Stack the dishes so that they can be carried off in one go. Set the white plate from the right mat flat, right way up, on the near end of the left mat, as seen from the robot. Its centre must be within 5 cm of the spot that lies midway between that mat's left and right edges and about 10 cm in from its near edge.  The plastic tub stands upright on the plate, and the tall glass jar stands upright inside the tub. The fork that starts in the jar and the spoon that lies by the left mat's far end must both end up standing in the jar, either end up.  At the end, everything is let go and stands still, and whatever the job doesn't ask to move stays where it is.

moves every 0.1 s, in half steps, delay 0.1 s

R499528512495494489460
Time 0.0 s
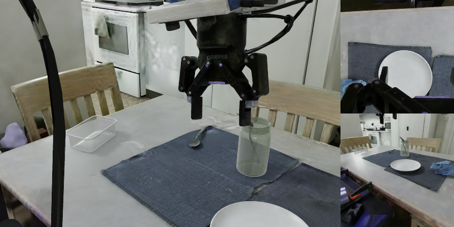C523 R520554373499595470429520567088e436443320

R499554522490490479460
R499566528489488473460
R496580534488486468460
R498584534486486466460
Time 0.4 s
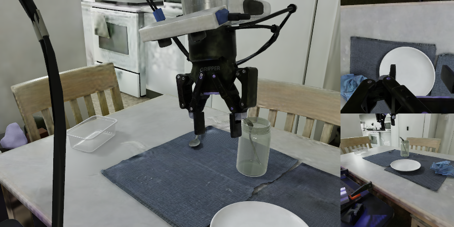C523 R519560376508594467428529563063e437443322

R501576530488488468464
R500578534488486468473
R502580536488486466483
R502574534489488471492
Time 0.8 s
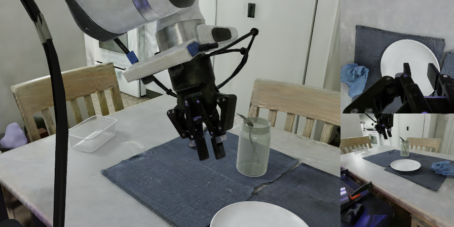C523 R519572380526588461430545555026e441444328

R500580538489486471500
R501584540490486469500
R504576539491486471500
R503582545491486471500
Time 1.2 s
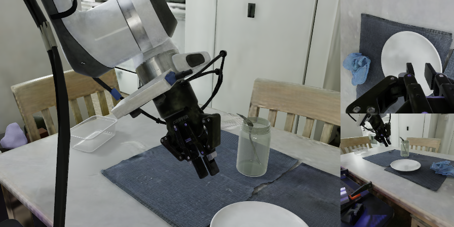C523 R518583384543580458434560546022e449446338

R507578545489488471500
R509572543489490471500
R510552535491494477500
R510544531492494479500
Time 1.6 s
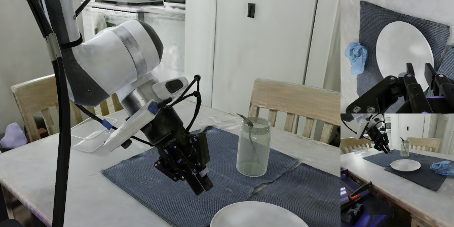C523 R517596389557571458440571538022e458451350

R513534528492494481500
R513528526494494481500
R511526523494494481500
R512522521494496483500
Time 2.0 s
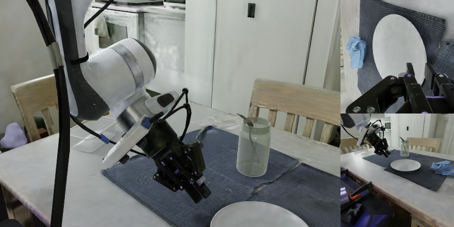C523 R517601391563565458444576534022e462456357

R510518517496496485500
R510516517495496487500
R510514515495496487500
R510514515495496487500
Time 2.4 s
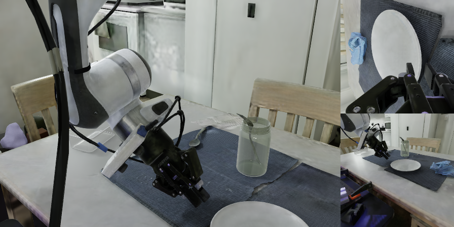C523 R517604393566562458447579531022e464459362

R511510513497498488500
R511504511499498490500
R511500509499498492500
R513496508499500494500
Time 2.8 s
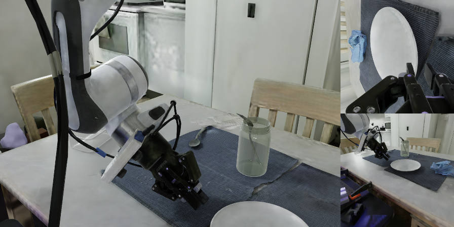C523 R517606394569559458449580530022e465461365

R511494505
R511494505
R507496505
R506498503
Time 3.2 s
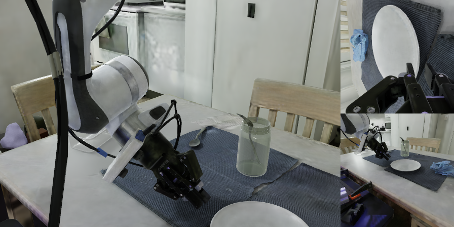C523 R518606394569558457450581529022e465462365

hold
hold
hold
hold
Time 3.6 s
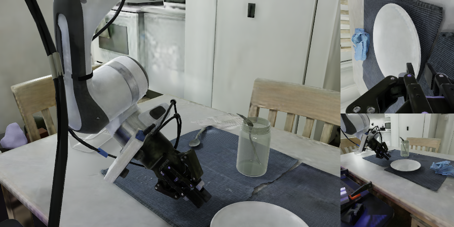C523 R519606395570557457451582529022e466462366

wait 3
R509512495
R519524490
R517524490
R517530490
R517532492
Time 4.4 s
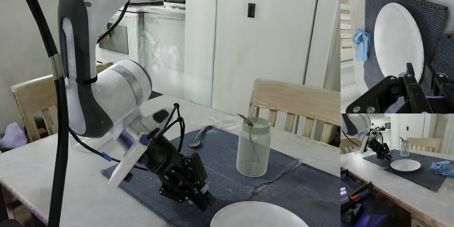C523 R521607393571556457452583528023e467463367

R513526495
R513526493
R513526495504500504500
R513524495506500505500
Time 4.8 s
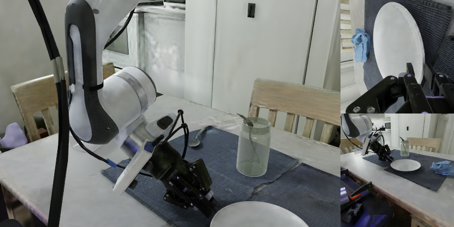C523 R524610392572555457453584528023e468465368

R511526493505500507500
R511526493505500507500
R511526493503500506500
R509524495503502508500
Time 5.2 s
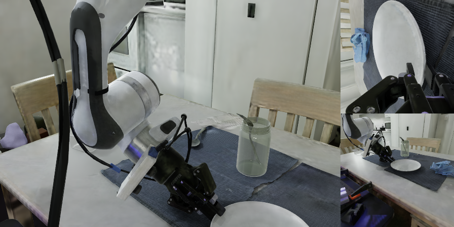C523 R526611391572554457453584527023e469466369

R504520496503502508500
R500518498505502509500
R498514500505500509500
R498514500505500507500
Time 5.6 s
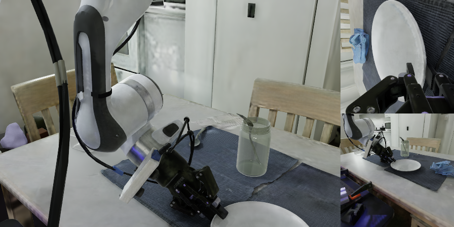C523 R527612390572554457453584527023e470467369

R498512500505502507500
R498510498503502506500
R498506498
R496502500
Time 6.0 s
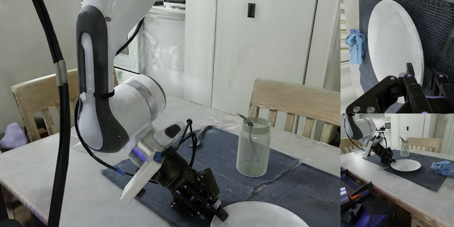C523 R527614390570557458451582530023e471467369

R496500502
R496498502
R496498502
hold
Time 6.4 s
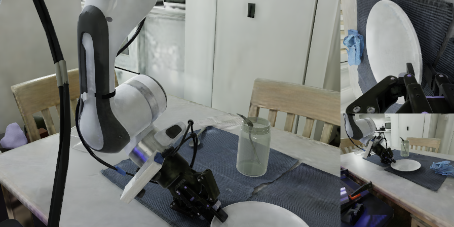C523 R526614390570558458451582530023e471467369

hold
R500498496
R500498496
R500498496
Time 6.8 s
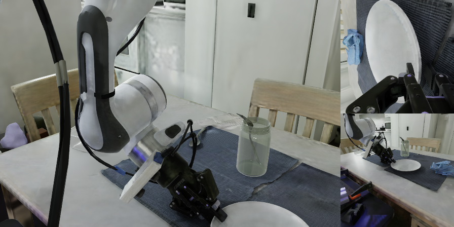C523 R526614390570558458450581530023e471467369

hold
hold
hold
hold
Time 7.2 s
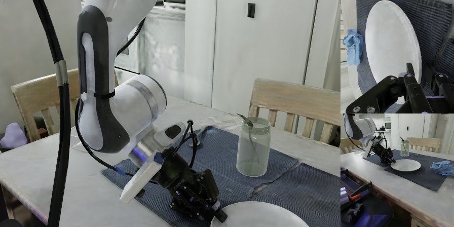C523 R526614390570558458450581529023e472467368

hold
hold
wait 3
R500496500500500498478
R500496500500500498478
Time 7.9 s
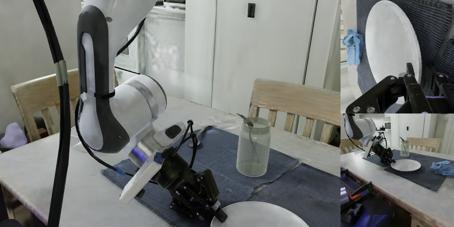C523 R526614390570558458450581529021e472467368

R500496500500500498481
R500498500500500500490
R498500500500500500491
R498500500500500500491
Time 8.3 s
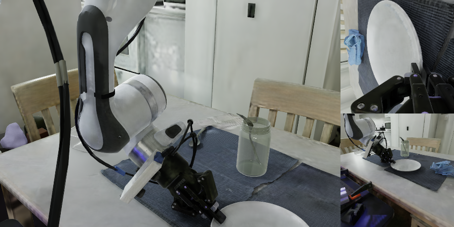C523 R527614390570557458451582529009e471467368

R498500500500500500491
hold
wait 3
R498468502498500496491
R498434502495500491491
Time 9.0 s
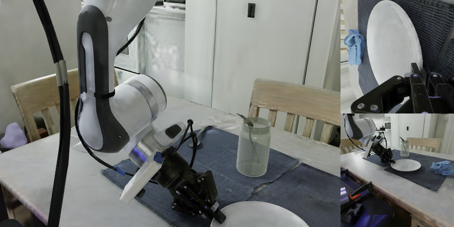C523 R527614390570557458451582529009e471467368

R476418519493492489491
R453412539493484487493
R434434553495478489493
R427450558495474489493
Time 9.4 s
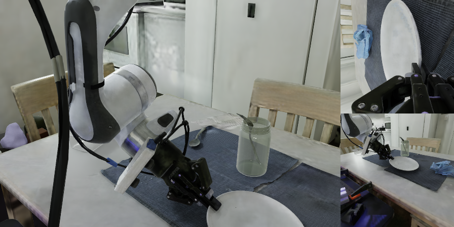C523 R523607394574554460452584525007e467464367

R433466555497476490493
R437474555497476490493
R439478555499476490493
R445480556499478488493
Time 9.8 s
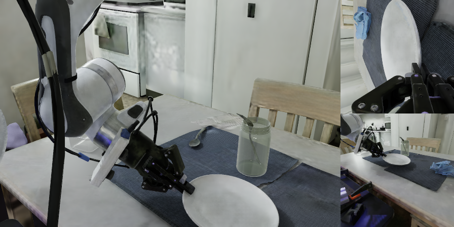C523 R510605402580553470450585517007e460462368

R443482562501476488493
R442486566501476488493
R444490566501476488493
R444492568501474488493
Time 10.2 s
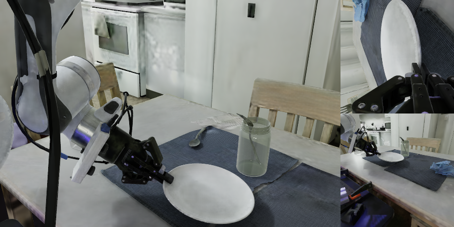C523 R498603411584551482450586509007e455462371

R444494570501474488493
R448496571503476488493
R465496556503484490493
R472496551503488490493
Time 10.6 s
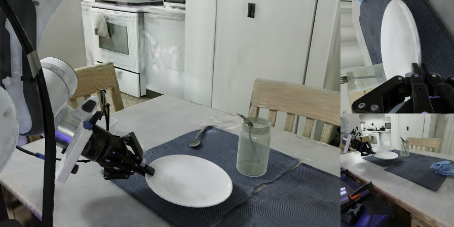C523 R490604418586550492450587503007e452463373

R478496548503490490493
R481494546503490490493
R483494544503490492493
R485494541503490492493
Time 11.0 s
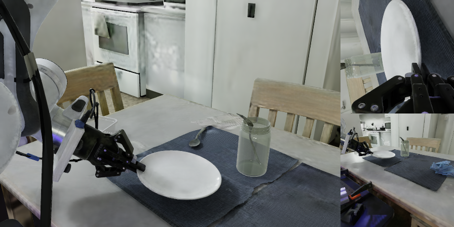C523 R485604422587549497451587500007e450464375

R490494537503492492493
R492492533503494492493
R492492533503494492493
R492492533503494492493
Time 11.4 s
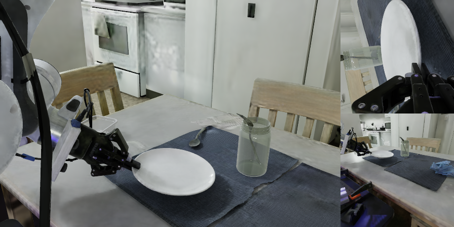C523 R482604425587549500451587498007e449465376

R492492531503494492493
R497492528503496492493
R501492522503498492493
R506492521503498492493
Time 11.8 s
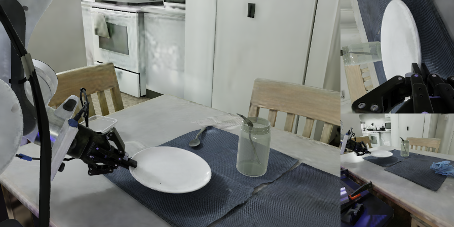C523 R480604427587548502452587497007e448465376

R506492521503498492493
R506492521503498492493
R506492519503500492493
R504494517503500494493
R503498512
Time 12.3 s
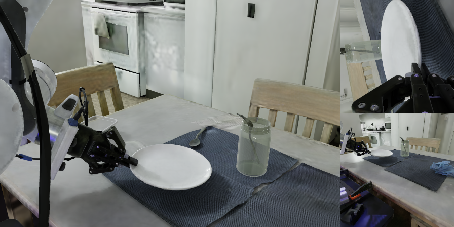C523 R480604428588547503454589497007e448466377

R503500506
hold
R504500498
R502500496
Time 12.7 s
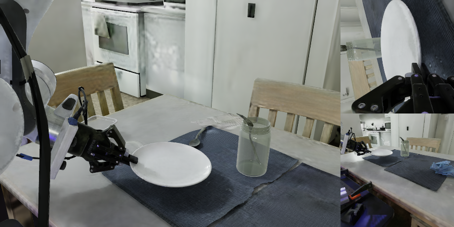C523 R480604429589545503455589498007e448466378

hold
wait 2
R500512498
R500528498500500504493
R500526498
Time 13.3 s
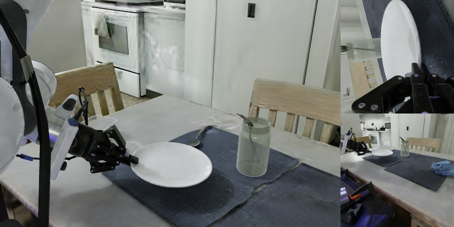C523 R481604429589545503455589498007e448467378

R498534500
R498536502
R498536504
R498528504499500506493
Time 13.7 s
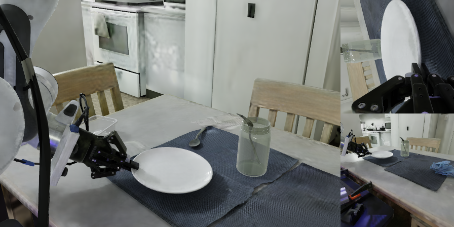C523 R481607429589545503455589498007e448469380

R497526506
R497524506499500506493
R497526506499500506493
R496528504499500506493
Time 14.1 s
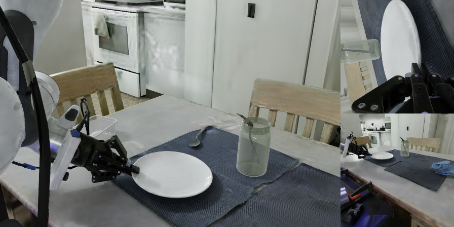C523 R481610429589546503454589498007e449471382

R496528504501500508493
R496524504501500506494
R496520502501502508493
R494520501499502508493
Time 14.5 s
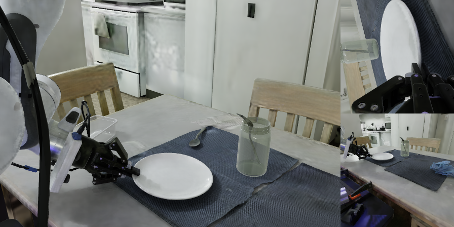C523 R481611429589546504454589498007e449472383

R494520501499502508493
R492520501499500508493
R492520499499500508493
R492520499499500508493
R492518499499500506493
R494516499
R494512499
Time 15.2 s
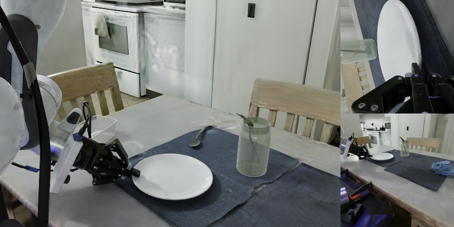C523 R481613429588547503453588498007e449472383

R496506500
hold
hold
hold
R498502500500500502514
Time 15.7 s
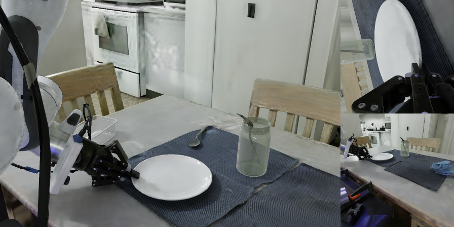C523 R481614429588548503452588498007e449473383

R498502500500500502512
R498502500500500502512
R504494498
R504496496
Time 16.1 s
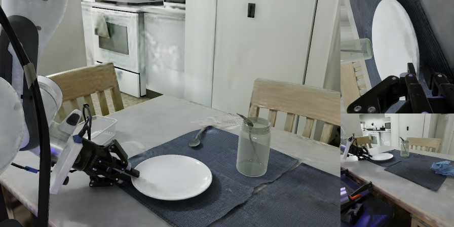C523 R480614429587549504451587498019e449473383

R504496496
R504496496
R504496496
R504496496
R504496496
R504496496
R482484496
R460472495
R437450519501506510500
R423428541504512519500
R421408574507516531500
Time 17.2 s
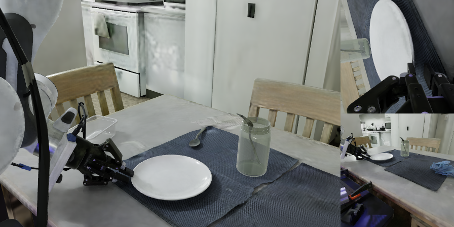C523 R475613430586552502448586499019e449471382

R427402594507518541500
R439416596507518543500
R448434589505516541500
R454456571504514537500
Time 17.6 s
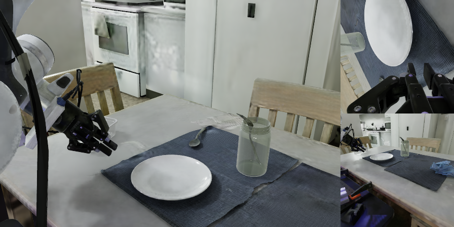C523 R464601443575566498434575509019e448465376

R446474568504514537500
R441484572504514539500
R444490566502512534500
R441498572502512534500
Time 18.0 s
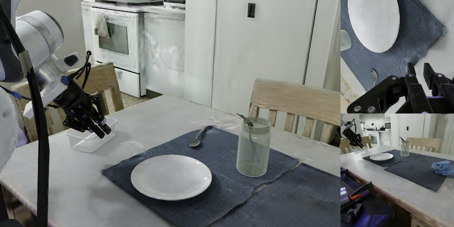C523 R457595455560580495422560519019e450463374

R437508577502512538500
R439514572502512536500
R439516578502512536500
R434516581504514539500
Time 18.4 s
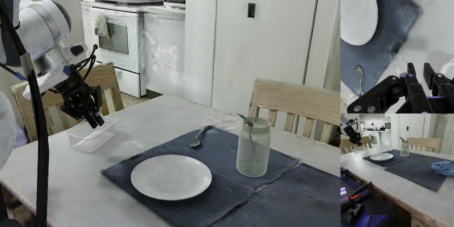C523 R452595464548587494416548526019e452466376

R437514573502512536500
R435514577504512539500
R435514577504512537500
R437514573502510536500
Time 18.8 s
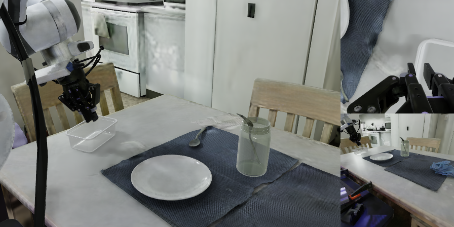C523 R444596476531595495411531535019e455471380

R449512555501506526500
R454512547499506524500
R455510541499504522500
R455508537499504522500
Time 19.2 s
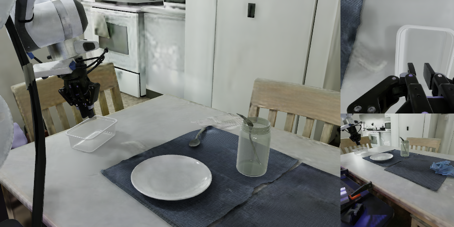C523 R440596482521598495411521539019e457475383

R458506533500502520500
R462506530500502516500
R463506526500500514500
R463506524500500514500
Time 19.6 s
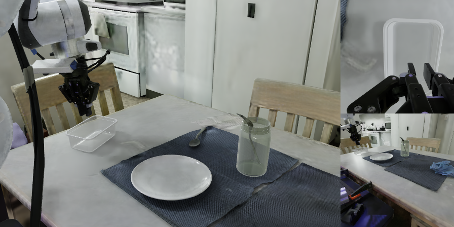C523 R437597487514599496411514543019e458478386

R463506522498500514500
R465504520498500514500
R468504516499500512500
R473504511499498510500
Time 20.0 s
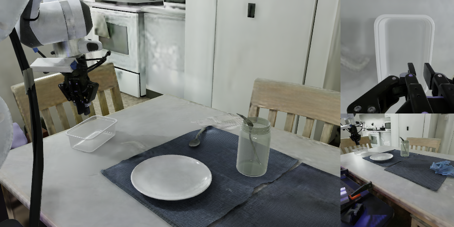C523 R436597489510599497411511544019e459480387

R475504507497496508500
R475504503497496508500
R476504501497496506500
R476502501497496506500
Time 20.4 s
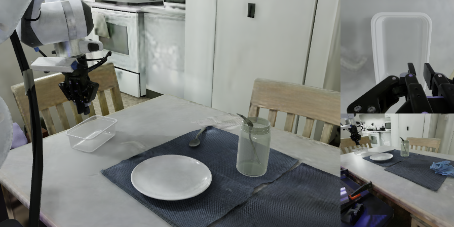C523 R435597490508600497411509544019e459481387

R480502502
R488502501
R494502501
hold
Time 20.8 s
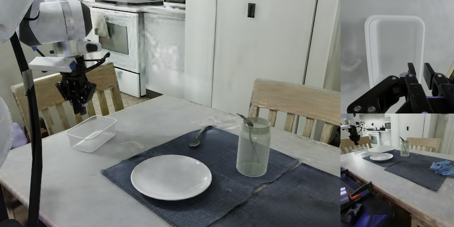C523 R433598490506600496410507543019e459481388

hold
hold
hold
R504498496
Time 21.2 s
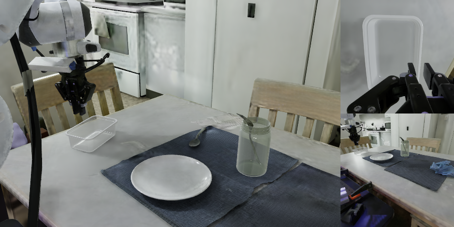C523 R432598491506600496410507542019e459482388

R504498496
R506500497
R506498497
R504498496
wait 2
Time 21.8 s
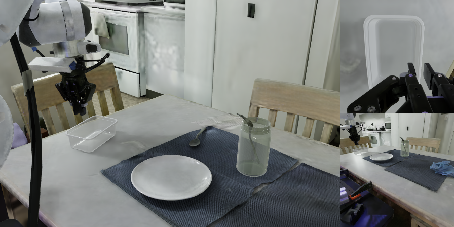C523 R432598491506600496410507543019e459482388

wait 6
R498520502500500500515
R493538505500500500515
R491542507500500500512
R487550509
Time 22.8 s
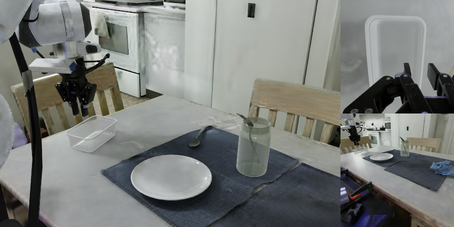C523 R433599490508600495410509542033e458482388

R488552513
R490550517
R492542519506502503500
R492540521508502503500
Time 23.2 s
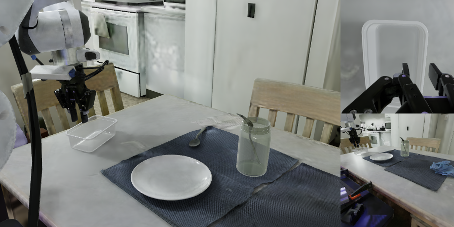C523 R432604489508599493410510542035e457484390

R492536521508502503500
R492536521508502503500
R494538521508500503500
R494538521508500501500
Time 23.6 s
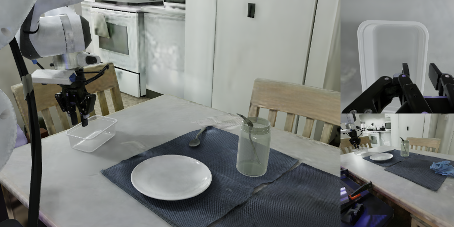C523 R432607489507599493410510542035e457486391

R494536519508500501500
R494530519506502501500
R492524519506502503500
R494520519508502503500
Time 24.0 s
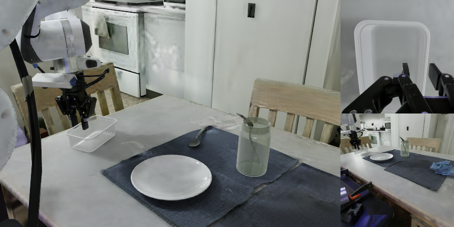C523 R432609489507599493410510542035e457487391

R494518519506500501500
R494518517506500501500
R494518515
R493514511
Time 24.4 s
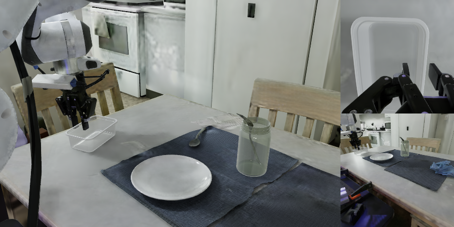C523 R432611491508600495410509542035e457488392

R495508507
R496500504
R498496502
R498494500
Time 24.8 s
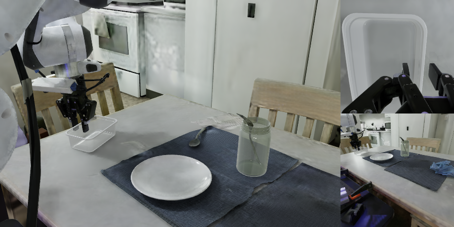C523 R431612492507600496410508542035e457490393

R498494498
R500496496
R503498494
R503498494
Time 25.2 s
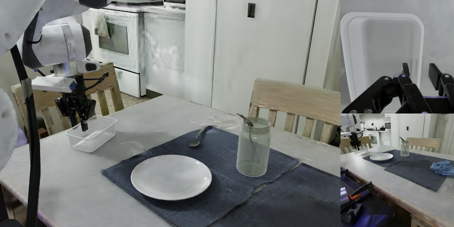C523 R431612492507600496410508542035e457490393

R503498494
R503498494
R505498494
R503498494
R503498494
R503498494
R503498494
R503498494
R503498494
R503498494
R500498496
R500496498
R500496498
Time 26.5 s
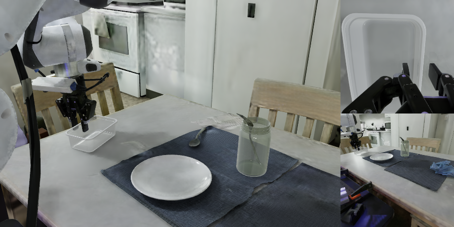C523 R431612492507600496410508542035e457490393

hold
hold
hold
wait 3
R500500502500500502466
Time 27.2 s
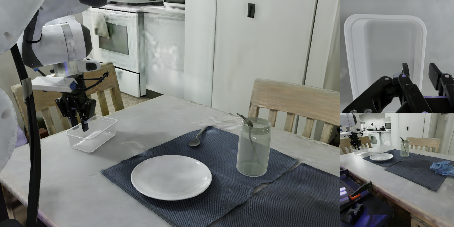C523 R431611491507600496410508542035e457489393

R500500502500500502466
R498500502500500502469
R498502500500500502478
R498502500500500500487
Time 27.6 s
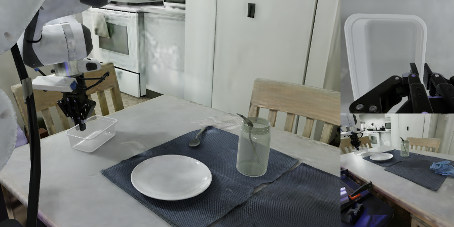C523 R431611491507600496410508542004e458489392

hold
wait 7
R502460496
R507418491
R529414471
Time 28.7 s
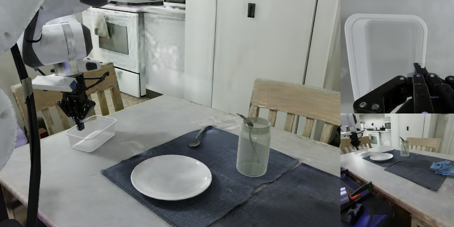C523 R431610491507600496410508543003e458488392

R554424450500502500498
R574446430
R561470439
R559482440
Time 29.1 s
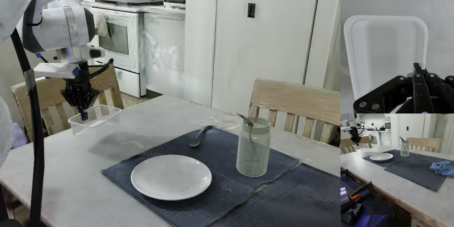C523 R439600485508600495411509545003e460479385

R555488442
R559490438504498502498
R548488451
R552486450
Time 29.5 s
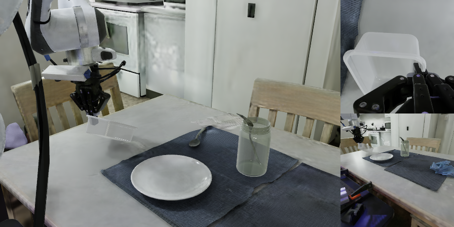C523 R447601477508599494411510545003e463474380

R555484446506500503498
R563484441506500503498
R552484452506500503498
R554484450506498503498
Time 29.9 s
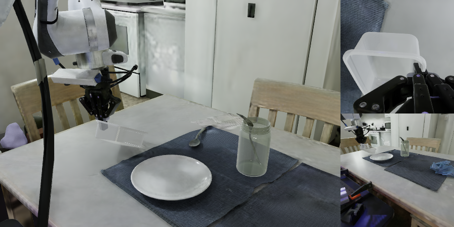C523 R456601468507600493412510547003e466469374

R556484448506498503498
R563484443506498503498
R551482458506498501498
R556484452
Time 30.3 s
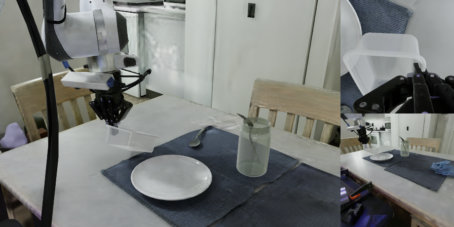C523 R464600461507600493412509547003e468465369

R556484450506498501498
R565484445506498501498
R553484458506498501498
R560486452
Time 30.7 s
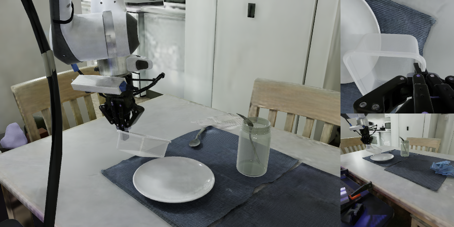C523 R473600452507600493413509548003e468461363

R562486449506500501498
R567488445
R558488452
R553490458
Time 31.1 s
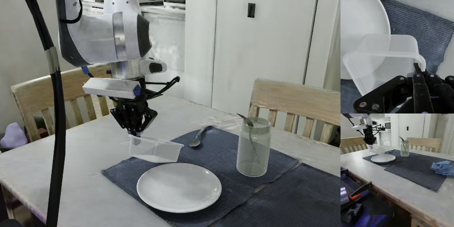C523 R480599445506600494413508549003e469459358

R544490465
R538490470504500500498
R535490474
R531492479
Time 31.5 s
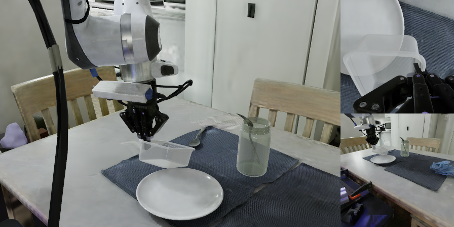C523 R487599439506600493414509550003e468457354

R528492483
R524492487
R523492489
R521492490
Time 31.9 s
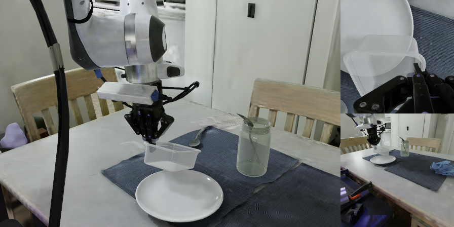C523 R489599436506600493414509550003e468456353

R523492491
R519492494506498501498
R516494500506498501498
R512494503506498499498
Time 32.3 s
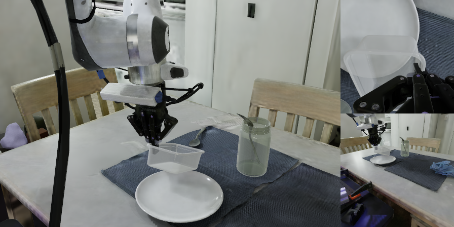C523 R491599434506600493414508550003e468455352

R509494505506498499498
R509492505
R509492505
R507492505
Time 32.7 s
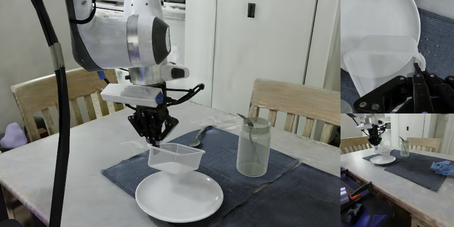C523 R492599434506600494414508551003e468455352

R505492507
R503494506
R502496504
hold
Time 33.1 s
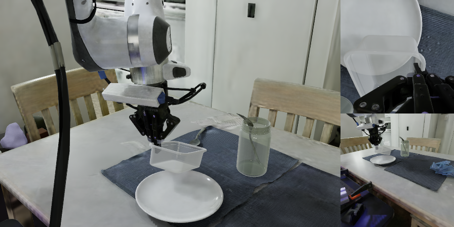C523 R493598434507600496414508550003e467455351

hold
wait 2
R500480500506500497498
R500458500515500494498
R499458474521500488498
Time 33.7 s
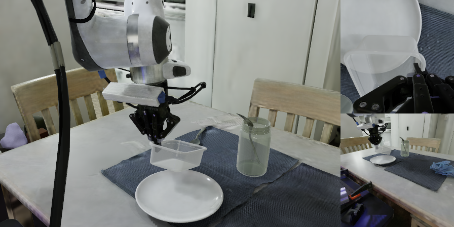C523 R493597436507600499414506550003e465454350

R498464447526500485498
R495482421524500483498
R492496409524500483498
R494502409522500482498
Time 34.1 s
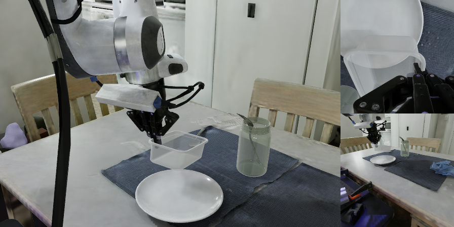C523 R493593429513598513414505550003e459449344

R495504421520502486498
R493504437515502490498
R494500463511504495498
R495500477511504495498
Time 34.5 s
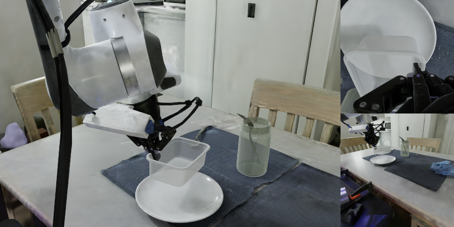C523 R493595417519596522414506550003e455447340

R494498485509502495498
R495498487509502495498
R503498490509504495498
R507498495509504495498
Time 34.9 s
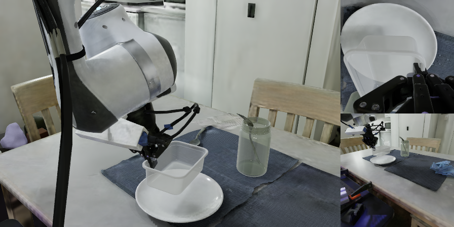C523 R491595413520595524414506550003e456447338

R508498499509502495498
R508498501509502495498
R507498505508502497498
R509498509506502499498
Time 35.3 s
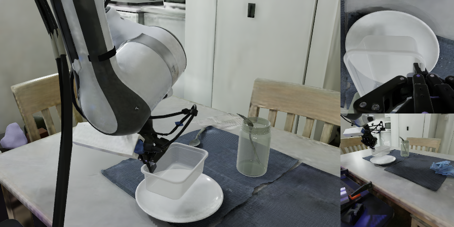C523 R491595410523594527414507551003e456447338

R508498515
R506498517
R506498517
R506498517
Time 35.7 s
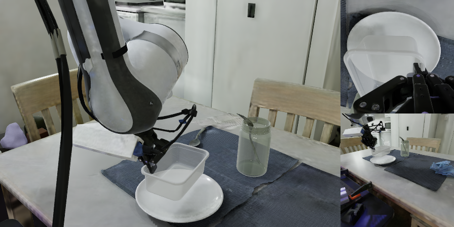C523 R491595409524593527415507552003e456447338

R504500515
R501502512
R497506508
R498506504
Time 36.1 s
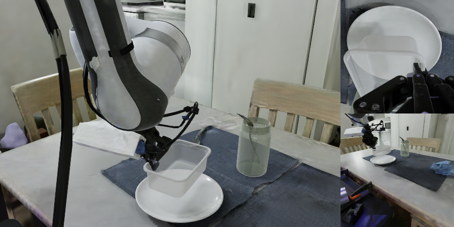C523 R492594411524593529415506552003e457447338

R498504502
hold
hold
hold
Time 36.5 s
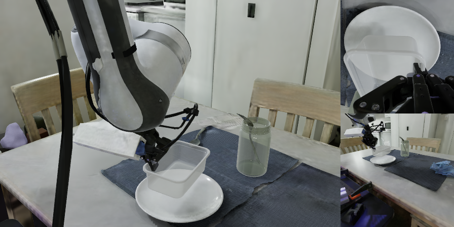C523 R492595411523593529415505552003e458448339

hold
R500516498
R502530500
R502532500
R508536503
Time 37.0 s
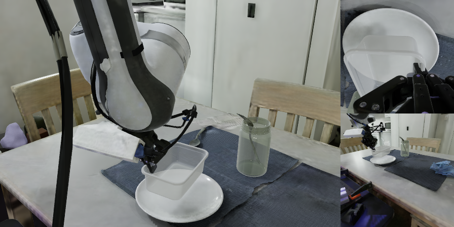C523 R491597411523593529414505551003e459448340

R512536503
R514534502
R514530500
R514526498
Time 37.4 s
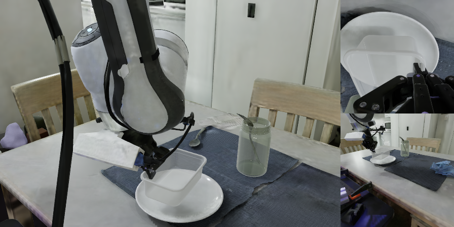C523 R490601412522593529414505551003e463450342

R514524498
R512524497
R512522497
R513516495
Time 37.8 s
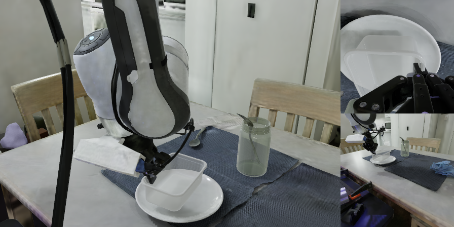C523 R490604412522593529414505551003e467452344

R513510495
R513506495
R513504495
R513504495
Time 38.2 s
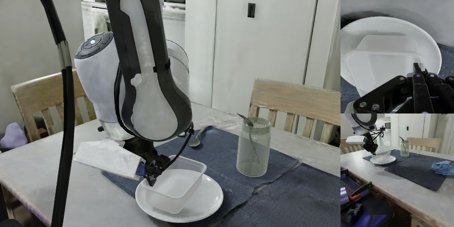C523 R491605412522593529414505551003e468453344

R511502495
R506502497
R502502496
hold
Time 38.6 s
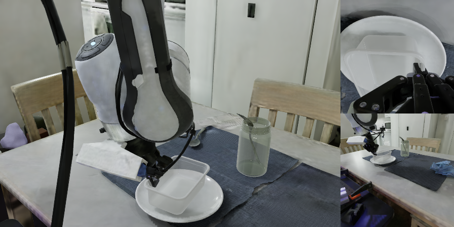C523 R492606411523593529415505552003e468453344

hold
hold
hold
R498500498500500500520
R498500498500500500520
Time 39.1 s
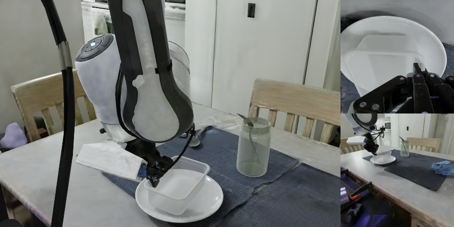C523 R492606411523593529415506552005e469453344

R500500498500500500517
R500500498500500500508
hold
hold
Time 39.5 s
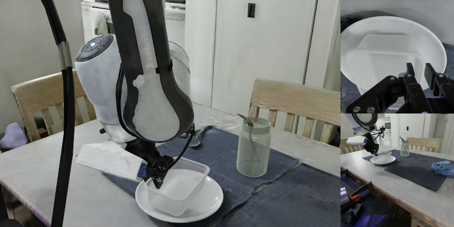C523 R492606411523593529415505552022e468452344

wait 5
R500472500494502495500
R500446500487504488500
R493438507476504479500
R486432513469504472500
R480444516464504466500e389466483
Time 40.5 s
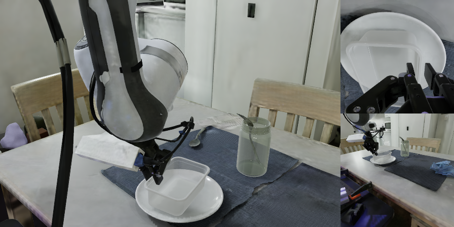C523 R492602413528594521417513554022e462450344

R472458515460504463500e411478500
R468472518458502465500
R467484522459502467500
R476496530459504469500
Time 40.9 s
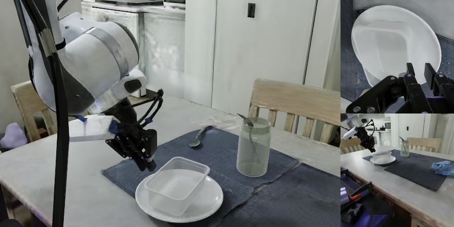C523 R488598415544590503423536553022e452448345

R478508536459506473500
R475524541458508477500
R471538543458508479500
R471546539458508481500
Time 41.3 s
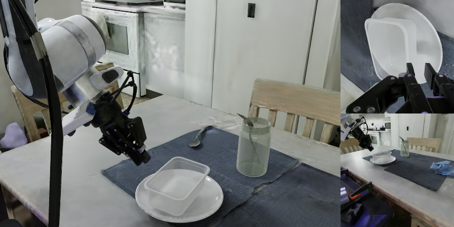C523 R485596419561577484435561545022e453453356

R472550535462510484500
R475548529467510486500
R479540522477510491500
R484532516481508494500
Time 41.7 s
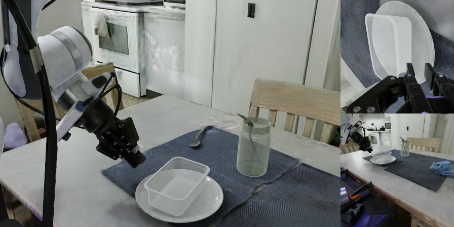C523 R483601423567569473442572537022e457460368

R488526513481508494500
R489522511481508492500
R485522510479508492500
R481522512479508492500
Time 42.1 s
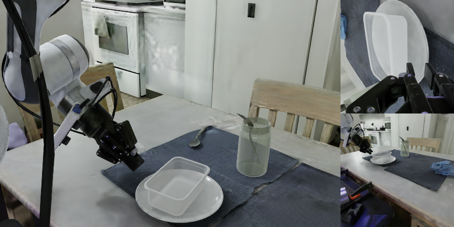C523 R482603425570562466447578533022e458467376

R483520508483508494500
R485518506486506496500
R490514501490506499500
R492508499492504501500
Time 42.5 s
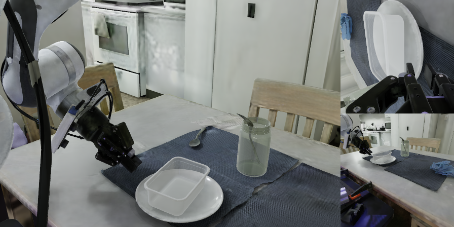C523 R481605426572559463450581530022e457471380

R494506497492504501500
R492504497492504501500
R492502497492502501500
R494502499494500501500
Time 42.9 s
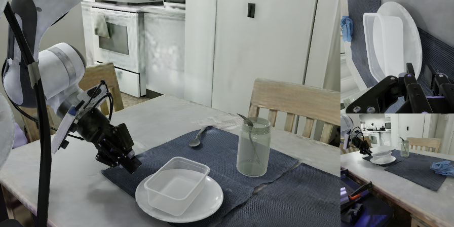C523 R480606426571558460451582530022e457473382

hold
hold
hold
hold
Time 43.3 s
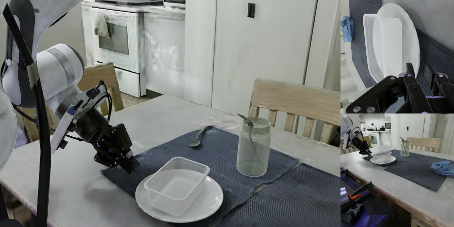C523 R480606426571557459450582528022e456473382

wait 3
R509512493500500498500
R519524488498500496500
R519524488
R523526489
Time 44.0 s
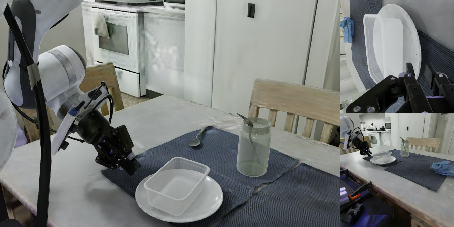C523 R481607425571556458451583528022e456474383

R525526493501498494500
R520520498503498494500
R520520500504498496500
R518518502504498496500
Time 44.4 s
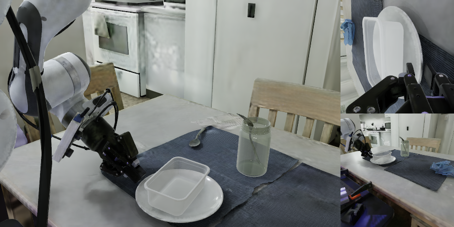C523 R484610422571555456452584525022e457476384

R518518502506498497500
R518520502506498497500
R518522502506498499500
R518524500508498499500
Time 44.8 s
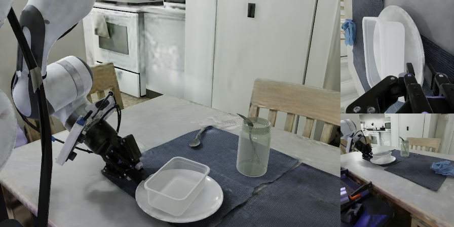C523 R486611421572553455453584525022e458477385

R516522502508498499500
R511520505508498499500
R507516507508498501500
R505514509508498501500
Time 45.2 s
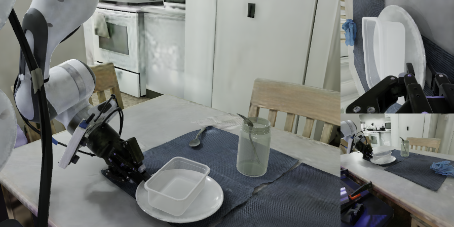C523 R487612420572553455453585524022e458478385

R505514509510498501500
R505514509510498501500
R504512504508498501500
R502510500
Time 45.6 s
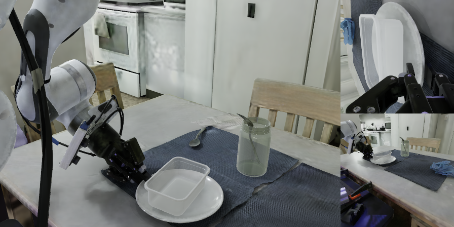C523 R488613422572554457453584526022e459478385

R500506498
R498502496
R498498498
R496498498
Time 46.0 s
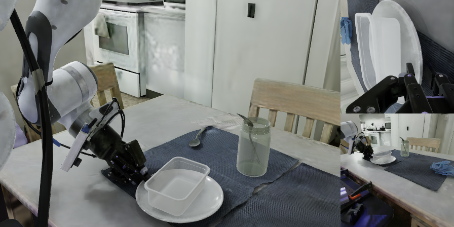C523 R488614422573554458453584527022e459478385

R496498498
R496498498
R496498498
R498498498500500502478
R498498498500500502478
R500496498500500500481
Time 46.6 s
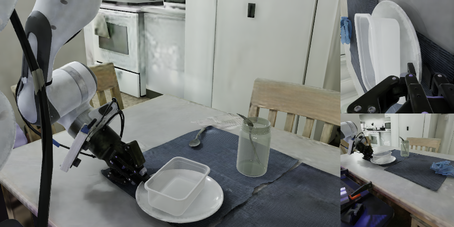C523 R488615421572555458453584527010e459478385

R502496500500500500490
R500498500500500500491
R500498500500500500491
hold
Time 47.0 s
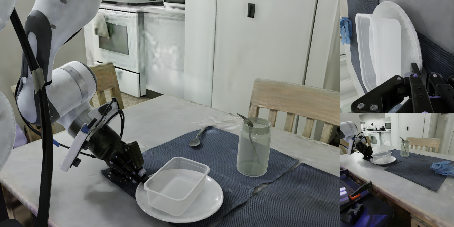C523 R488614421573555458453584527009e459478385

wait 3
R500484500495500491491
R500470500490500485491
R499460512486500478491
R493454525485500474491
R486466549486498478493
R483474560488500483493
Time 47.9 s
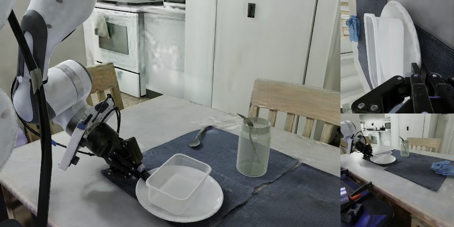C523 R487610423577549458458587524008e457479386

R490482549489500487493
R493484545489502489493
R497484542487502488493
R497482540487502488493
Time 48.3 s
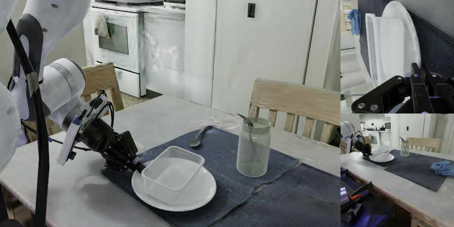C523 R485610430578548459459588524008e455482389

R498482532487502488493
R499482528487502488493
R499482524487502488493
R499480524489502489493
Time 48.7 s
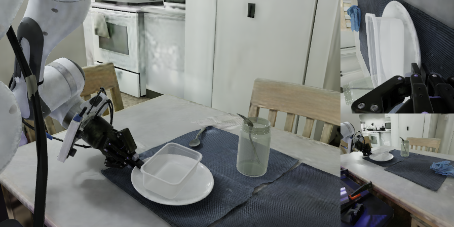C523 R484611434578547459459588523008e454484391

R499480522489502489493
R499478522489500489493
R499478522487500488493
R500478518487500488493
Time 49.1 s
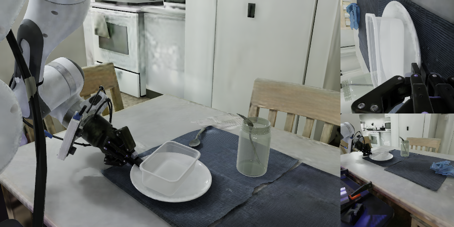C523 R483611438579547460459588523008e453486392

R502478514487502488493
R505480509489502489493
R506480505489502489493
R506478503489502489493
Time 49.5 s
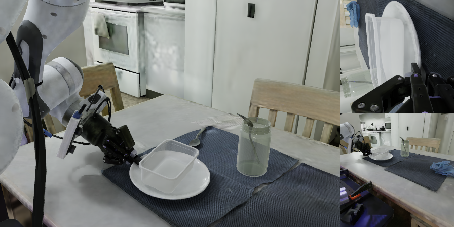C523 R482611439579547460459588523008e453487393

R506478503489502489493
R504480500491502489493
R502486500493502493493
R502492498494502495493
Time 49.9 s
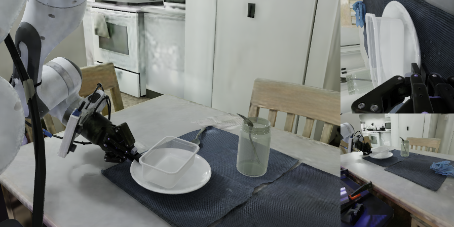C523 R483609440580542458463591520008e451489394

R504496496
R504500496
R504500496
hold
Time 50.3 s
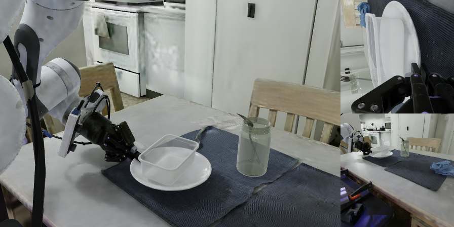C523 R483608440581540457464592518008e450490394

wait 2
R500508498504500504493
R500516498505500507493
R500522498507500511493
R500522500507500511493
R498526498507500511493
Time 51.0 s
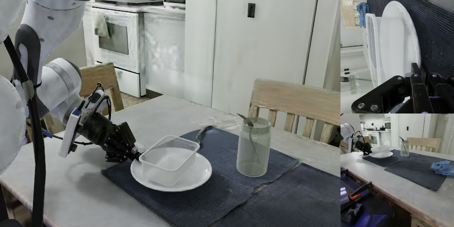C523 R483609440580541457463591519008e451490394

R498528498507500511493
R496530496507498513493
R496532496509498513493
R496526496507498511493
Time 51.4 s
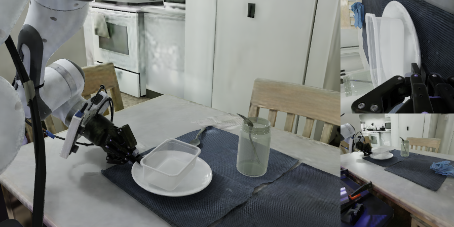C523 R483612440579545457460589520008e452490394

R496518498507498509493
R494514497505498507493
R494514499505498507493
R494514499505498507493
R494514499505498507493
R494514499505498507493
R496514500505498507493
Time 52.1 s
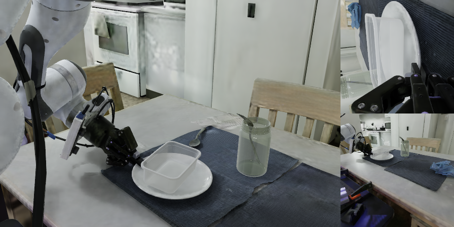C523 R484613439578546457459589521008e452490394

R496510500506498505493
R498506502
hold
hold
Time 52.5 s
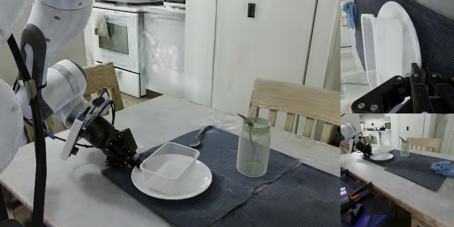C523 R483614439577548459457588522008e454489393

R500504502
R500504502
R500504504
R500504504
R500504504
R500504504
R500504504
R500504502
R500504502
R500504502
R500502502500500500514
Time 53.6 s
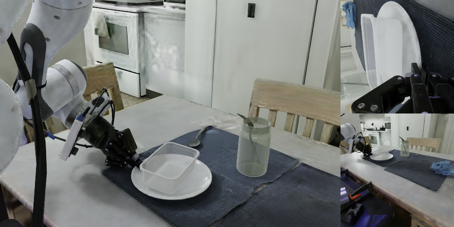C523 R483614439577548459457587522008e454488393

R500502502500500500512
R500502502500500500511
R507494495
R505498494
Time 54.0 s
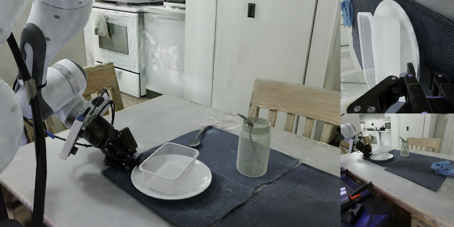C523 R482614440577550460456586523019e454488393

R505496494
R505496494
R505496494
R505496494
R503496494
R502498496
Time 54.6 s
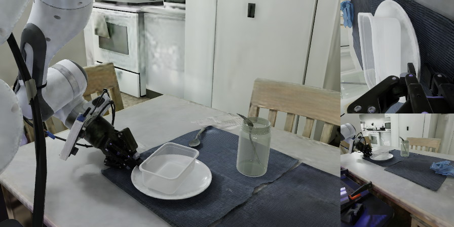C523 R483614440577549459456587523019e454488393

hold
R479484512
R459472523
R456442531507500513500
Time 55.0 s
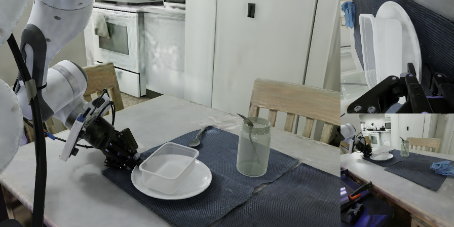C523 R482614440577549459457587523019e454488393

R460416534511500525500
R479390528518502538500
R497374522523500549500
R507400505518500538500
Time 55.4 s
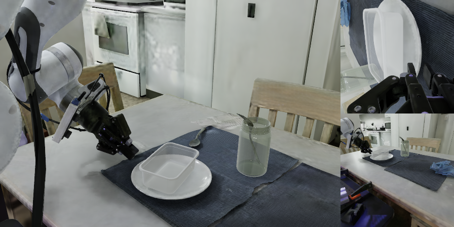C523 R478605446572558462449581528019e454483389

R507434489511498525500
R494470479504496515500
R480496482501494510500
R478502485499496508500
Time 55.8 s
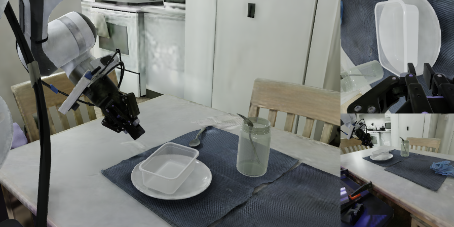C523 R481595447565568465441574533019e458472380

R481498492501496508500
R489492495501498506500
R496488498
R502488498
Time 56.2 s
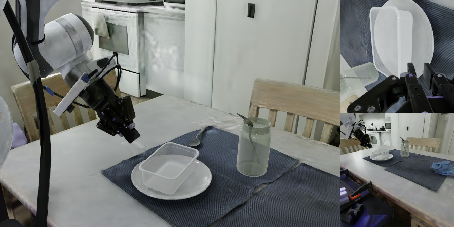C523 R478596446563570466438572533019e457471380

R504494498
hold
R502504500
R500506500
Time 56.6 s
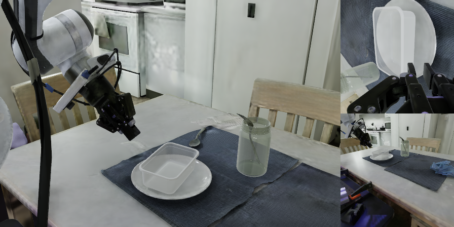C523 R479594445563570466438571533019e457469378

R500504502
R500504502
R500504502
R500504502
R500504502
R500504502
R500504502
R500504502
R500504504
R500502504
R500502504
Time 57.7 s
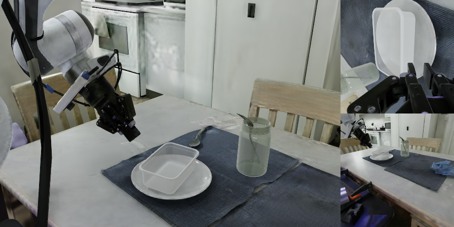C523 R478595445563570466438571532019e457469378

R500500504
R500500504
R534478504509500513540
R568456504515500526540
R599434497520500537540
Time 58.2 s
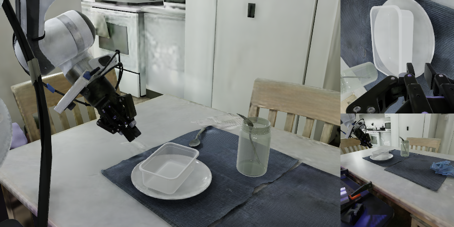C523 R481595448559574468434567535031e459468375

R618414485522500541540
R609414476520498537540
R590422472519496530540
R567436474515496526532
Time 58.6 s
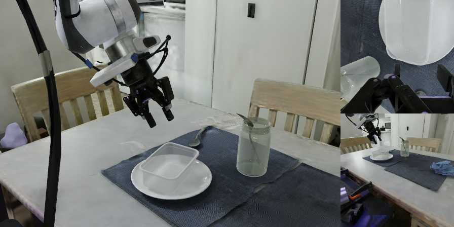C523 R498586449543587476424549542061e465462365

R559450475513496526523
R561458477511496525515
R567462479511496523506
R574466482512496521500
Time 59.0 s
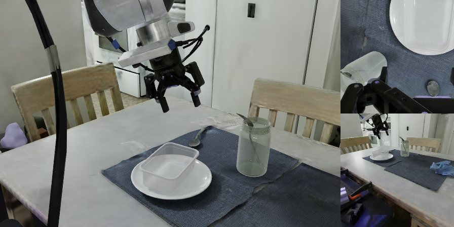C523 R512578447528594484417533545088e468457356

R578466489512496521500
R575468493512496521500
R577472495512498521500
R579480499512498521500
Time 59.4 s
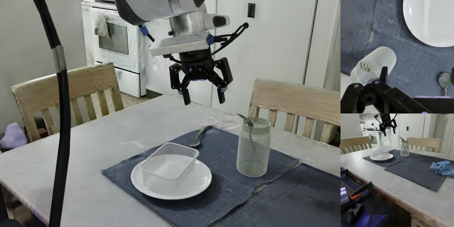C523 R526573445518598490414521547088e472457352

R578488503510496521500
R580500505510496521500
R580508507508496521500
R574510506506498519500
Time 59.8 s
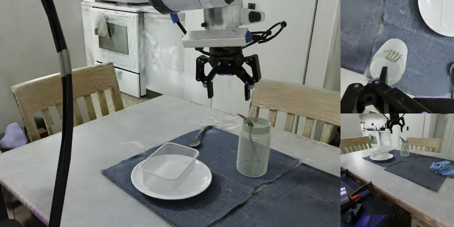C523 R538571445511599496413512547088e477459350

R550510506502498514500
R540510507500498514500
R530508505499498512500
R526506503497498510500e524526515
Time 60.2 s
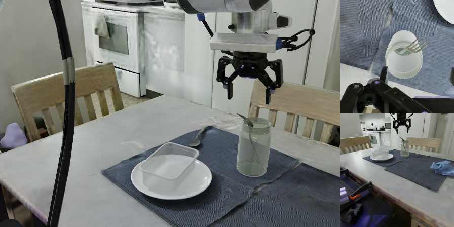C523 R549573445505600500412505548088e485465350

R524504501497498510500
R520504498497498508500
R516504498497498508500
R512504497495498507500
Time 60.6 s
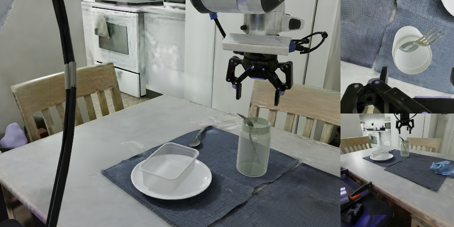C523 R554573446503600502412502548088e488467351

R508504497495498507500
R508504497495498507500
R509504495495498506500
R503502494495498506500
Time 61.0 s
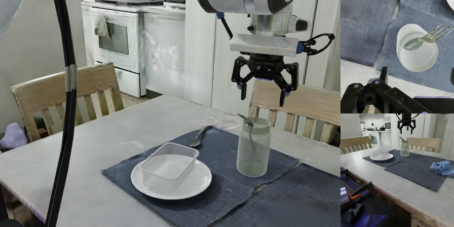C523 R557574446502600502412501547088e489469351

R497502494495498506500
R493500495495498506500
R491500493496498504500
R491500493496498504500
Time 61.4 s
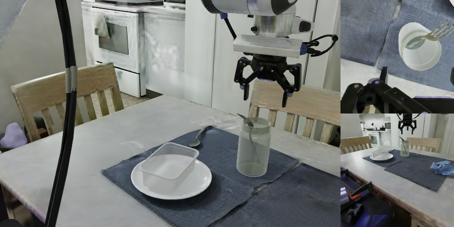C523 R558574446501600502412500547088e490470352

R489500493496498504500
R491498495
R494498497
R496498500
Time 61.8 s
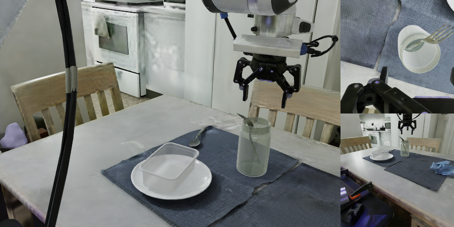C523 R557574445500600501412499547088e490470352

R496498502
hold
hold
hold
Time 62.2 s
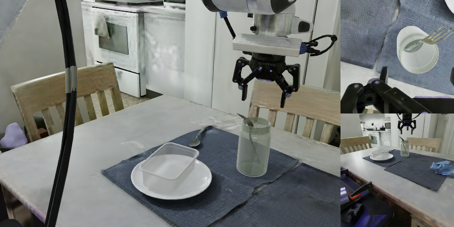C523 R556574446499600500411499546088e490470352

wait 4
R494514499
R486530500
R484542500
R486550502
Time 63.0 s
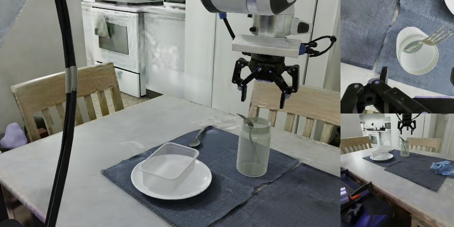C523 R555576445499600499411499546088e490471352

R493554505
R499554506
R503550506
R503544506503502494500
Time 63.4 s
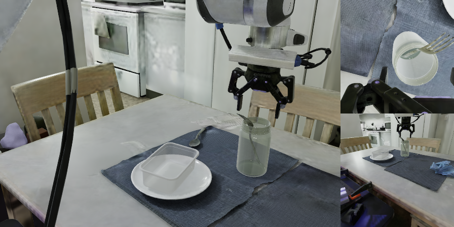C523 R554582445497600499411498546088e491472353

R505538507503502494500
R505528507503502494500
R505526507503502494500
R504526504503502492500
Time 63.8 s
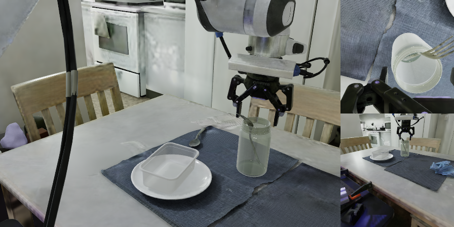C523 R553586445496600499411497546088e492474354

R504528504503502492500
R502530504501502492500
R504526504501502492500
R503520506503502492500
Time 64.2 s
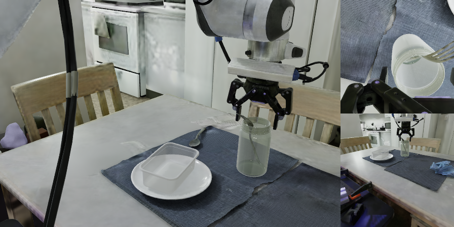C523 R553588444497600498411498546088e493474354

R503514506503502494500
R505512507503502494500
R506510505503502494500
R506510505503502494500
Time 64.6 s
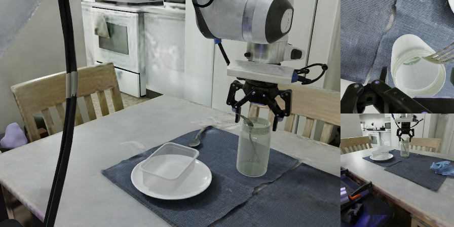C523 R553589445497600498411498546088e493475354

R504510504
R500508502
R500504500
hold
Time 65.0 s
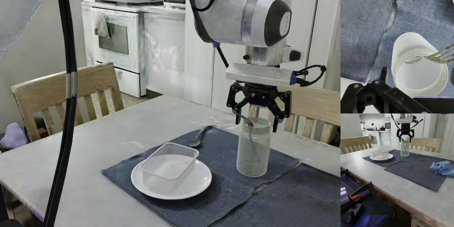C523 R554590445499600499412500547088e493475355

hold
hold
hold
R500498498500500500460
R500498498500500500460
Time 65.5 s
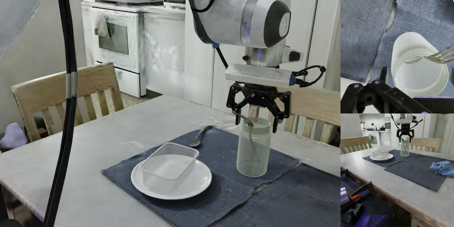C523 R554591445500600499412500547087e493475355

R500498500500500500460
R500498500500500500460
R498498500500500500460
R498498500500500500460
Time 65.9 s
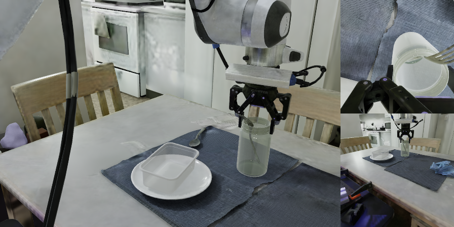C523 R554591445500600499412500547074e493475354

R498498500500500500460
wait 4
R496464500
R494432499
R471404491
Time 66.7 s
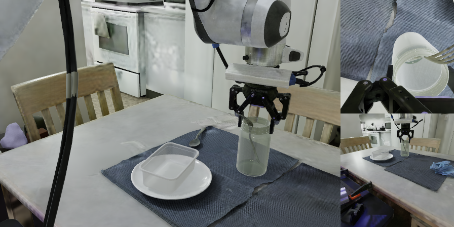C523 R554590446500600500412500547074e493474354

R446388478498498500490
R419398467
R402416457496496504490
R405436453496496504490
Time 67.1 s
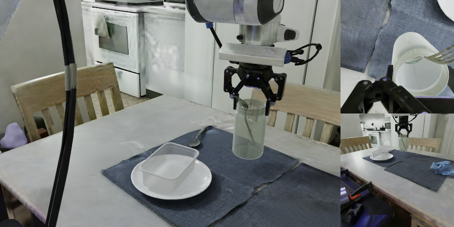C523 R549577446501600502411500546074e488467351

R403454451496496504490
R403464451496496502490
R412470456
R414474460500496500490
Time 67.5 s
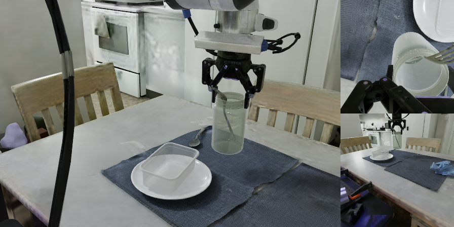C523 R534572441499600499410500544074e478459347

R414476462
R423480467502496498490
R421480467504494498490
R423480467504494498490
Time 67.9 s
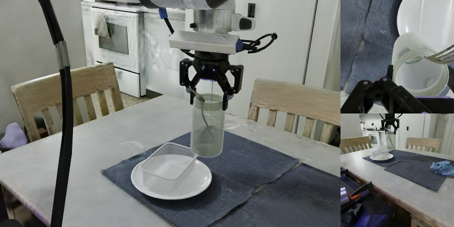C523 R521572437499600498409500543074e469453344

R429480470504494498490
R452478476
R462476482504496496490
R469476486504496498490
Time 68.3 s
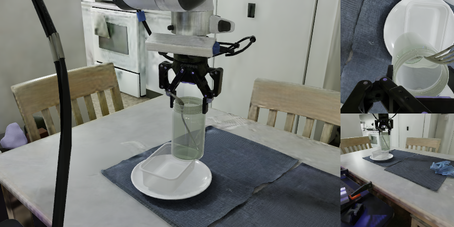C523 R510572433499600498409500541074e460449342

R471478489504496498490
R475478493504496498490
R478478496504496498490
R482478498506496499490
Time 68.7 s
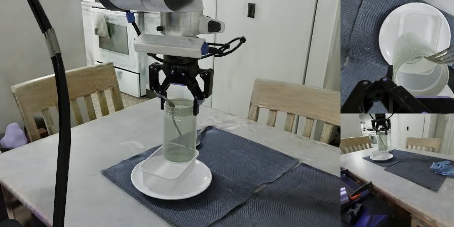C523 R505572430499600497409500540074e455447341

R484476500506496499490
R486476502506496499490
R486476502504496498490
R489476505504496498490
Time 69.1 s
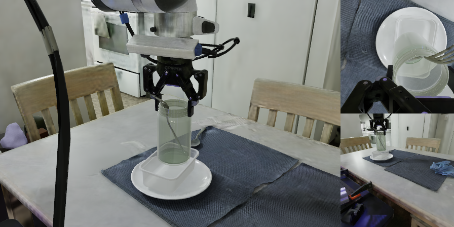C523 R502572429499600497408500540074e452447340

R493476507506496499490
R499476510506496501490
R501476512506496501490
R503476512506496501490
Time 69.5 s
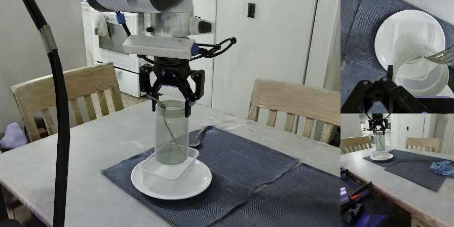C523 R501572428500600497408501540074e450446340

R503478512506498501490
R503478512
R503484508
R503490506
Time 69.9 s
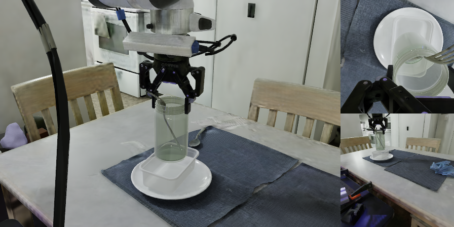C523 R501570429500600500408500539074e449446339

R502496504
hold
hold
hold
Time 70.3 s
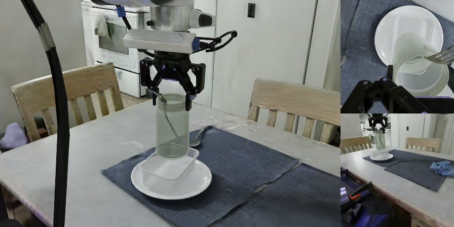C523 R502569429500600500408500539074e448446339

R498504502
R498504502
R498504504
R498504502
R498502502
hold
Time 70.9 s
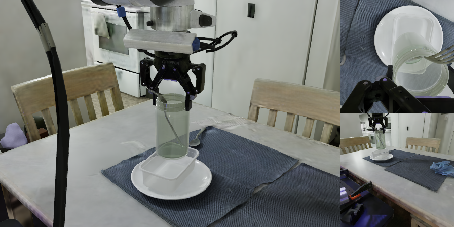C523 R501569430500600500408500539074e448446339

hold
hold
hold
hold
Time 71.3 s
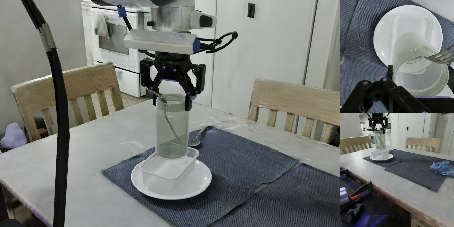C523 R501570430499600500408499539074e449446339

hold
R498506500
R496512500
R496514502
R498518500
R500520500
R502520500
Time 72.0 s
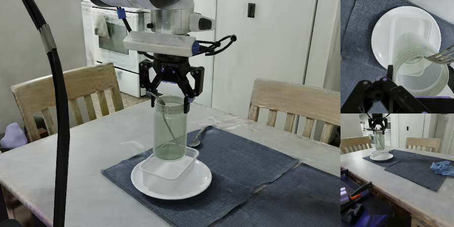C523 R500571430497600500408498539074e450446340

R504522500
R506522503501500494490
R506522503501502494490
R506524505503502492490
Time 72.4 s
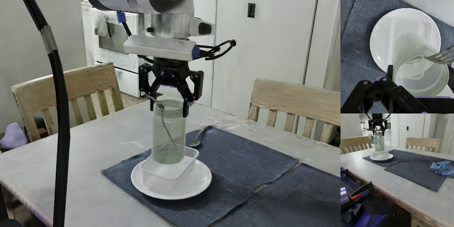C523 R500573429497600498407498538074e452447340

R507524505503502494490
R508524503503502494490
R506524501503502494490
R506526501503502492490
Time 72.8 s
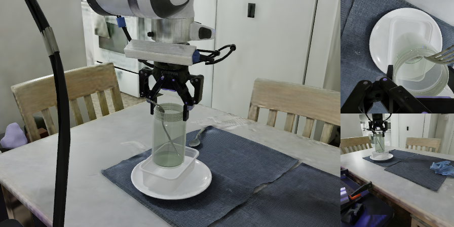C523 R500575430497600498407498538074e454447341

R506524501503502492490
R504526500503502492490
R504526500503502494490
R504524500505502494490
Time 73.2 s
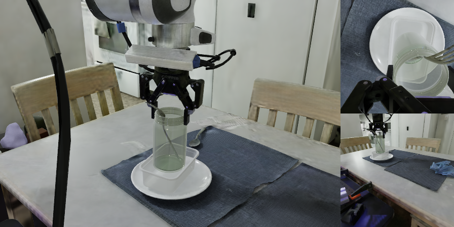C523 R500578429497600498407498538074e456448341

R504524500505502494490
R504526498505502494490
R504524498503502492490
R502524498503502492490
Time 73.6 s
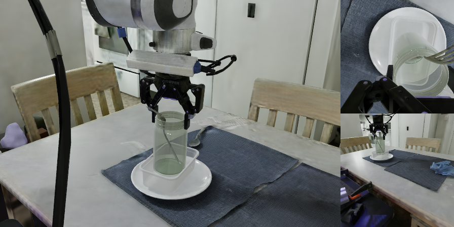C523 R501580429497600498408498538074e458448342

R502526500503502492490
R500522502503502494490
R500524502503502494490
R502524502505502494490
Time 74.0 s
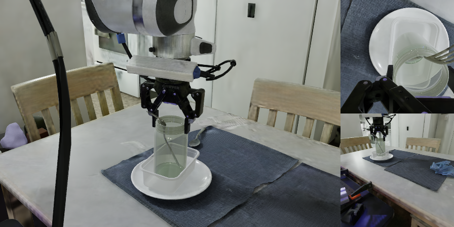C523 R501583429497600498408498538074e460449342

R502522504505500494490
R502518502505500494490
R500514502505502494490
R500510502503502494490
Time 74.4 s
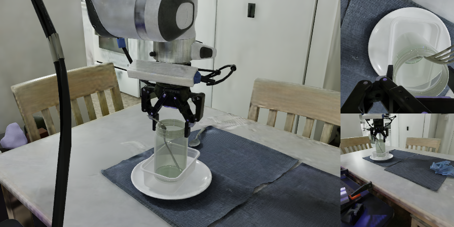C523 R501585429497600498408498538074e461450343

R500506502503502492490
R500506502503502492490
R500506502505500494490
R500504500
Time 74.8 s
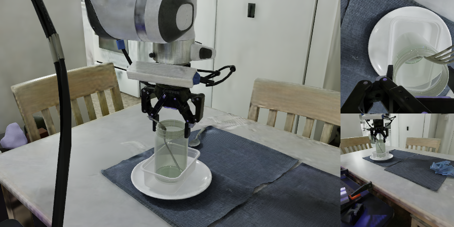C523 R501586429498600499408499538074e462450343

hold
hold
R500502496
R500500500
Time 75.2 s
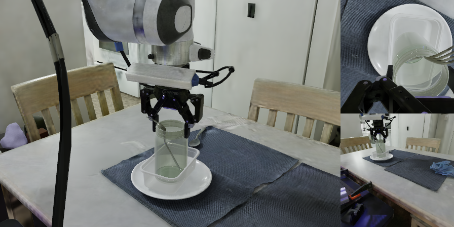C523 R501586430499600500408499538074e462450343

hold
hold
hold
R500498500500500500515
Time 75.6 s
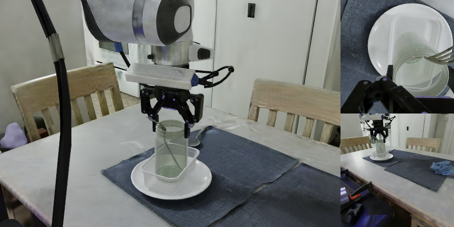C523 R501586430499600500408499538074e461450343

R500496500500500500515
R500460500500500500515
R500426500500500502509
R507414523502498500500
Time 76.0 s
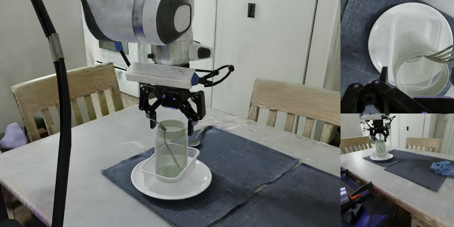C523 R501585430500600501408499539088e460449343

R515416544504496498500
R514436550504494500500
R515468564506494505500
R518492574507494505500
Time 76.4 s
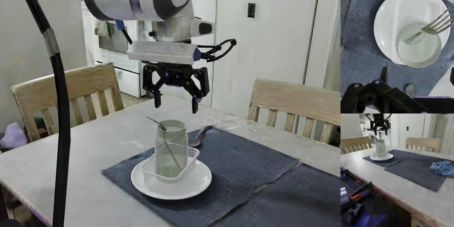C523 R505573436505600505408502539088e456448342

R522508589507492505500
R516516574505494507500
R519534579507496507500
R523548583509498507500
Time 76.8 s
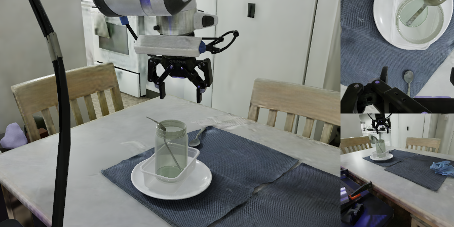C523 R508572446506599509406503535088e463451345

R528558592511496505500
R520550575507498505500
R520560571507498505500
R520566571507498505500
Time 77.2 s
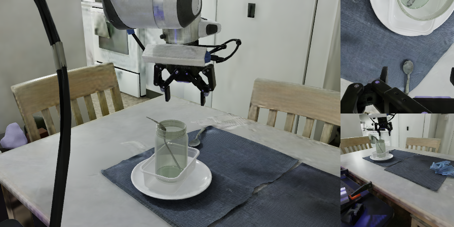C523 R511578456507599514406501534088e471456350

R524576575508498503500
R519564561506498503500
R519572563506498503500
R521576563506498503500
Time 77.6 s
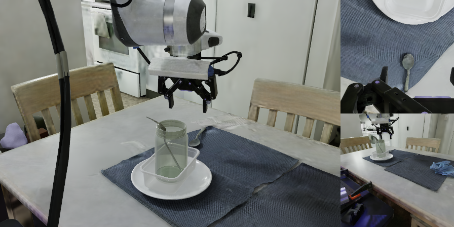C523 R513586462507598518405501532088e477462355

R523580565506500501500
R520570557
R518566552504500502500
R519560546
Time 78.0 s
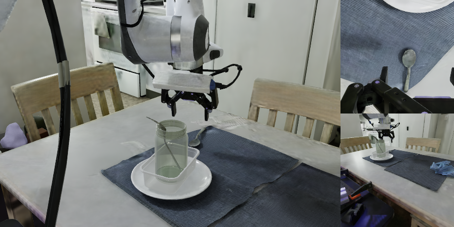C523 R515594469507598521405500532088e482469360

R519554542504500500500
R518550536
R514546532
R513540528
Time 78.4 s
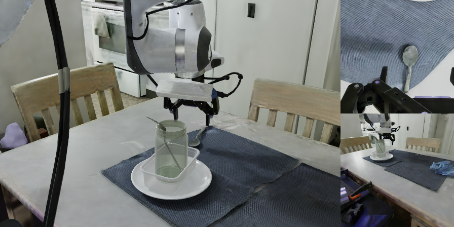C523 R516600474507597523405500531088e485474364

R513536526502500500500
R513534524
R512534521
R512536519
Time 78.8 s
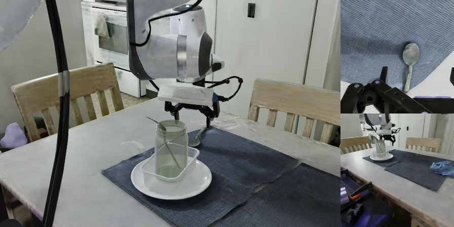C523 R517602476508597524405500530088e486477366

R510530517
R508526515
R509522511
R509520509
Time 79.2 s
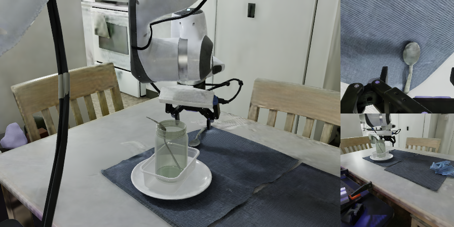C523 R517604477507597525405500530088e487478367

R507520507
R507520507
R505518507
R504514504
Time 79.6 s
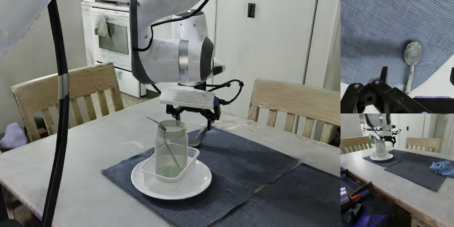C523 R518606478508597524405500531088e487480368

R502508502
hold
hold
R500496496
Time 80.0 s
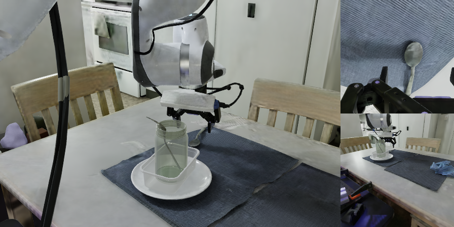C523 R518607479507597524405499531088e488481369

R500496496
R498496496
R498496496
R498496496
R498496496
R498496496
R498496496
R498496496
R500496498
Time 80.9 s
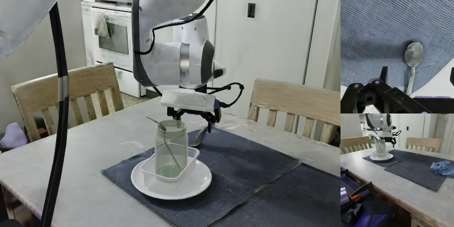C523 R518607479507597524405499531088e488481369

R498496498
hold
hold
hold
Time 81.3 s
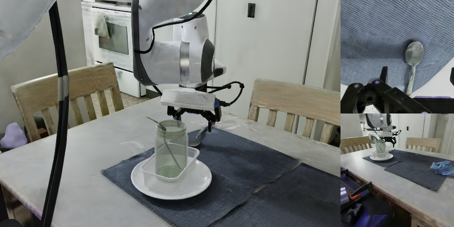C523 R519606479508597524405500531088e487481369

hold
hold
R498508498500500500460
R498514498500500500460
R500516498500502500462
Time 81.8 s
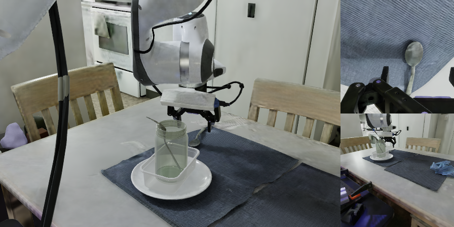C523 R518607479507597524405500531081e487481369

R502520498502502500471
R504524500502502500480
R504526502502502500489
R503528506
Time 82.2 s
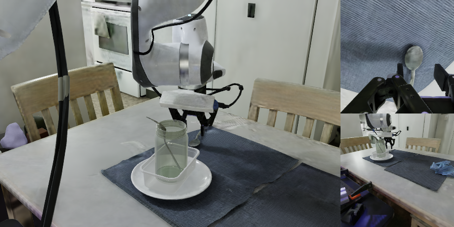C523 R518608477507597522405500531047e487481369

R503530508
R503530510
R505532513
R506532515506502499500
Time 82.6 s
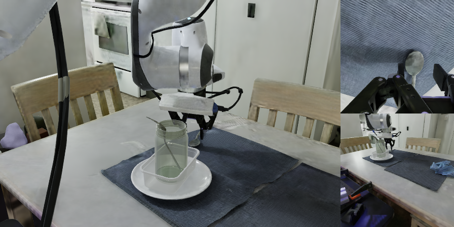C523 R518610476507597521405500532047e487482370

R506532517506502499500
R506532519508502499500
R506532521508502501500
R508530521508502501500
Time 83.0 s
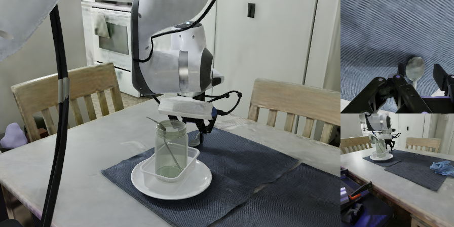C523 R517613476508598521405501532047e488483371

R510532521508502501500
R509532523508500499500
R509532523508500499500
R507532523508500499500
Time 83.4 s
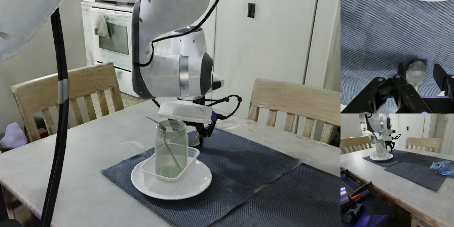C523 R517616475508598521405500532047e488484371

R507534523508500499500
R509532523508502499500
R509532523508502501500
R509532523508500501500
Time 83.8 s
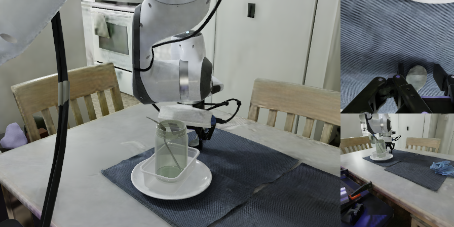C523 R517618475508597521405500533047e488485372

R509532523506500501500
R508532521506500501500
R500500500500500500500
R500500500
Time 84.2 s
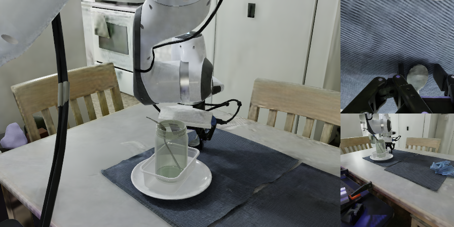C523 R518618476508597521406500533047e488486373

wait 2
R502498504502500500500
R503494506504500500500
R505498511
R506500515506500499500
R506502515
R506502515
R506502515
R506502515
R507502513
R505504513
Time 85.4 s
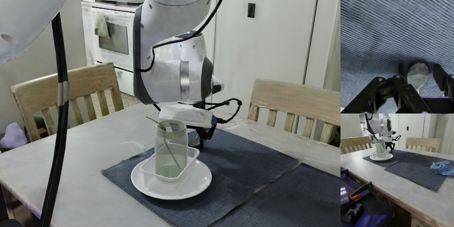C523 R518617476508597522406500533047e488486373

R505506509
R503508506
R502508504
R500508504
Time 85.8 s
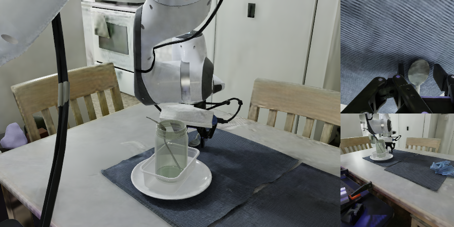C523 R519617477509597524406500533047e488486373

R500504504
hold
hold
hold
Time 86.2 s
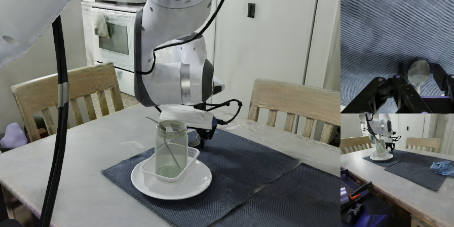C523 R519618478509597524406500533047e488487373

hold
hold
R500500498500500502460
R500500498500500502460
R500500498500500502460
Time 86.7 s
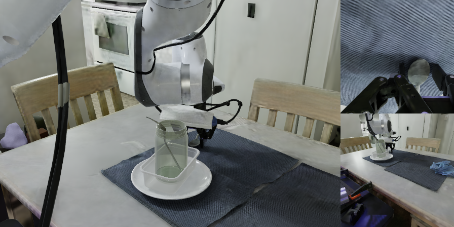C523 R519618478509597525406500533035e488487373

R498502496498500502465
R497504494498500502469
R497504494498500502469
R497502494498500502469
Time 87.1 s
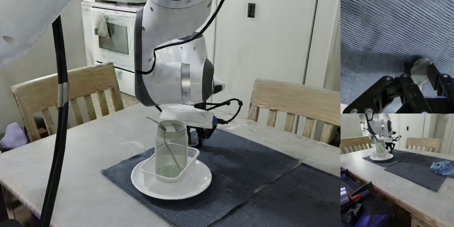C523 R519618478509596525406500533031e489487373

R497502494
R497502494
R497502494
R497502494
R497464492
R495426489496500502490
R491392471483498504490
R486362450473494505490
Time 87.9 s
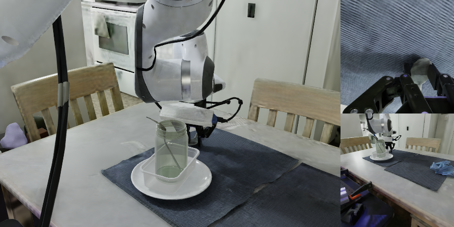C523 R518615478507597523406499534031e489485371

R480350427463492506490
R476350413457490507490
R473358404455488507490
R472366406455488509490
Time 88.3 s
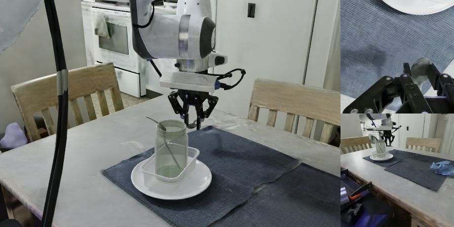C523 R516597468501600503405500532031e485475365

R474370410455490509490
R476374415455490509490
R477374419456490511490
R477374423456492511490
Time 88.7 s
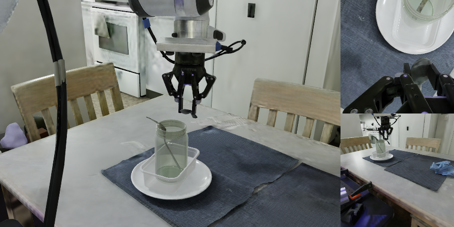C523 R511580453496597476404502527031e480468362

R476374427456492511490
R476376431456492511490
R475384433456492511490
R475392435456492511490
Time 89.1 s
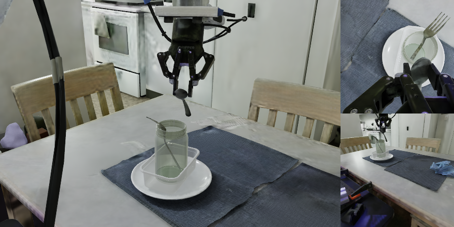C523 R506560436490585449402502522031e477466363

R477410435456492511490
R481428435456492511490
R489456452465492508490
R497478470475494505490
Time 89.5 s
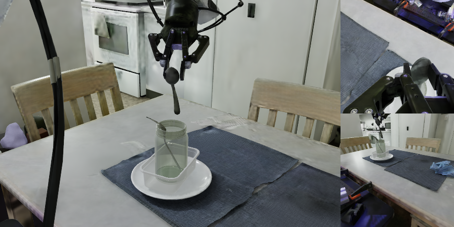C523 R502548425487572431402500519031e475467365

R504490484484494502490
R507492491488496499490
R509490495490496499490
R508488497490496497490
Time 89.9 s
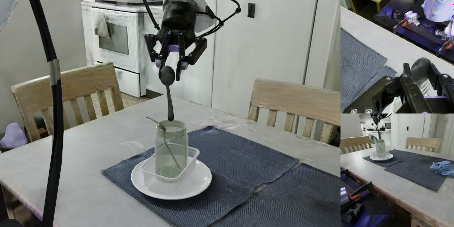C523 R500547420485563424402498518031e476469367

R508488497490494497490e486506519
R508490499492494497490
R510492503496496496490
R511492509
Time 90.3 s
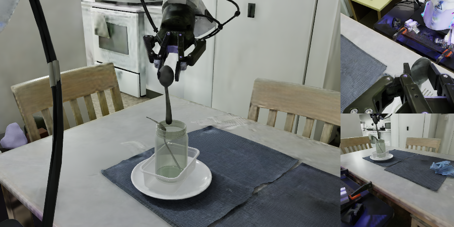C523 R499546417485558420401498516031e475470368

R511492511
R513492512
R511492511
R511492511
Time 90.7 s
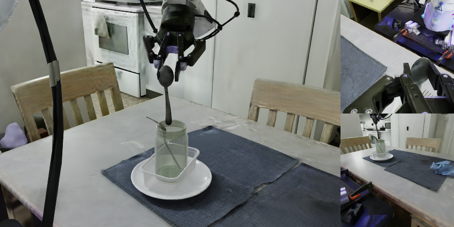C523 R499546417486558420401498517031e475470369

R509494511
R507496509
R506498505
hold
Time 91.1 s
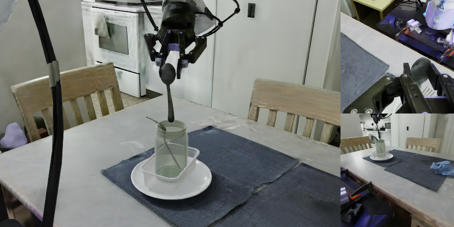C523 R500545419487559420401500516031e474470370

hold
hold
hold
hold
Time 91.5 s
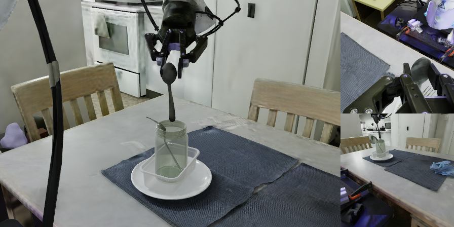C523 R501545419488559420401500515031e474470370

hold
R499518506498500502490
R501534512
R502558518494500501490
R503574527492500501490
R504588533492500501490
R504594537492502501490
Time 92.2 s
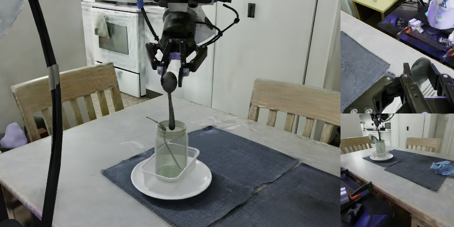C523 R501552420488556418401499514031e476474373

R502592538492504499490
R502584536492504499490
R502564532494504497490
R501552528494504497490
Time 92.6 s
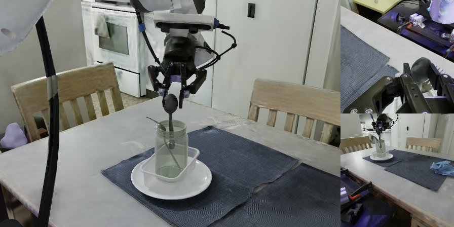C523 R502566423488552415401498513031e478485380

R499538524496506498490
R498530520496506498490
R498524516496506498490
R498520514496504496490
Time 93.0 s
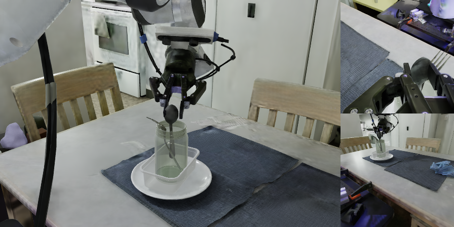C523 R502571426487550415401498513031e479491384

R499520512496504496490
R497520512496504496490
R497520512496504498490
R497520512496504498490
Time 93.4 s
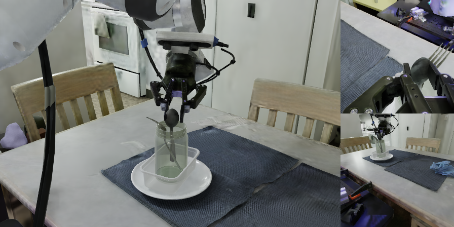C523 R502574427488550414401498513031e479494385

R497516510496504498490
R497510508496504498490
R497506506
R498502504
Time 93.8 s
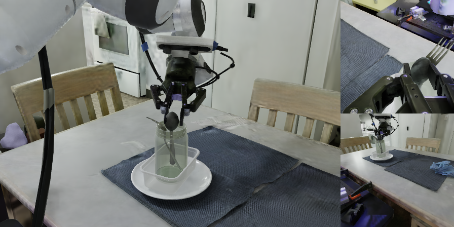C523 R502576427487549414401498514031e478497387

R498502504
R498500504
R498502504
R496502502
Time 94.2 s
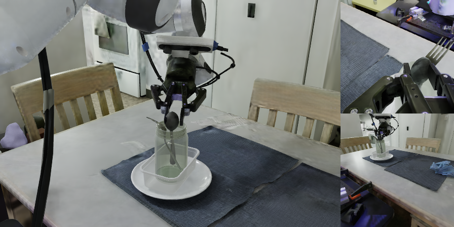C523 R502576428487548413401499515031e478498387

R498502502
hold
hold
hold
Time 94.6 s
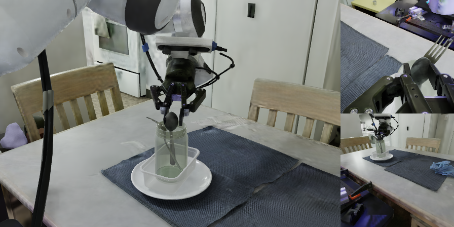C523 R502576428487548413401500515031e478499388

hold
hold
R498500500500500500540
R498498500500500500540
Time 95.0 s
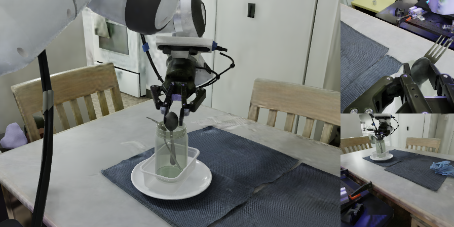C523 R502576428487548413401500515031e478499388

R500482514500500500540
R505466531502500500540
R505446541514500498540
R507434545529498497531
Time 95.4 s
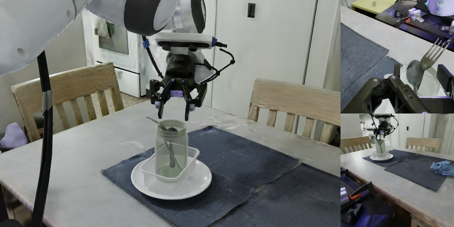C523 R502573430486548414401501516061e477499388

R508426537541498497523
R507418529549498496514
R504414519555498496506
R501414506555498496500
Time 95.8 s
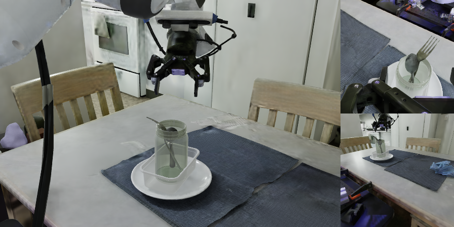C523 R504561439488566426401501516088e476489383

R497442492539498496500
R492470479523498497500
R488500479510496499500
R486518484506496501500
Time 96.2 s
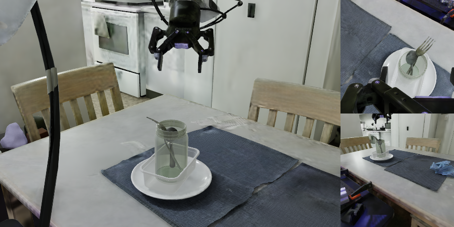C523 R505552439490576436401501516088e476476375

R487520488504498502500
R491514491506498503500
R491506491
R491500491
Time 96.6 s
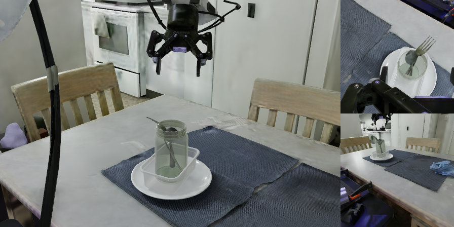C523 R504554439490577437401500516088e476474373

R493500491
R494502495
R496504498
R500504502
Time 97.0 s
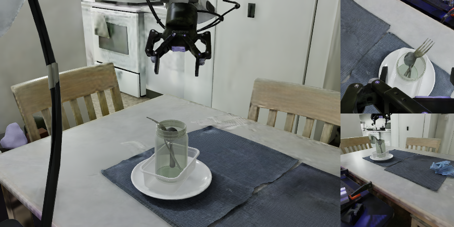C523 R503554437490578438401500515088e475472371

R502504502
R504502504
R504502504
R504502504
R504502504
R504502504
R504502504
R504502504
R502502504
R502502504
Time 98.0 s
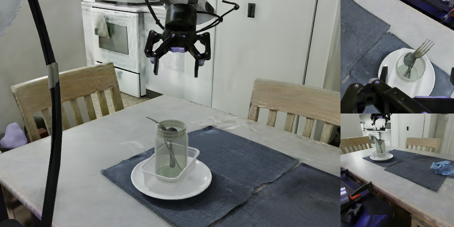C523 R503554437490578438401500515088e475472371

hold
hold
hold
hold
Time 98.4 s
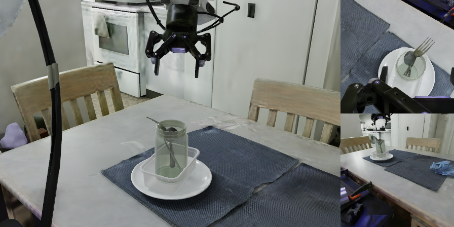C523 R504554438490578438401499515088e476472371

hold
hold
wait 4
R500498496
R500498496
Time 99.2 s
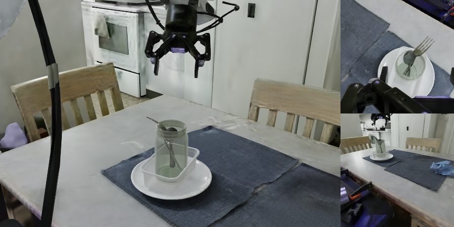C523 R503554438490578438401499515088e476472371

R502498496
R502498496
R502498496
R500498496
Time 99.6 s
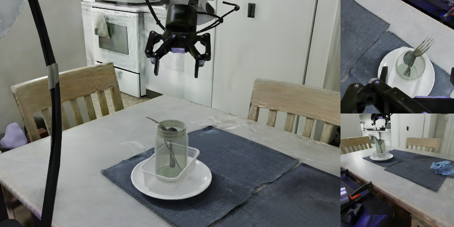C523 R503554438490578438401499515088e476472371

done
